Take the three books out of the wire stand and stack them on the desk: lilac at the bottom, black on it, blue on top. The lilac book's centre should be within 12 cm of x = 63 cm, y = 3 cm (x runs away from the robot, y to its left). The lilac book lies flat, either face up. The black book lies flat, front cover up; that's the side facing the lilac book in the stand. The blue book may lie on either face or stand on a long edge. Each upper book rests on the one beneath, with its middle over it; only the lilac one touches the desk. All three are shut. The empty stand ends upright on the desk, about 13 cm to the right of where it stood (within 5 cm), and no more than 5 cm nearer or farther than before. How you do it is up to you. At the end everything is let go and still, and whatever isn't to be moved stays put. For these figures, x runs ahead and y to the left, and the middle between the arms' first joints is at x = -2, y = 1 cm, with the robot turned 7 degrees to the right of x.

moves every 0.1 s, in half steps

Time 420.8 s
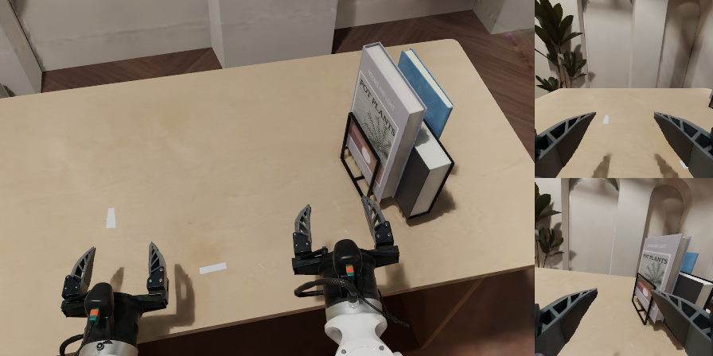C554 R524661352494503600599486507085e552658212 L442678341494510599600496507084e452658199

R508494503496498500500 L494498497500502500500
R516488506490498501500 L486498495500506500500
R537470514482496500493 L469496489498512502500
R550456519476492500493 L455494484498516504500
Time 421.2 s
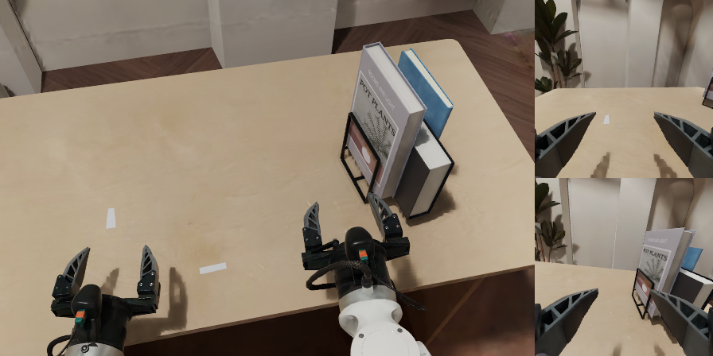C554 R528660354490515598598487512081e555659215 L439677340501511599600496500084e447657198

R572434525468490501488 L440488478498518504500
R581426530462488500491 L434490475498522504500
R591410535464488500487 L430488475497524506500
R591412535462488500491 L428490473495524506500
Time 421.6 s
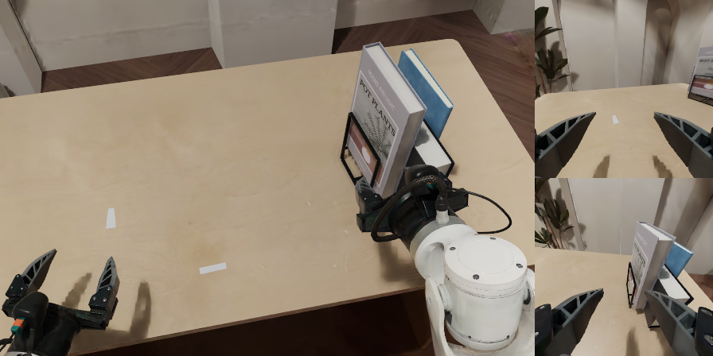C554 R542648358480542588597495525065e568656232 L427675335518512598598498482084e434655196

R581420534468492499490 L428492473495522506500
R582450524456488494494e759288600 L428492475497522506500
R583460518457492492495e707298583 L438492478498520504500
R587464515461496490500e656316564 L441492482498516504500
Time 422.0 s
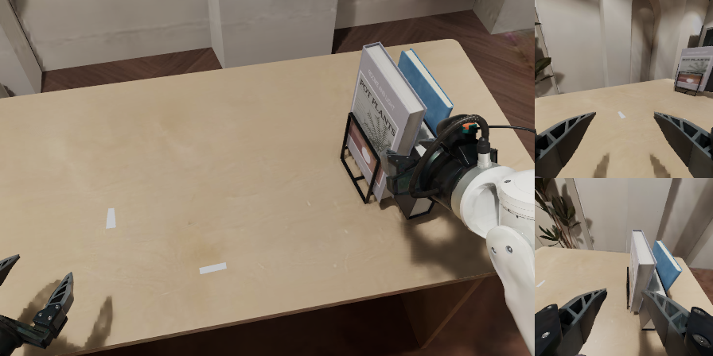C554 R548640362472554579594501533057e596639245 L415673330533515593594499466084e421650196

R575474509473502491500e605356537 L461494488498512502500
R552480507489506493500e557410512 L473498493500506502500
R518496504 L488500497
L494500499
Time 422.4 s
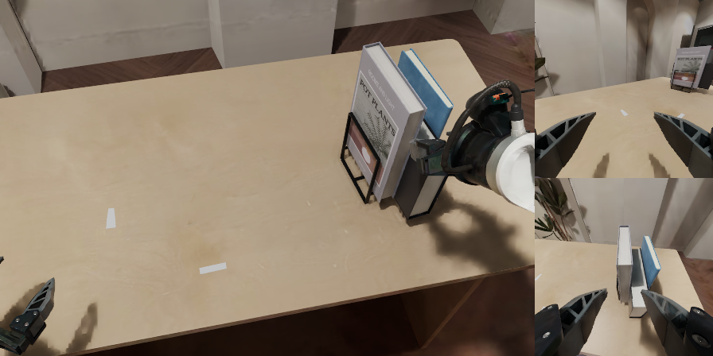C554 R556637363475562575595500531056e608622249 L410672329537515592593500462084e416649197

hold
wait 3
R497506508
R494512516
R489528533e498488524
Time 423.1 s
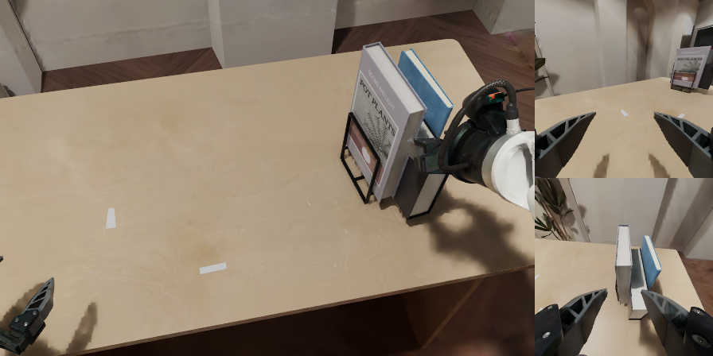C554 R555639366475561575595500531056e607623251 L410672329537515592593500462084e416648197

R485540547e492486535
R485548553
R479546554
R481538546500500500494
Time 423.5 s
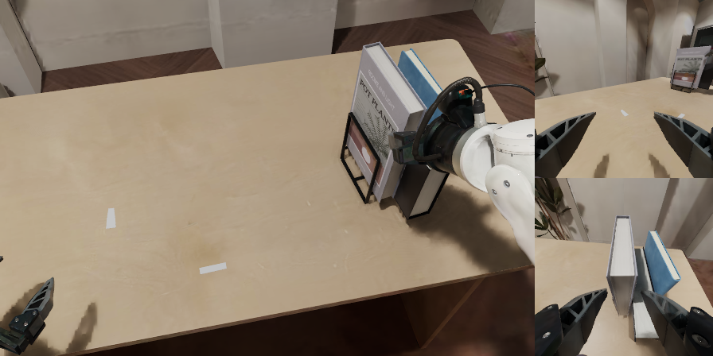C554 R552648376476561575595499531055e603623258 L410672329537515592593500462084e416648197

R486530539500500500494e487492531
R490520523500500502495e498484522
R497512514
R499504506498500500460
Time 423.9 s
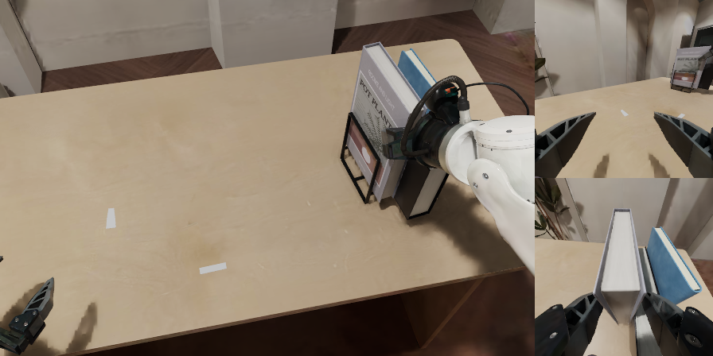C554 R550652381476561575595500531043e602622262 L410672329537515592593500462084e416648197

R498500502500500500460
R498500500500500500464
R500500500500500500471
R500500500500500500471
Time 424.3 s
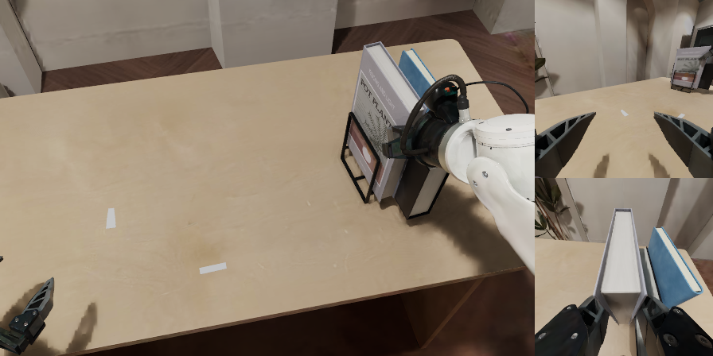C554 R550652381475562575595500531030e602622263 L410672329537515592593500462084e416648197

R498500500500500500471
R498488500
R500476500
R500444500
R500412504e513462515
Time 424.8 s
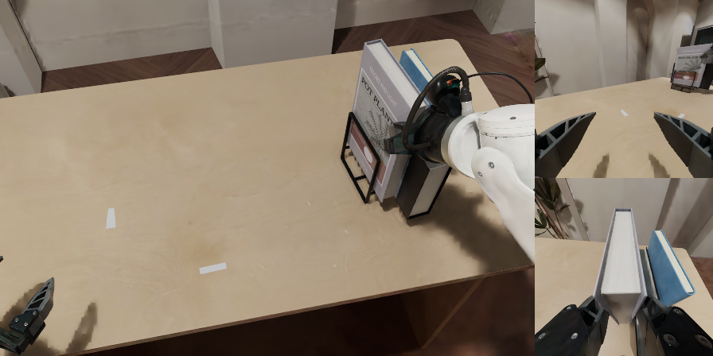C554 R550647380475563573595501531030e602620264 L410672329537515592593500462084e416648197

R499382508e512452521
R499376506
R482388502509494495490
R470400501513490491490
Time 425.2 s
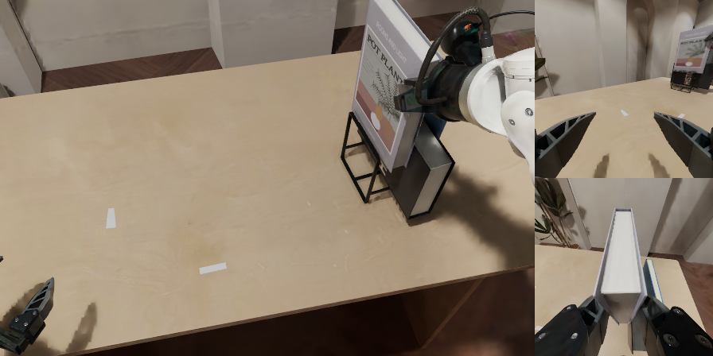C554 R549626380476562574594497533030e602613268 L410672329537515592593500462084e416648197

R440436492520482484490e507464513
R421466488526474478490e507466507
R400498478527466471490
R392508477529466467490
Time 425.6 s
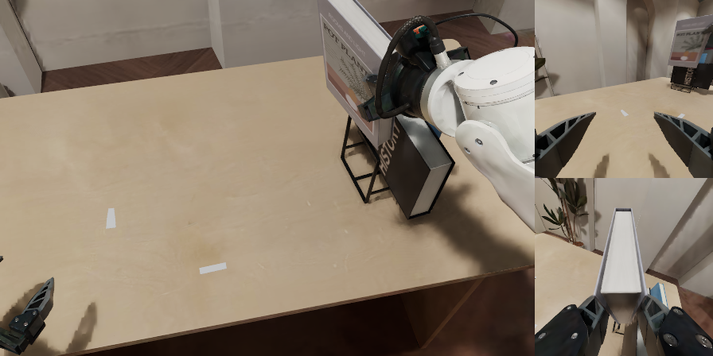C554 R533621378472553580584472547030e603608270 L410672329537515592593500462084e416648197

R384514476531464467490
R386516477531462467490e486490521
R398532478529464469490e486490521
R404542478529464469490
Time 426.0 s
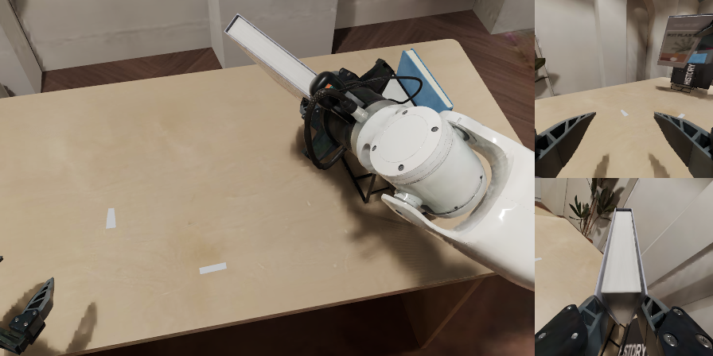C554 R511627374462542583559442556030e599608275 L410672329537515592593500462084e416648197

R414564479529466467490
R419574482529466467490
R427586485527466467490
R429584487529464467490
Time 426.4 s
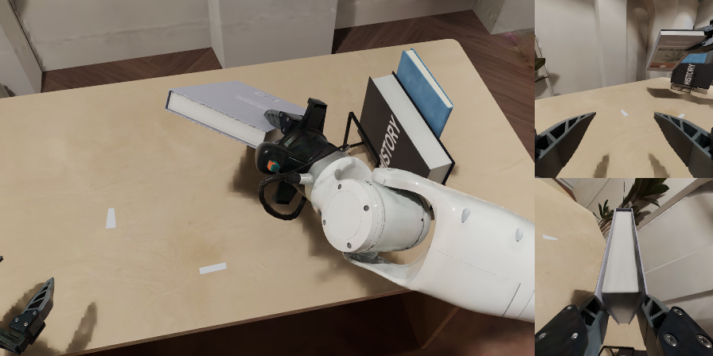C554 R494642371450534580528419551030e594610279 L410672329537515592593500462084e416648197

R431584485530464465490
R431584487530466465490
R429584489532466465490
R431584489532466465490e445524527
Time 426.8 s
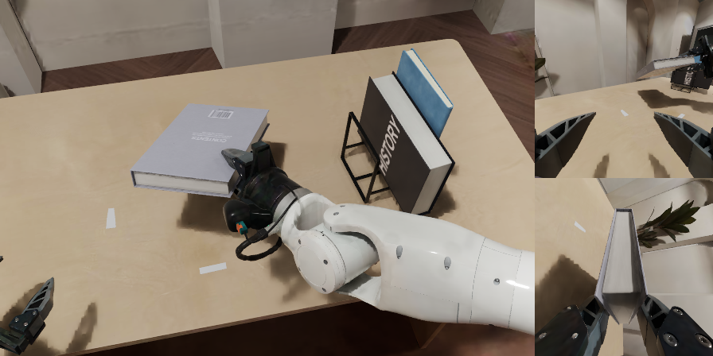C554 R479660367438530573492406533030e585613285 L410672329537515592593500462084e416648197

R433582489532466465490e441526524
R433586489529466467490
R441576490527472473490
R448564493522476476490
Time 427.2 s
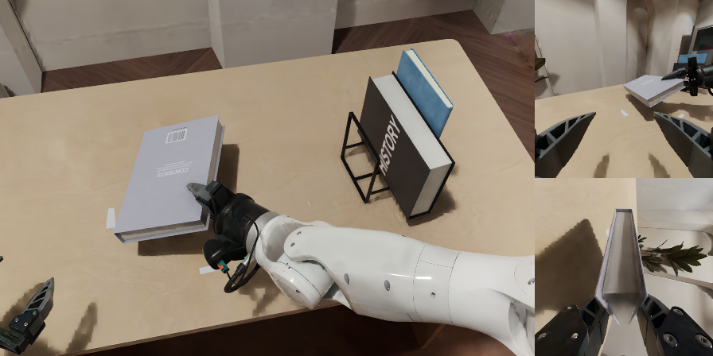C554 R466677364429531563466406508030e573617289 L410672329537515592593500462084e416648197

R464542496516484483490
R476524500511490489490
R489506505506496497490
R496496504
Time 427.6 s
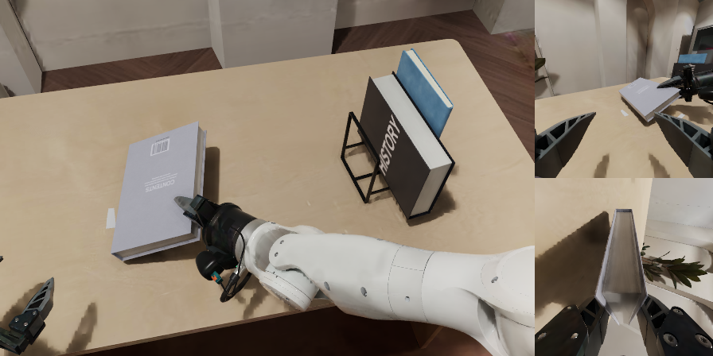C554 R462682364427533560459409500030e567619291 L410672329537515592593500462084e416648197

R500494504
R498494504
R498494504
R498494502
R498494502
R500496502
hold
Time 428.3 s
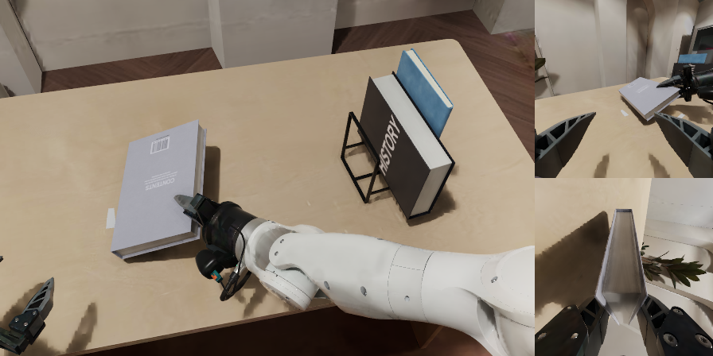C554 R462682364427532561459409500030e567619291 L410672329537515592593500462084e416648197

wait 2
R502506500
R502512500
R506526501500502504490
R506534501
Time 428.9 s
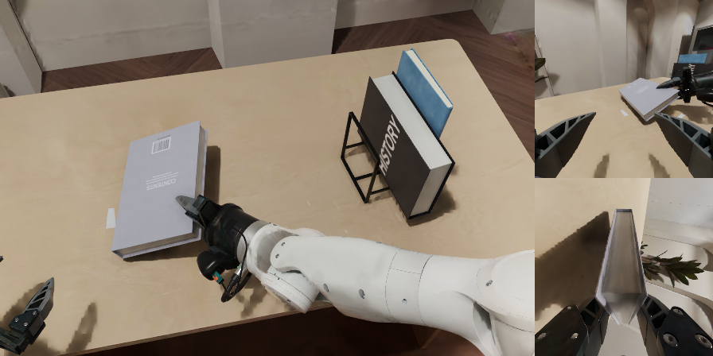C554 R462684364427530561461408499030e566620290 L410672329537515592593500462084e416648197

R510534499490502501514
R510522499484504500509
R512516501478506500522
R514518499474504499515
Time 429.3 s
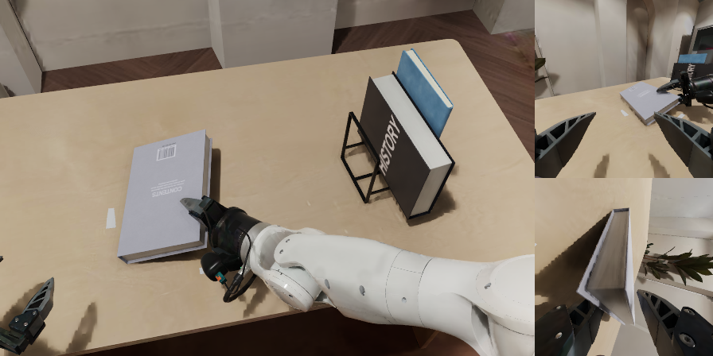C554 R464688365428537559462408512048e566621290 L410672329537515592593500462084e416648197

R512514499474504499523
R512514499476506500516
R508510499482504498515
R506508497486502499508
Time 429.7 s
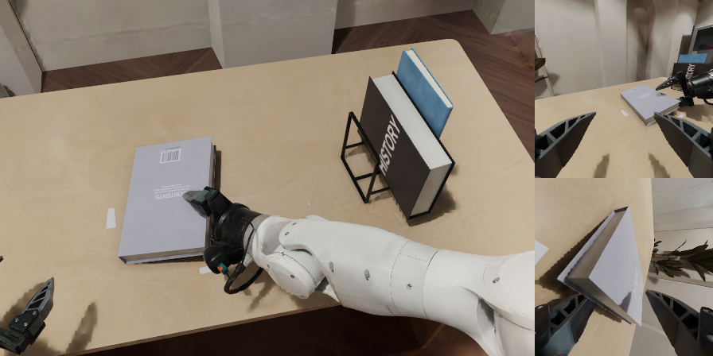C554 R466690365430546555463411527072e567620290 L410672329537515592593500462084e416648197

R504504498494500499500
R502504498
R502506496
R502506496
R502506498
R502506498
R502504498
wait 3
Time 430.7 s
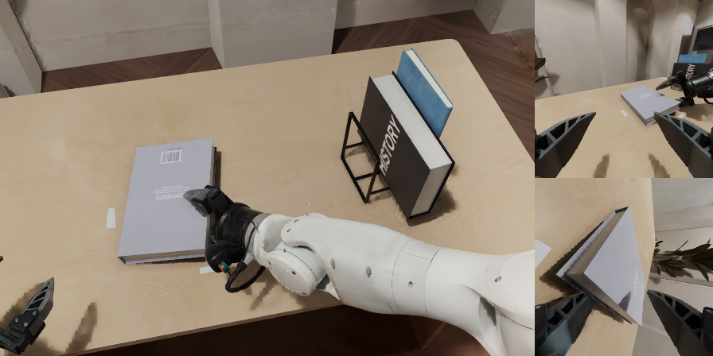C554 R467691365430547554463412528074e568620290 L410672329537515592593500462084e416648197

hold
R505500494
R511500489
R524500480
R533498471498500502500
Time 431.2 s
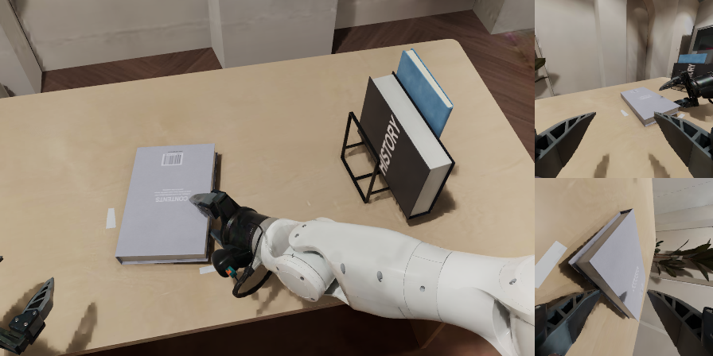C554 R470691362430547554463412529074e572619288 L410672329537515592593500462084e416648197

R546488464495506508500
R554478461493512511500
R566468462486518519500
R571456469483524526500
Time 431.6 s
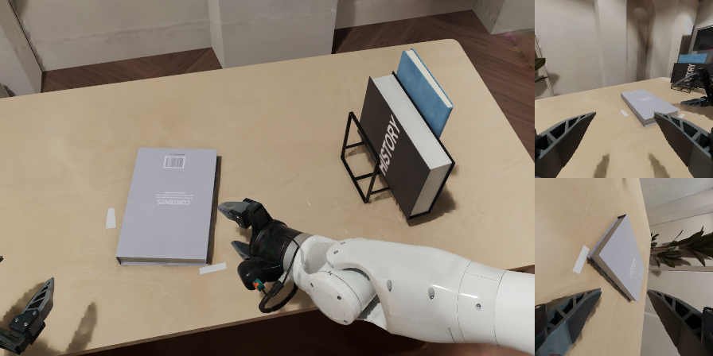C554 R483686355432544558476411539074e586617282 L410672329537515592593500462084e416648197

R585456476479532532500
R593458477476534536500
R598460480476536536500
R598460480476536536500e566488424
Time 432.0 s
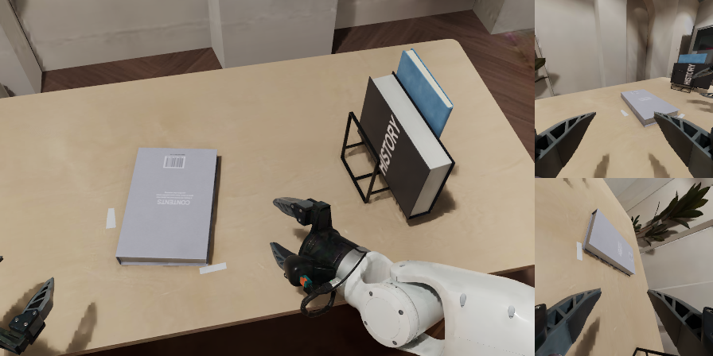C554 R503677351438538568511418556074e601614269 L410672329537515592593500462084e416648197

R598460480476536536500e560482424
R600462480476538538500
R600462480476536536500
R600462480476536536500
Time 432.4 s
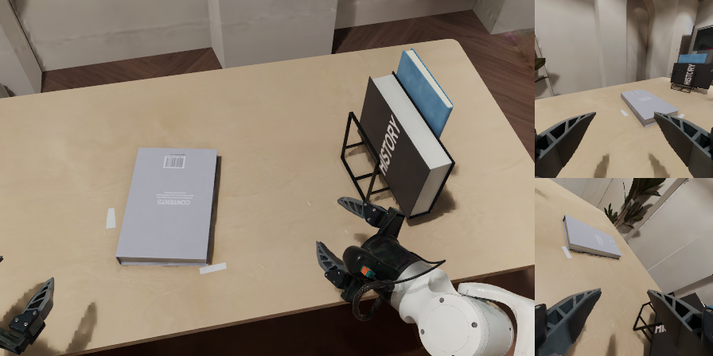C554 R524669347448536578548437561074e612607254 L410672329537515592593500462084e416648197

R600460488477536534500
R597464492477534534500
R596464505479534534500
R595470515479536532500
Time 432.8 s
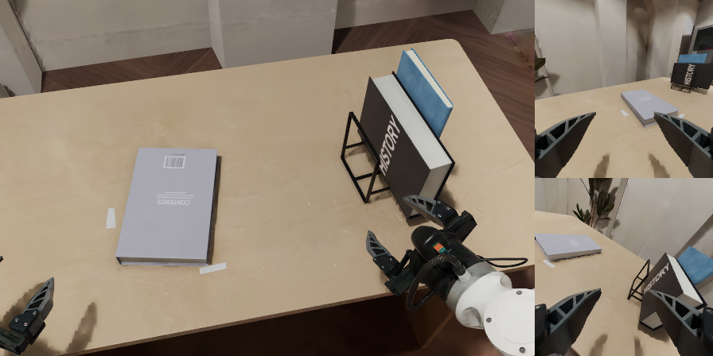C554 R545663347460539583577464553074e617597244 L410672329537515592593500462084e416648197

R592470525479536534500
R589470533479534534500
R583474534483532528500
R573476531485528525500
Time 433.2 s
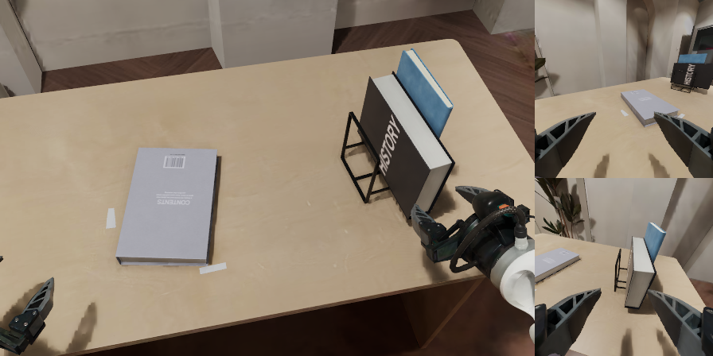C554 R562658352471544585593492536074e619591239 L410672329537515592593500462084e416648197

R548484521488518517500
R533486515495512510500
R515492508498504504500
R508496505
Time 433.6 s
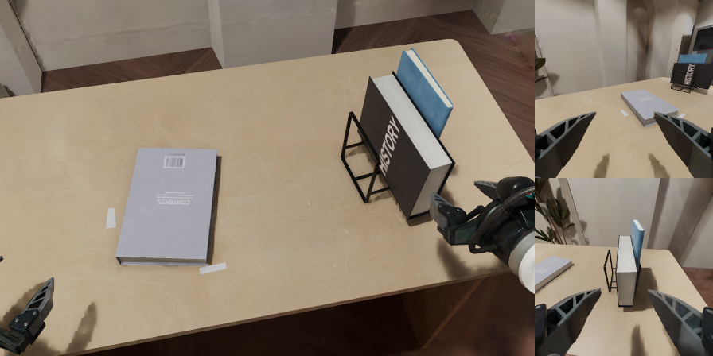C554 R568656355474546585595500530074e619590238 L410672329537515592593500462084e416648197

R504498502
hold
hold
R499506514
R495512528
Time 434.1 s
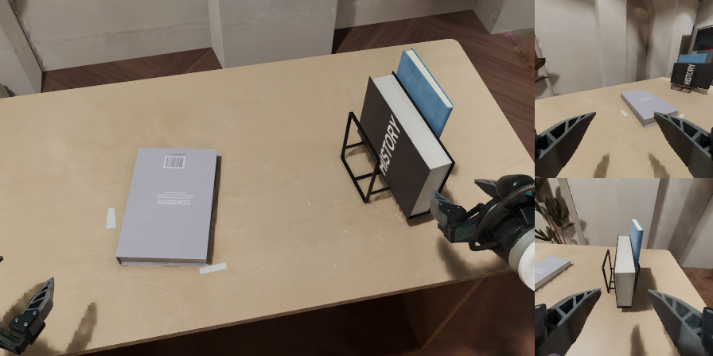C554 R568657356474546585596500530074e618591240 L410672329537515592593500462084e416648197

R485524551500498500500
R481534570500496500500
R481532568502498502493
R486528561502500500493
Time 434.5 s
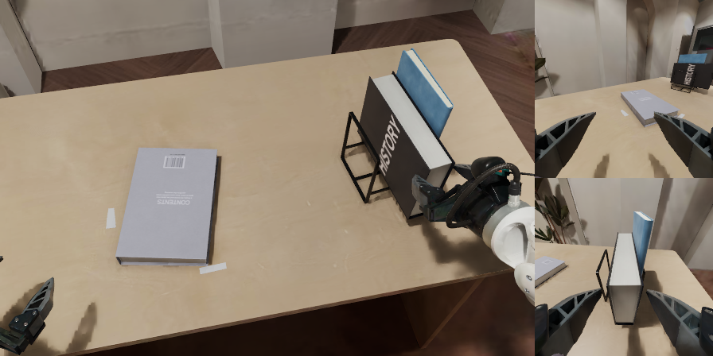C554 R564664369472546585595500531070e616600250 L410672329537515592593500462084e416648197

R490520541500500500492
R494510523
R497502512500502500460
R498500504500500500460
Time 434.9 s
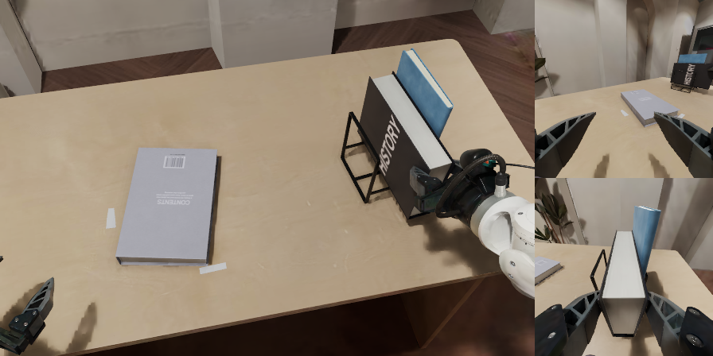C554 R563666373472546585595500531048e613603254 L410672329537515592593500462084e416648197

R500500502500500500460
R498500500500500500460
R498500500500500500460
R500500500500500500460
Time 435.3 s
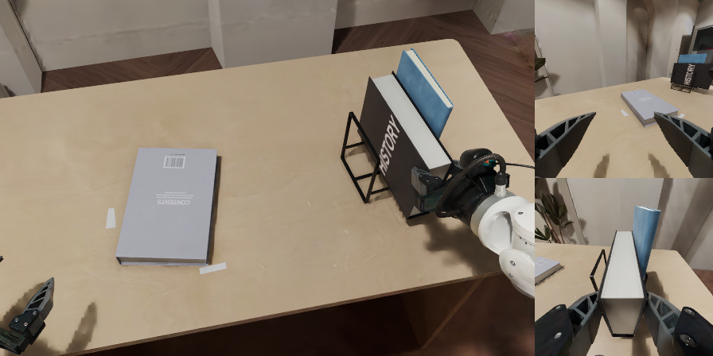C554 R563666373472546585595500531045e614603254 L410672329537515592593500462084e416648197

R498488500
R496476500
R494448499
R494422503
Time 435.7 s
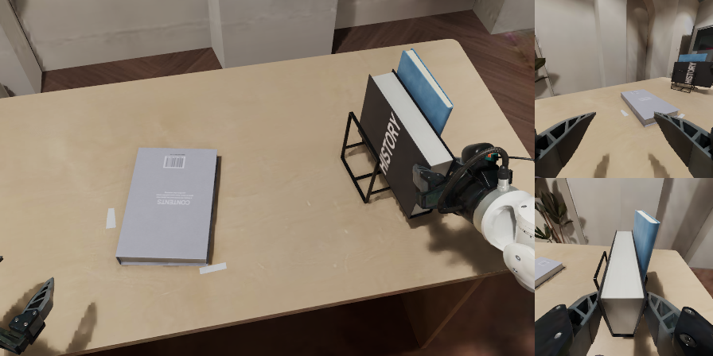C554 R563661372473548584595500531045e614601252 L410672329537515592593500462084e416648197

R491394505
R490382503
R478386502505500507490
R468398499503502510490
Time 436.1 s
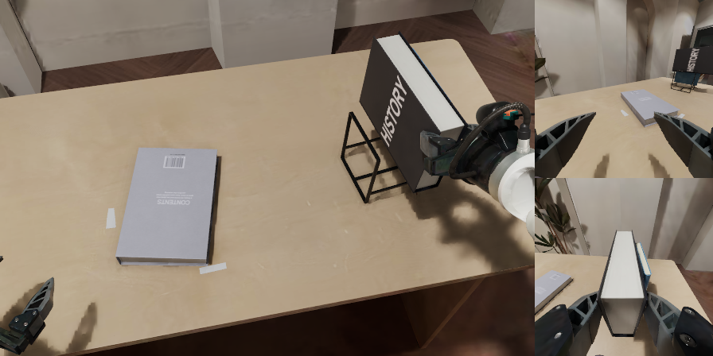C554 R560641372472547584595503530045e616596250 L410672329537515592593500462084e416648197

R442430494498506522490
R422448492497508532490
R395478486492508541490
R383492486491512549490e478546538
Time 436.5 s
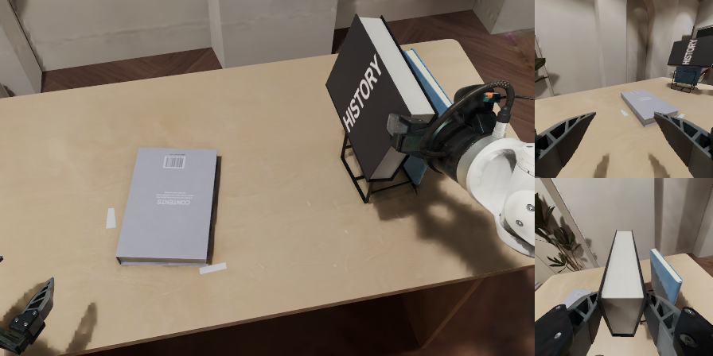C554 R544634370468544584593528521045e614599254 L410672329537515592593500462084e416648197

R377504484489512551490e472560541
R379510480487512551490
R383518482489512549490
R383526482489512549490
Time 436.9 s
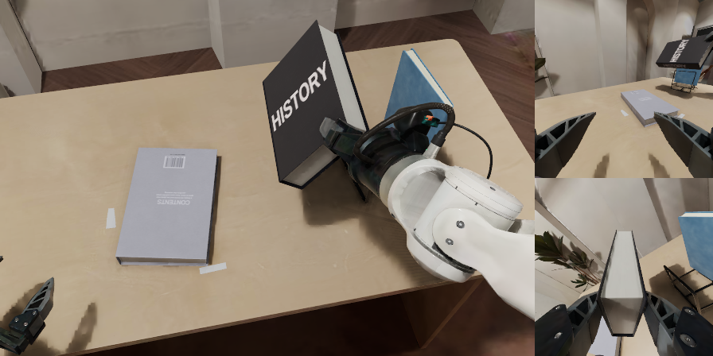C554 R520637367461537584578562508045e606612263 L410672329537515592593500462084e416648197

R387546481487510547490
R391558481489510545490
R399568484488512545490
R397572484488510545490e420598500
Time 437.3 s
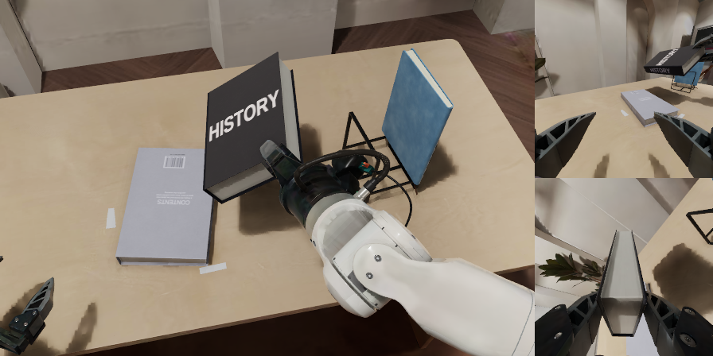C554 R497648364457530585553585497045e593627268 L410672329537515592593500462084e416648197

R399574484488512545490e411600487
R403574484488514545490
R403572486488512543490
R403572486488512543490
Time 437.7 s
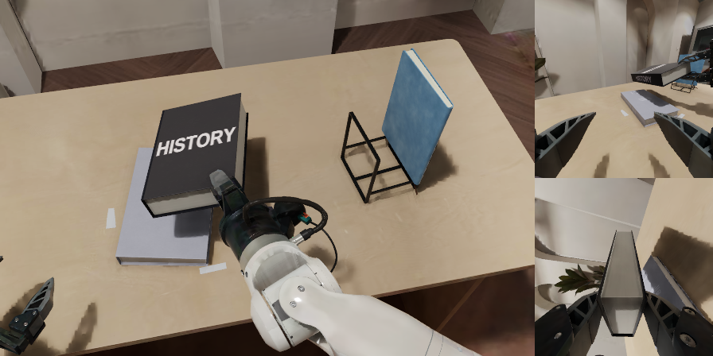C554 R476663361456523586522596485045e574645264 L410672329537515592593500462084e416648197

R419564488490512539490
R431556489491510533490e408548457
R454538495494508521490e433530467
R470524497497506514490
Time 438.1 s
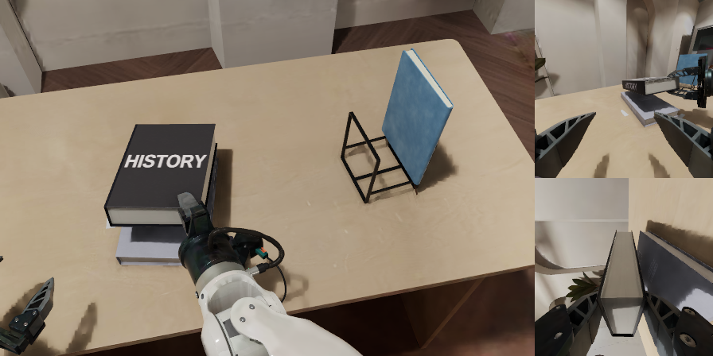C554 R463673359456519588501598479045e558654258 L410672329537515592593500462084e416648197

R490506501499502506490
hold
R502494502
R500492502
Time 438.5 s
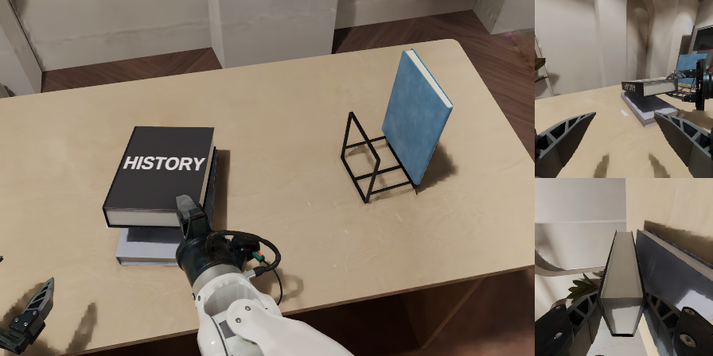C554 R463674359457520588500598478045e556654257 L410672329537515592593500462084e416648197

R500492502
R498492502
R500496502
R500496500
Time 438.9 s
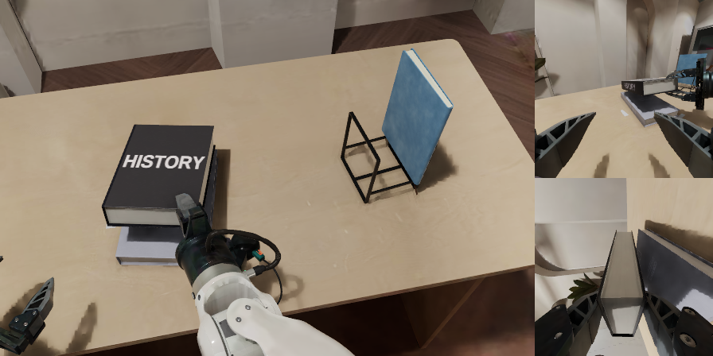C554 R463673359456519588500598479045e556654257 L410672329537515592593500462084e416648197

hold
hold
hold
hold
R500506500
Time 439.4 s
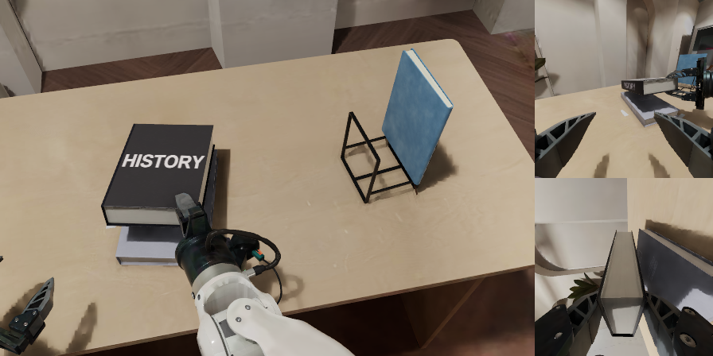C554 R463673359456519588500598479045e556654257 L410672329537515592593500462084e416648197

R500512500
R500526498504500500490
R499536494
R501540494500498498490
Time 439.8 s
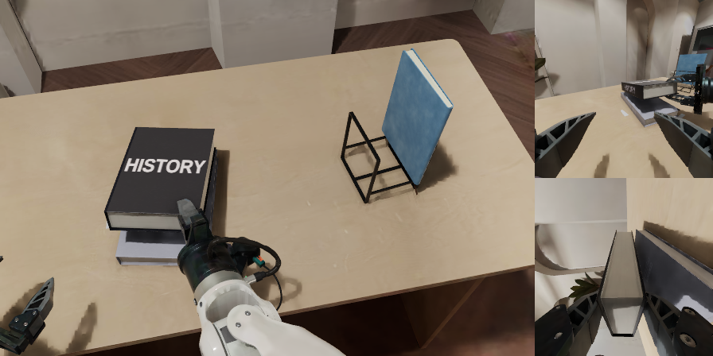C554 R463678359456516588499598482045e555655256 L410672329537515592593500462084e416648197

R501532494498498496490
R499520494493498491514
R497514492489498489509
R499512492485498486516
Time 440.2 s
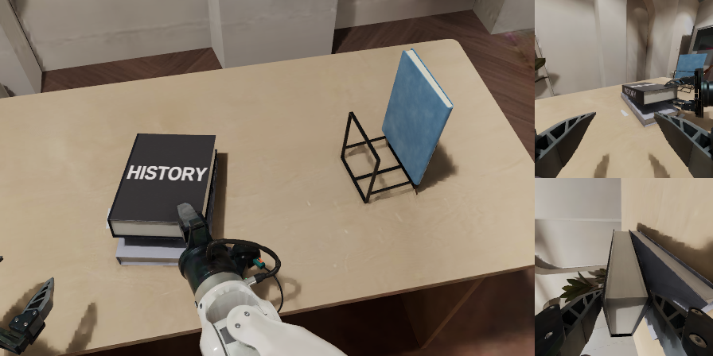C554 R463681358457524587506597476056e556654257 L410672329537515592593500462084e416648197

R499508492485498484509
R497502494487498487514
R497504494487498487510
R498504496489498489509
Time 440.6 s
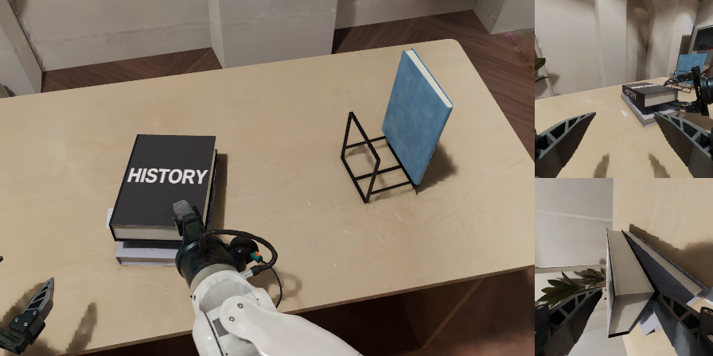C554 R463682357459536583515593467072e557652261 L410672329537515592593500462084e416648197

R498502496493498493505
R500504496e496502496
R500504498e495504491
R500506498
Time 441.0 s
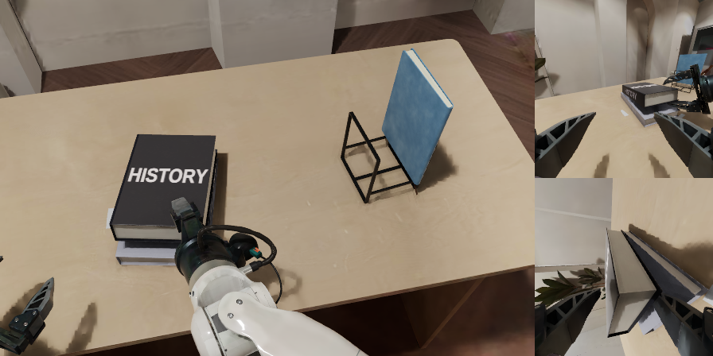C554 R463682357459539583517592465075e556652262 L410672329537515592593500462084e416648197

R500506496
R500506496
R498506498
R500504498
hold
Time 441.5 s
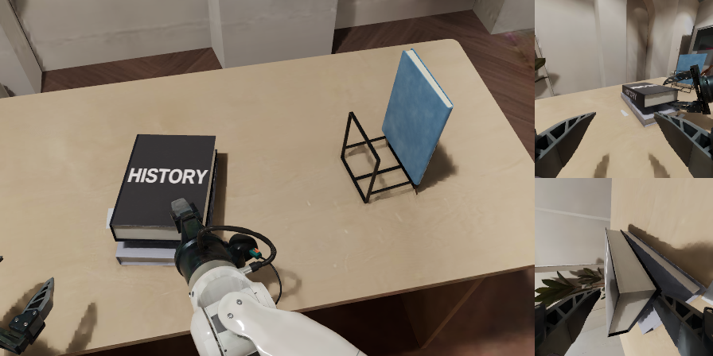C554 R463682357459539582517592465075e556652261 L410672329537515592593500462084e416648197

hold
hold
hold
R503500494
R507500487
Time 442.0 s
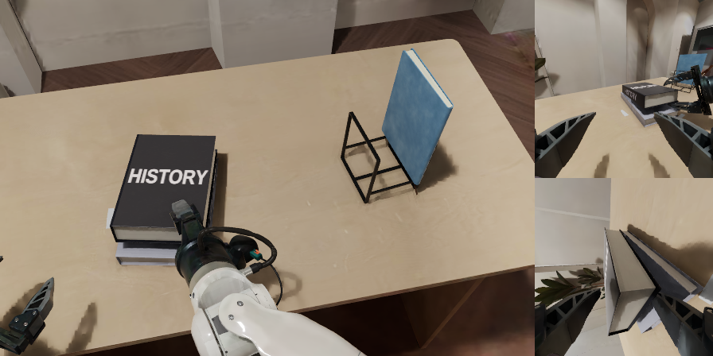C554 R463682356459539582518592465075e557652261 L410672329537515592593500462084e416648197

R513498473
R518498460
R527490450503496494500
R533480449503494488500
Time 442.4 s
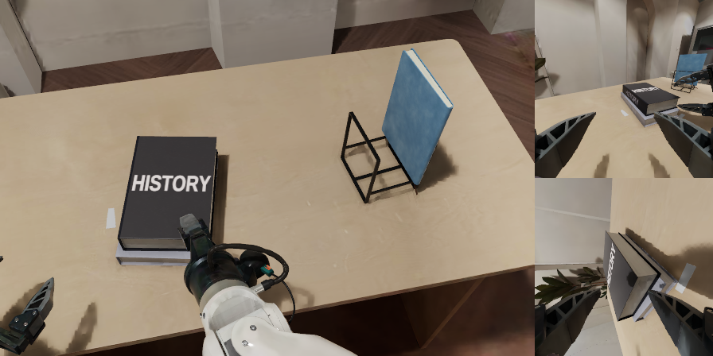C554 R468681348459540582521592466075e565652258 L410672329537515592593500462084e416648197

R552468465504490480500
R564462482507486475500e574470503
R587454511511484469494e584458508
R602456526510482465494
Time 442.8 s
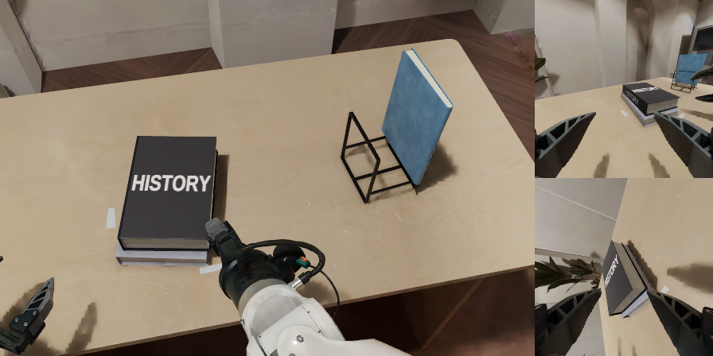C554 R483675345459545579543586473072e580645259 L410672329537515592593500462084e416648197

R615454539512482463492
R614454541512482463495
R617458540510482461493
R615456539512482459495e565434488
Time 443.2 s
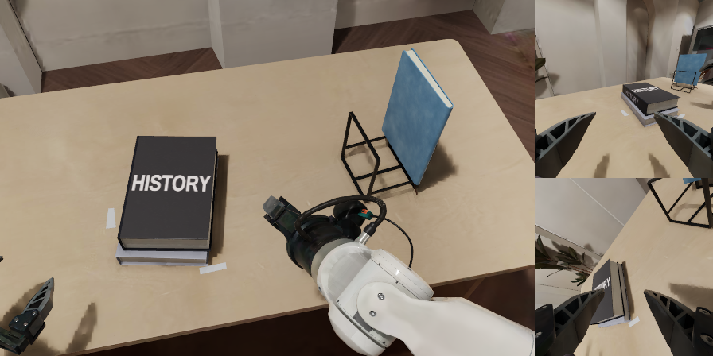C554 R507667353461551577569571487063e598629260 L410672329537515592593500462084e416648197

R616456542512482459493e558436482
R617458540510482461495
R618456542512482461493
R620458544512482459495
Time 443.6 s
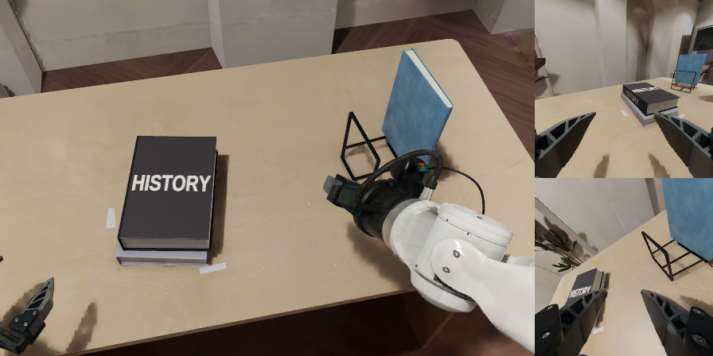C554 R530659360465557575588548504055e608616256 L410672329537515592593500462084e416648197

R620460542512482459493
R620458542512482461495
R620460542510484461493
R622458542510484463495
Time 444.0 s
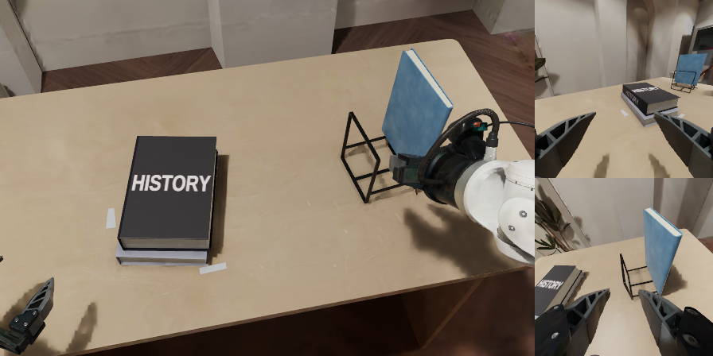C554 R553652367471561574596519522047e614605252 L410672329537515592593500462084e416648197

R607462537509486469495
R595468534509490473500
R562478522506492482500
R543486514503498490500
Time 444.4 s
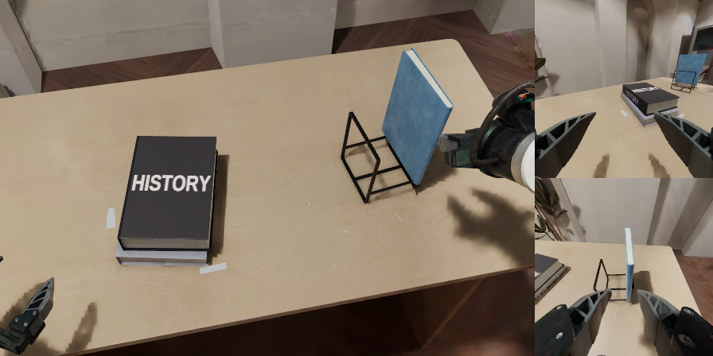C554 R569646373476561575595501530044e615601251 L410672329537515592593500462084e416648197

R520496506e500506500
R508500503
hold
hold
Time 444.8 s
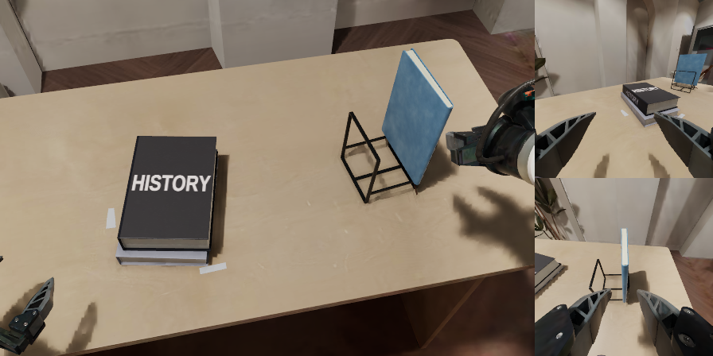C554 R571646373477561575596500530044e615601251 L410672329537515592593500462084e416648197

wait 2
R499506508500498500500
R499512514
R493526531498498500500
R488540545
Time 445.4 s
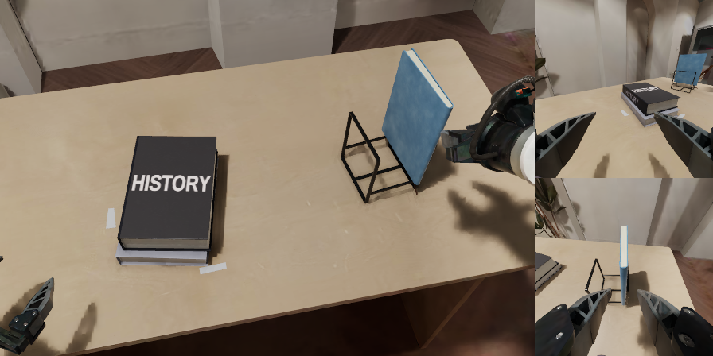C554 R570650378476562575595500531044e612605255 L410672329537515592593500462084e416648197

R485544551500498500500
R485544553
R488534545500500502491
R488526535500500502491
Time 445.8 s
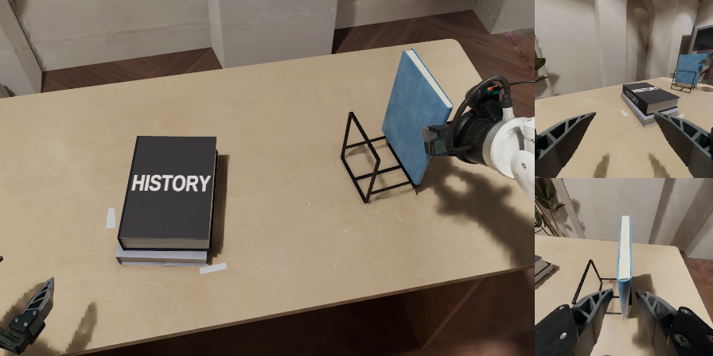C554 R567658387475562574595500532038e606612263 L410672329537515592593500462084e416648197

R496516524500500500493
R495510514
R499502508502502500465
R500500502502500500466
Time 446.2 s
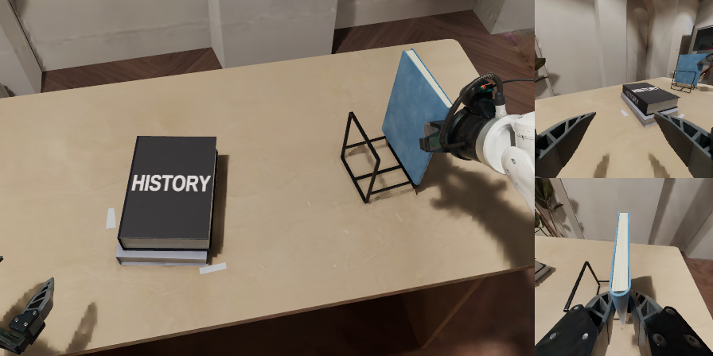C554 R567659390475562575595500532017e604613266 L410672329537515592593500462084e416648197

R498502500500500500480
R498500500500500500487
R500500500500500500487
R500500500500500500487
R498488500
R496478498
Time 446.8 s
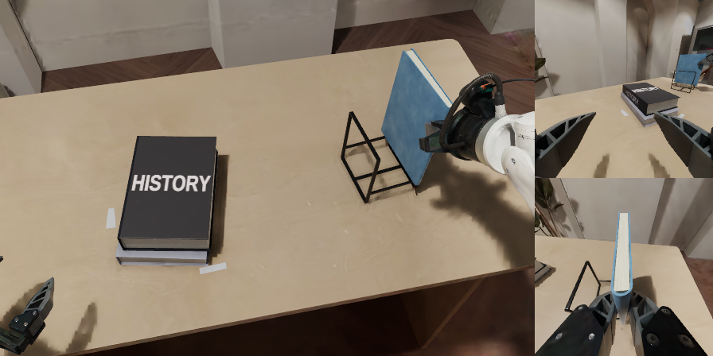C554 R566659390475562574595500532014e604613266 L410672329537515592593500462084e416648197

R492446499
R490416501
R485386505
R486378503
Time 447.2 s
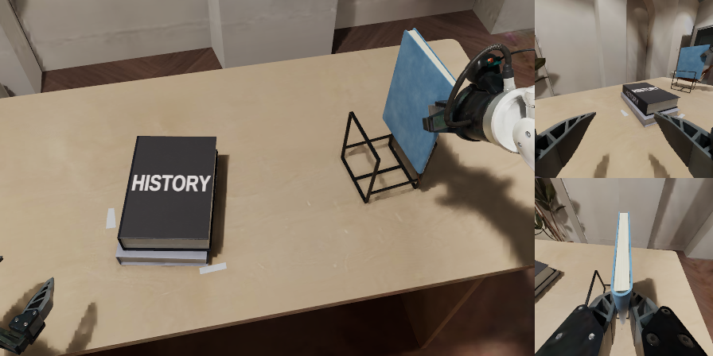C554 R564645388475563573595500532014e605609266 L410672329537515592593500462084e416648197

R474382499508496497490
R462394496511494495490
R435428490517484488490
R415450488526478480490
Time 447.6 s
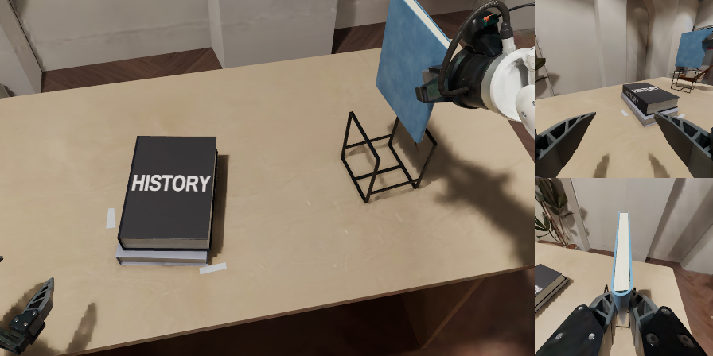C554 R555628387474558577592490538014e605606268 L410672329537515592593500462084e416648197

R390484477529470475490
R378498474533468469490
R370512469531466469490
R372514471531464469490
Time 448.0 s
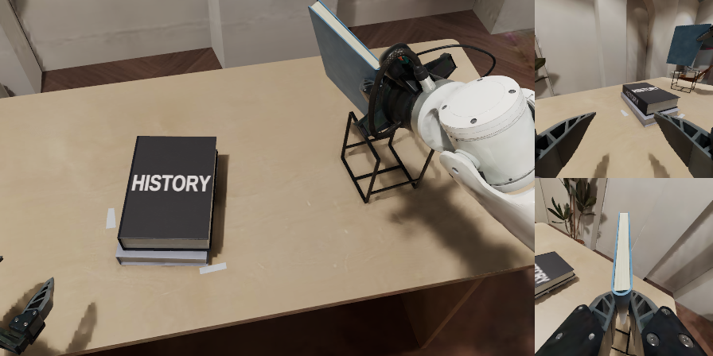C554 R531628382468546583576460551014e603608270 L410672329537515592593500462084e416648197

R384520474531466469490
R390526475531466469490
R400538476531466469490
R408546477531466469490
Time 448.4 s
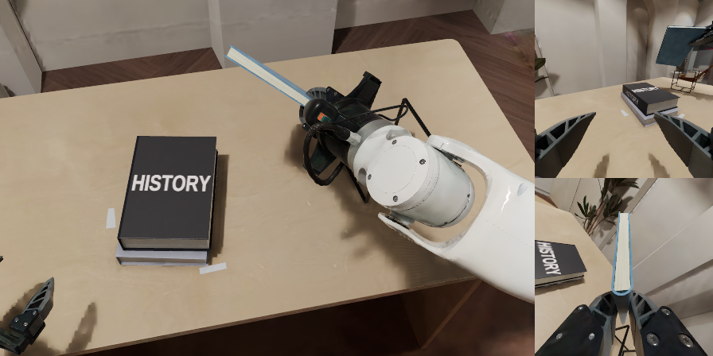C554 R510635378457535583549431554014e599611274 L410672329537515592593500462084e416648197

R416554480531468469490
R419556484531468469490
R421556484533466467490
R421556484533466467490
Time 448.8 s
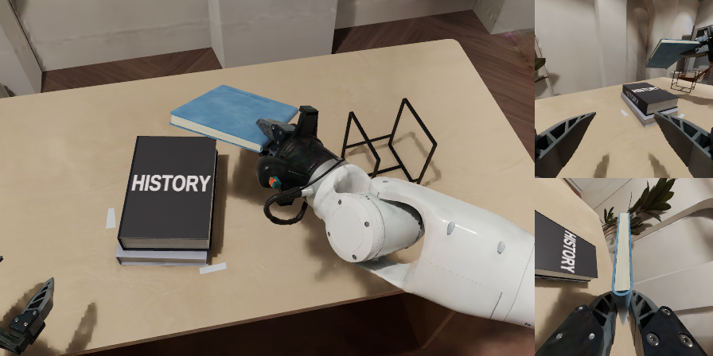C554 R492647373444527578517411543014e592613279 L410672329537515592593500462084e416648197

R421556484531468467490
R421554486533468467490
R421552486533468467490e449518527
R423554486533468467490e445518525
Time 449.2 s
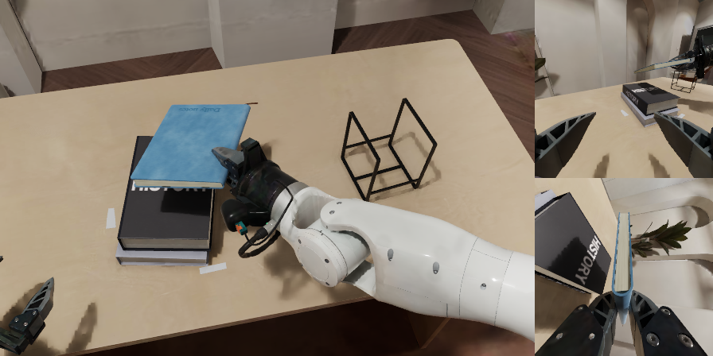C554 R475658370432524569486403520014e583616285 L410672329537515592593500462084e416648197

R433550487527472473490
R443542490524476476490
R460522498517484486490
R474512499511492491490
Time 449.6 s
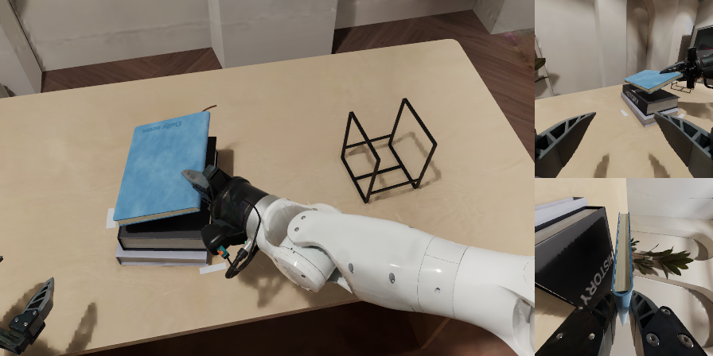C554 R465667367426525562470405503014e575618288 L410672329537515592593500462084e416648197

R490502503506496497490
R496494504
R500492504
R500492504
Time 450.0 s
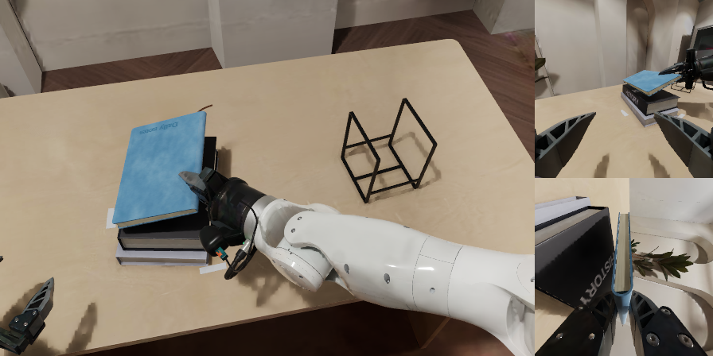C554 R464667367425525561469405501014e573618289 L410672329537515592593500462084e416648197

R500492504
R500492504
R500494502
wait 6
R500508500
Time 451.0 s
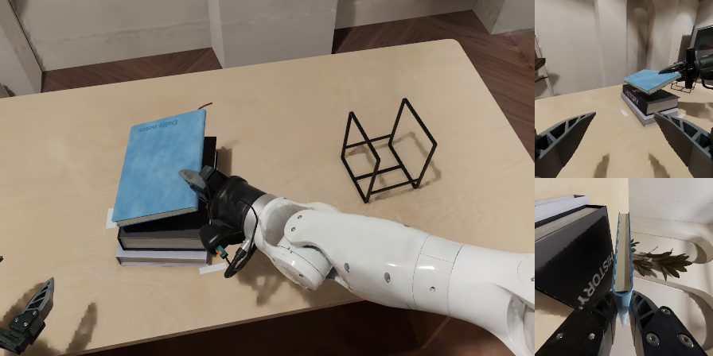C554 R464667367425524561469405500014e573618289 L410672329537515592593500462084e416648197

R500514500500502502490
R500530498500504504490
R500540496
R504536496492502501514
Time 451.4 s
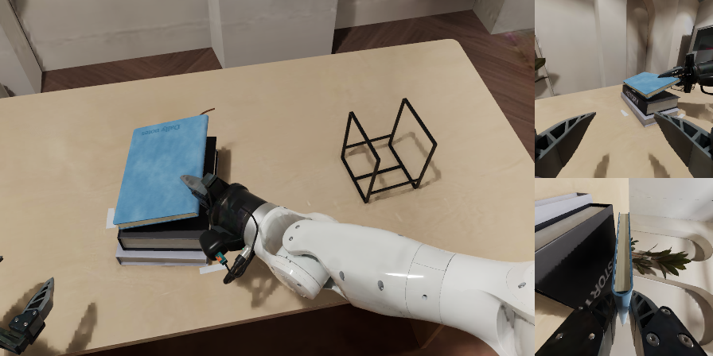C554 R464671367425523563472404501015e572620288 L410672329537515592593500462084e416648197

R504526496486504499506
R506514497482504496515
R507508493476502496510
R509504495475502493519
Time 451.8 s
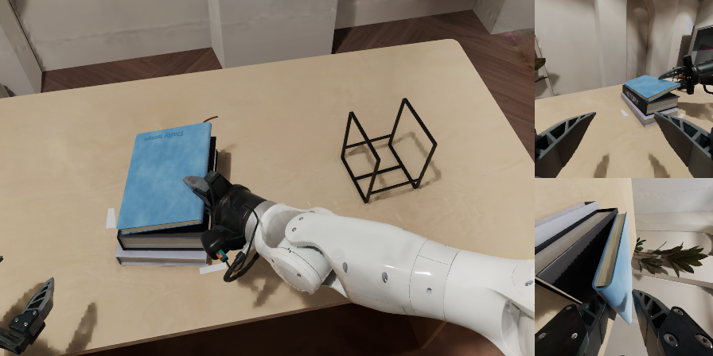C554 R466674367428534561469406516033e573619288 L410672329537515592593500462084e416648197

R506502497477504494514
R504500496482502496513
R503502494488500497507
R502504496494500497500
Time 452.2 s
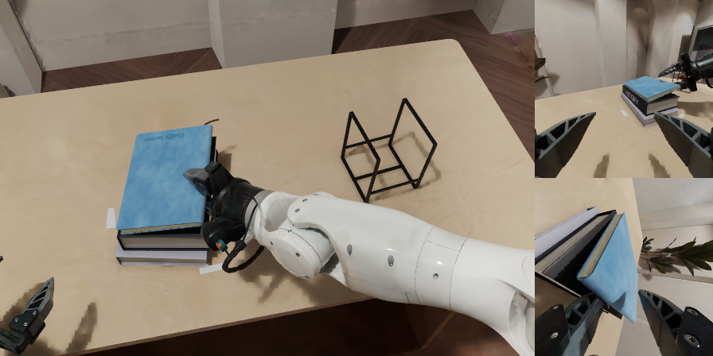C554 R467674367430542558467409526049e574617289 L410672329537515592593500462084e416648197

R500504496
R500506496
R500506496
R500506496
R500504496
R500504498
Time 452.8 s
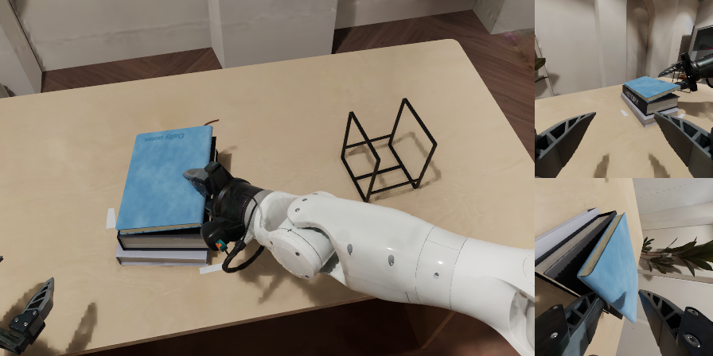C554 R467674366430542557467409526049e574617289 L410672329537515592593500462084e416648197

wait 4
R506500497
R511500491
R524500478
R533498471
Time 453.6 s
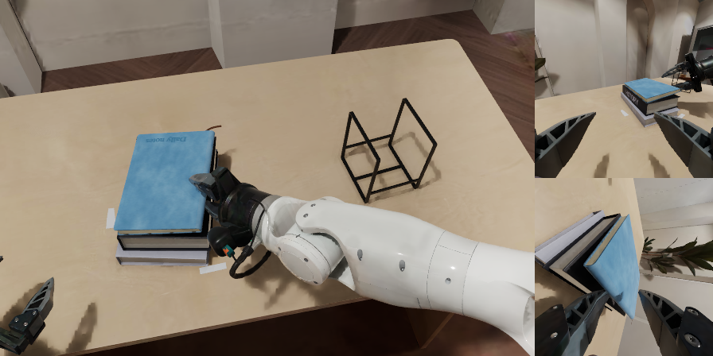C554 R470674364430543557467410527049e578616287 L410672329537515592593500462084e416648197

R544488466495506506500
R548478463493510511500
R555476471488516519500
R560476482484522524500
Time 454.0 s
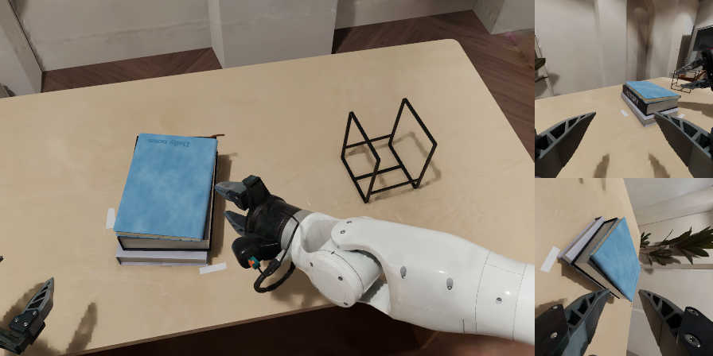C554 R481671358432540561479409536049e589615281 L410672329537515592593500462084e416648197

R569482495479528530500
R572490503477532532500
R577496510477534532500
R575496511477534534500
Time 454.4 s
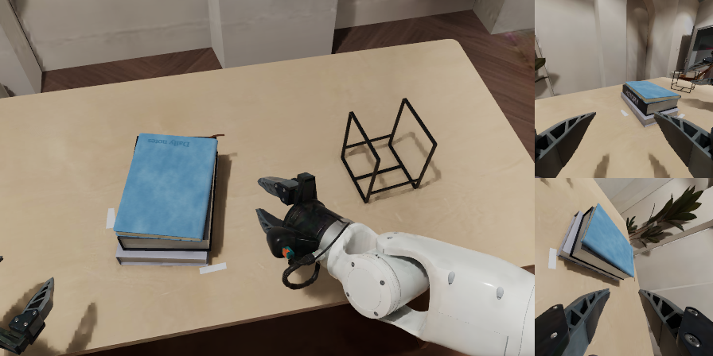C554 R497669359438536570511416553049e598617272 L410672329537515592593500462084e416648197

R577498512474534536494e531514453
R575498509474536538494e529514455
R577498512474538538495
R575498509474536536500
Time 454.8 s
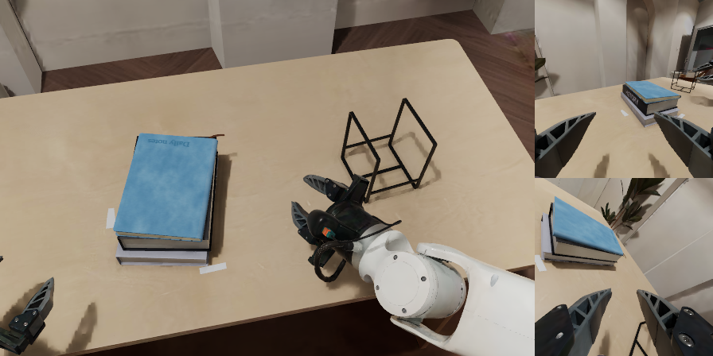C554 R513669362449535578548436560043e603618264 L410672329537515592593500462084e416648197

R577496512474536536500
R577496512474536536500
R577496512474536536500
R577496512474534536500
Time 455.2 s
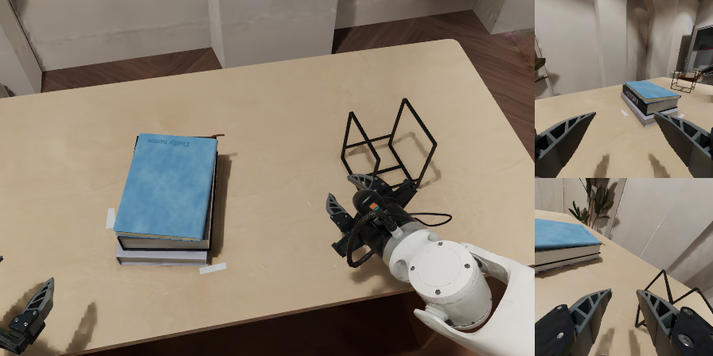C554 R529669364460540583577466554043e607616258 L410672329537515592593500462084e416648197

R577496514477534534494
R579494514479534532494
R567496511481528526495
R561496510484524523500e510496481
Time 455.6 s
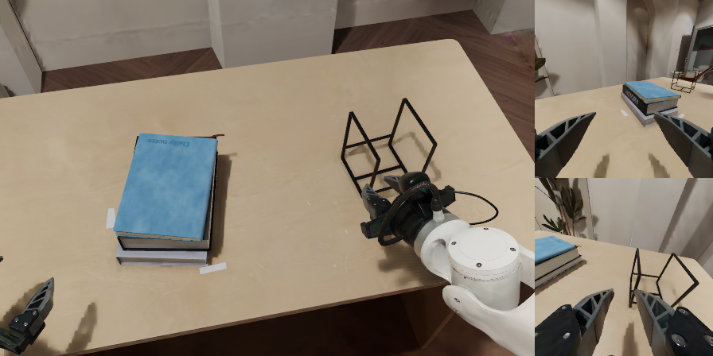C554 R543668366469545584592493538037e610613254 L410672329537515592593500462084e416648197

R543496508488516515500e506500484
R530500505493510509500
R514500501498504504500
R506500501
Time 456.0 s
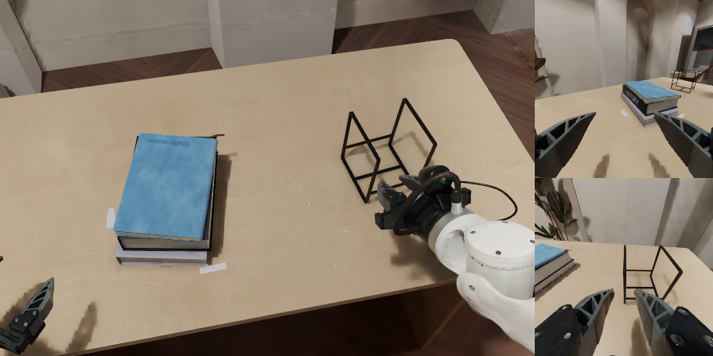C554 R548668367472547584595500532036e611613252 L410672329537515592593500462084e416648197

hold
hold
R499504510
R496508520
R490518537
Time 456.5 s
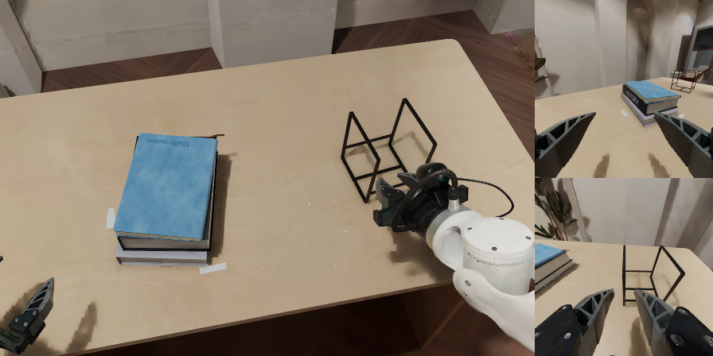C554 R548670370472547584595500532036e609615254 L410672329537515592593500462084e416648197

R485528551
R485528549500500500492
R488524543500500500492
R493516529498502500493
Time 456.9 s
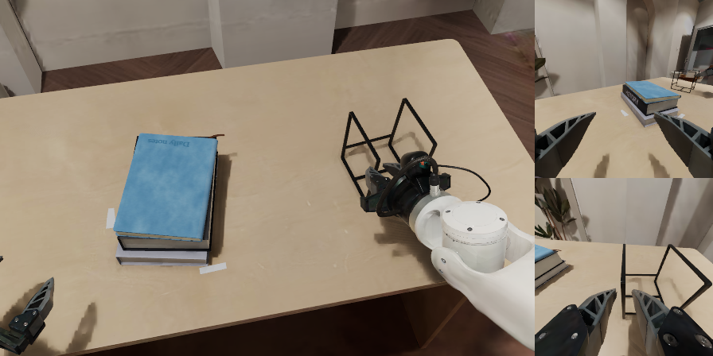C554 R545675379472547584595500532029e604621260 L410672329537515592593500462084e416648197

R496508518
R499502508500500500472
R500502502500500500473
R500500500500500500487
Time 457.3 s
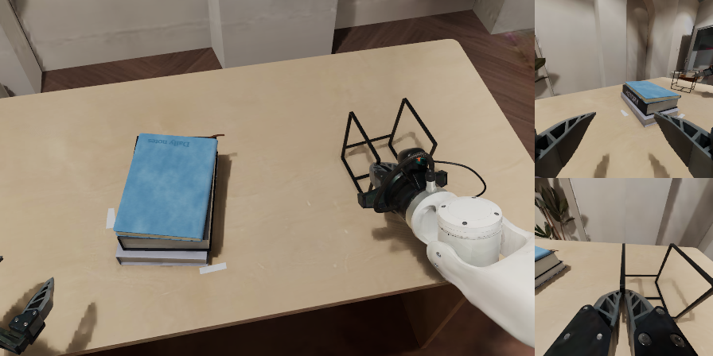C554 R544675380472547584595500532006e602622261 L410672329537515592593500462084e416648197

R500500500500500500494
R500500500500500500494
R500500500500500500494
R502496500
R506490501
R524480504
R537472510
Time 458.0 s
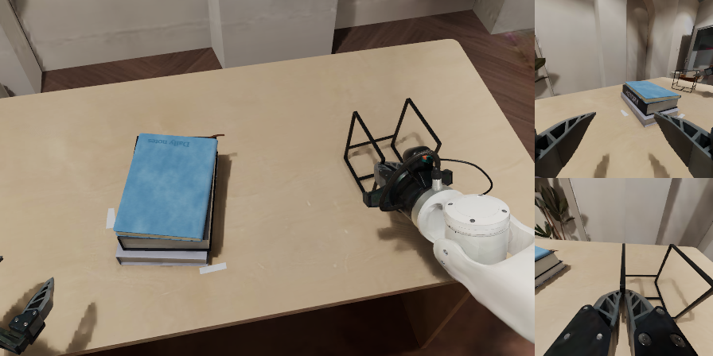C554 R547674380471548583595501532006e604621261 L410672329537515592593500462084e416648197

R563474516
R580482520
R596490524
R596492524
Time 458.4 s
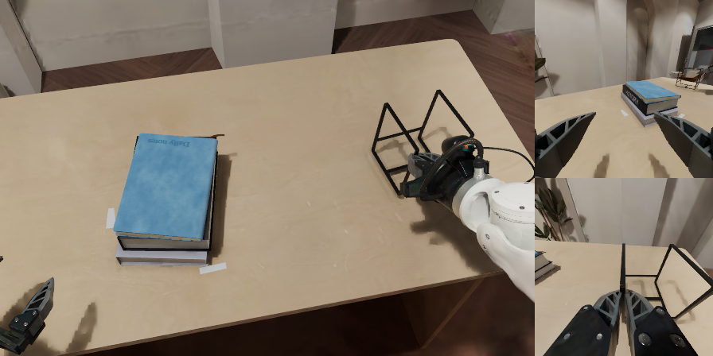C554 R563672384471548583594501533006e606617259 L410672329537515592593500462084e416648197

R586498521
R575504517e498506498
R547510513e494512499
R527516509
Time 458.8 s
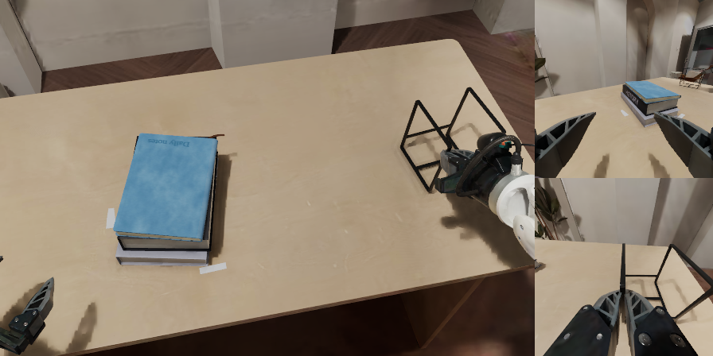C554 R575674386472548583595500532006e607617258 L410672329537515592593500462084e416648197

R510510505
R506506503
hold
hold
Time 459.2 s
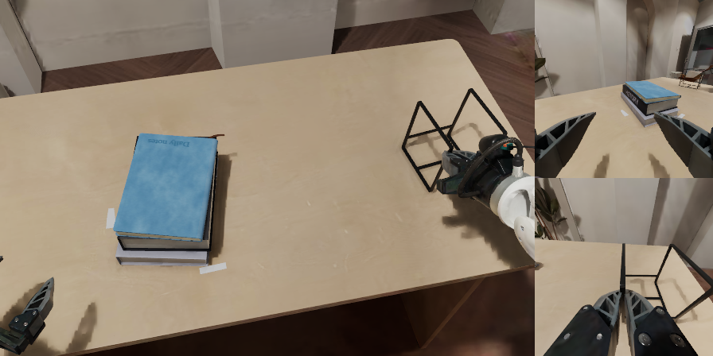C554 R576675387472547584595500532006e606618259 L410672329537515592593500462084e416648197

hold
hold
R498500500500500500514
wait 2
R500500500500500500491
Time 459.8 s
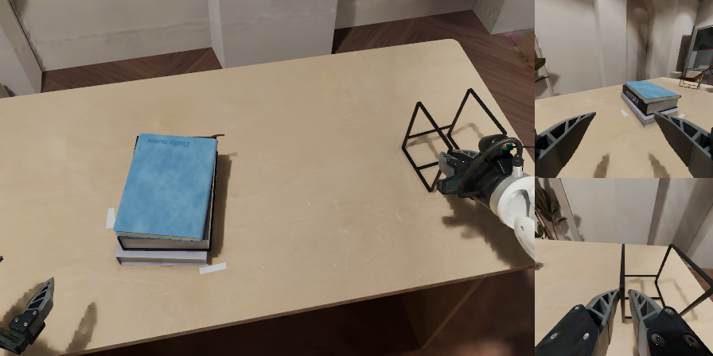C554 R576675387472547584595500532017e606618259 L410672329537515592593500462084e416648197

R500500500500500500490
R500500500500500500494
hold
hold
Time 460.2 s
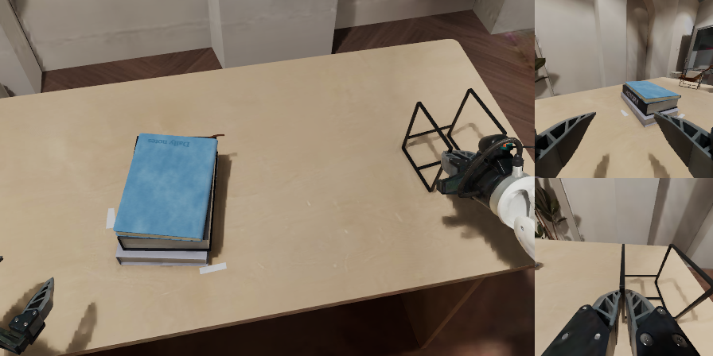C554 R576675387472547584595500532008e606618259 L410672329537515592593500462084e416648197

hold
hold
R500498498500500500519
R500498496500500500519
R508488479500500500527
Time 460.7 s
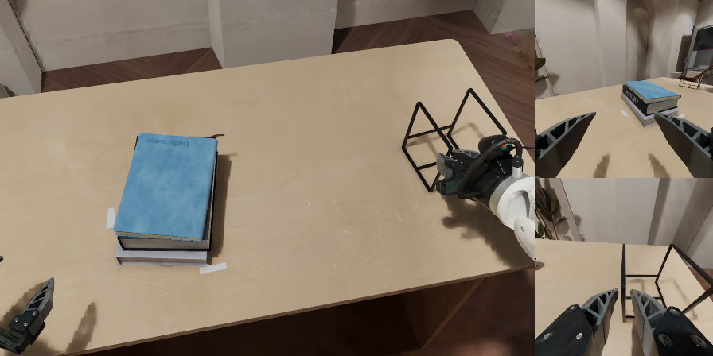C554 R576675386472547583595501532029e607617258 L410672329537515592593500462084e416648197

R514478463500500500518
R519468448500500498521
R520464436500498498513
R515470447500498500512
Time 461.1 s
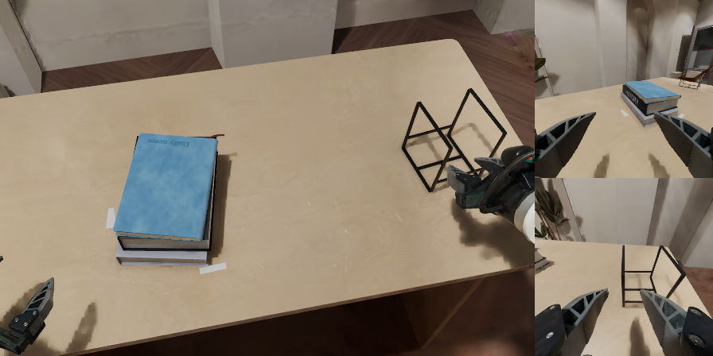C554 R580669375472547583595500532055e613609250 L410672329537515592593500462084e416648197

R510482465500500500506
R502490484
R500496496
hold
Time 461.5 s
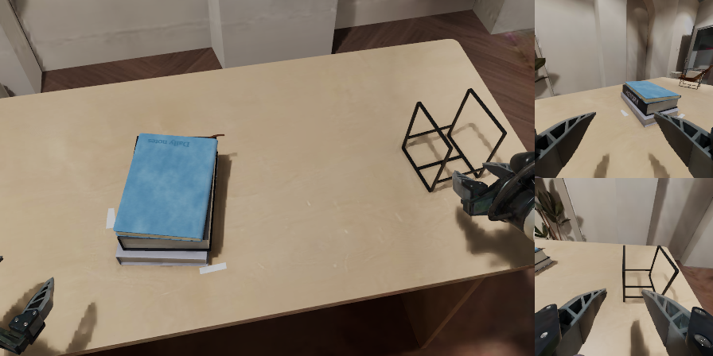C554 R581667372472547583595500532058e615605247 L410672329537515592593500462084e416648197

hold
hold
hold
hold
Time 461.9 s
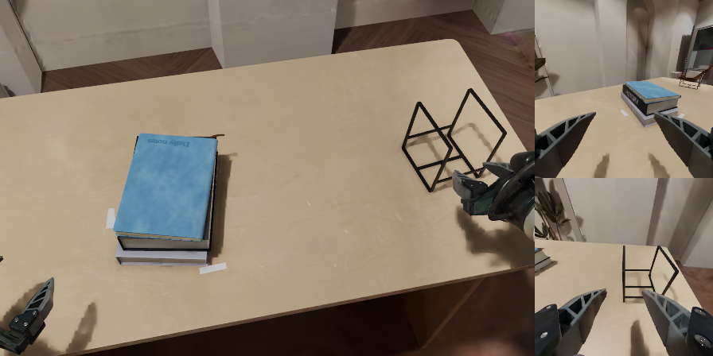C554 R581667372472547584595500532058e615605247 L410672329537515592593500462084e416648197

hold
hold
hold
hold
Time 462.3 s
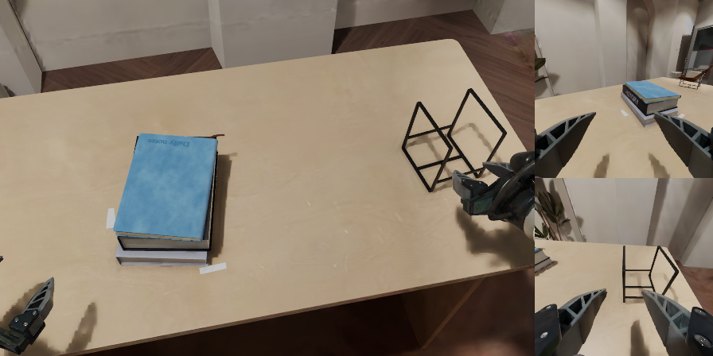C554 R581667372472547584595500532058e615605247 L410672329537515592593500462084e416648197

hold
hold
hold
hold
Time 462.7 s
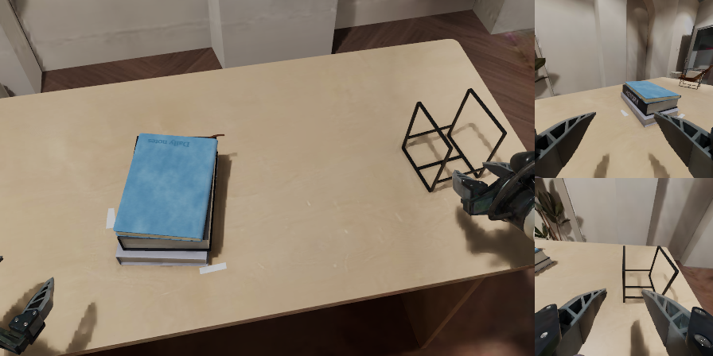C554 R581667372472547584595500532058e615605247 L410672329537515592593500462084e416648197

done
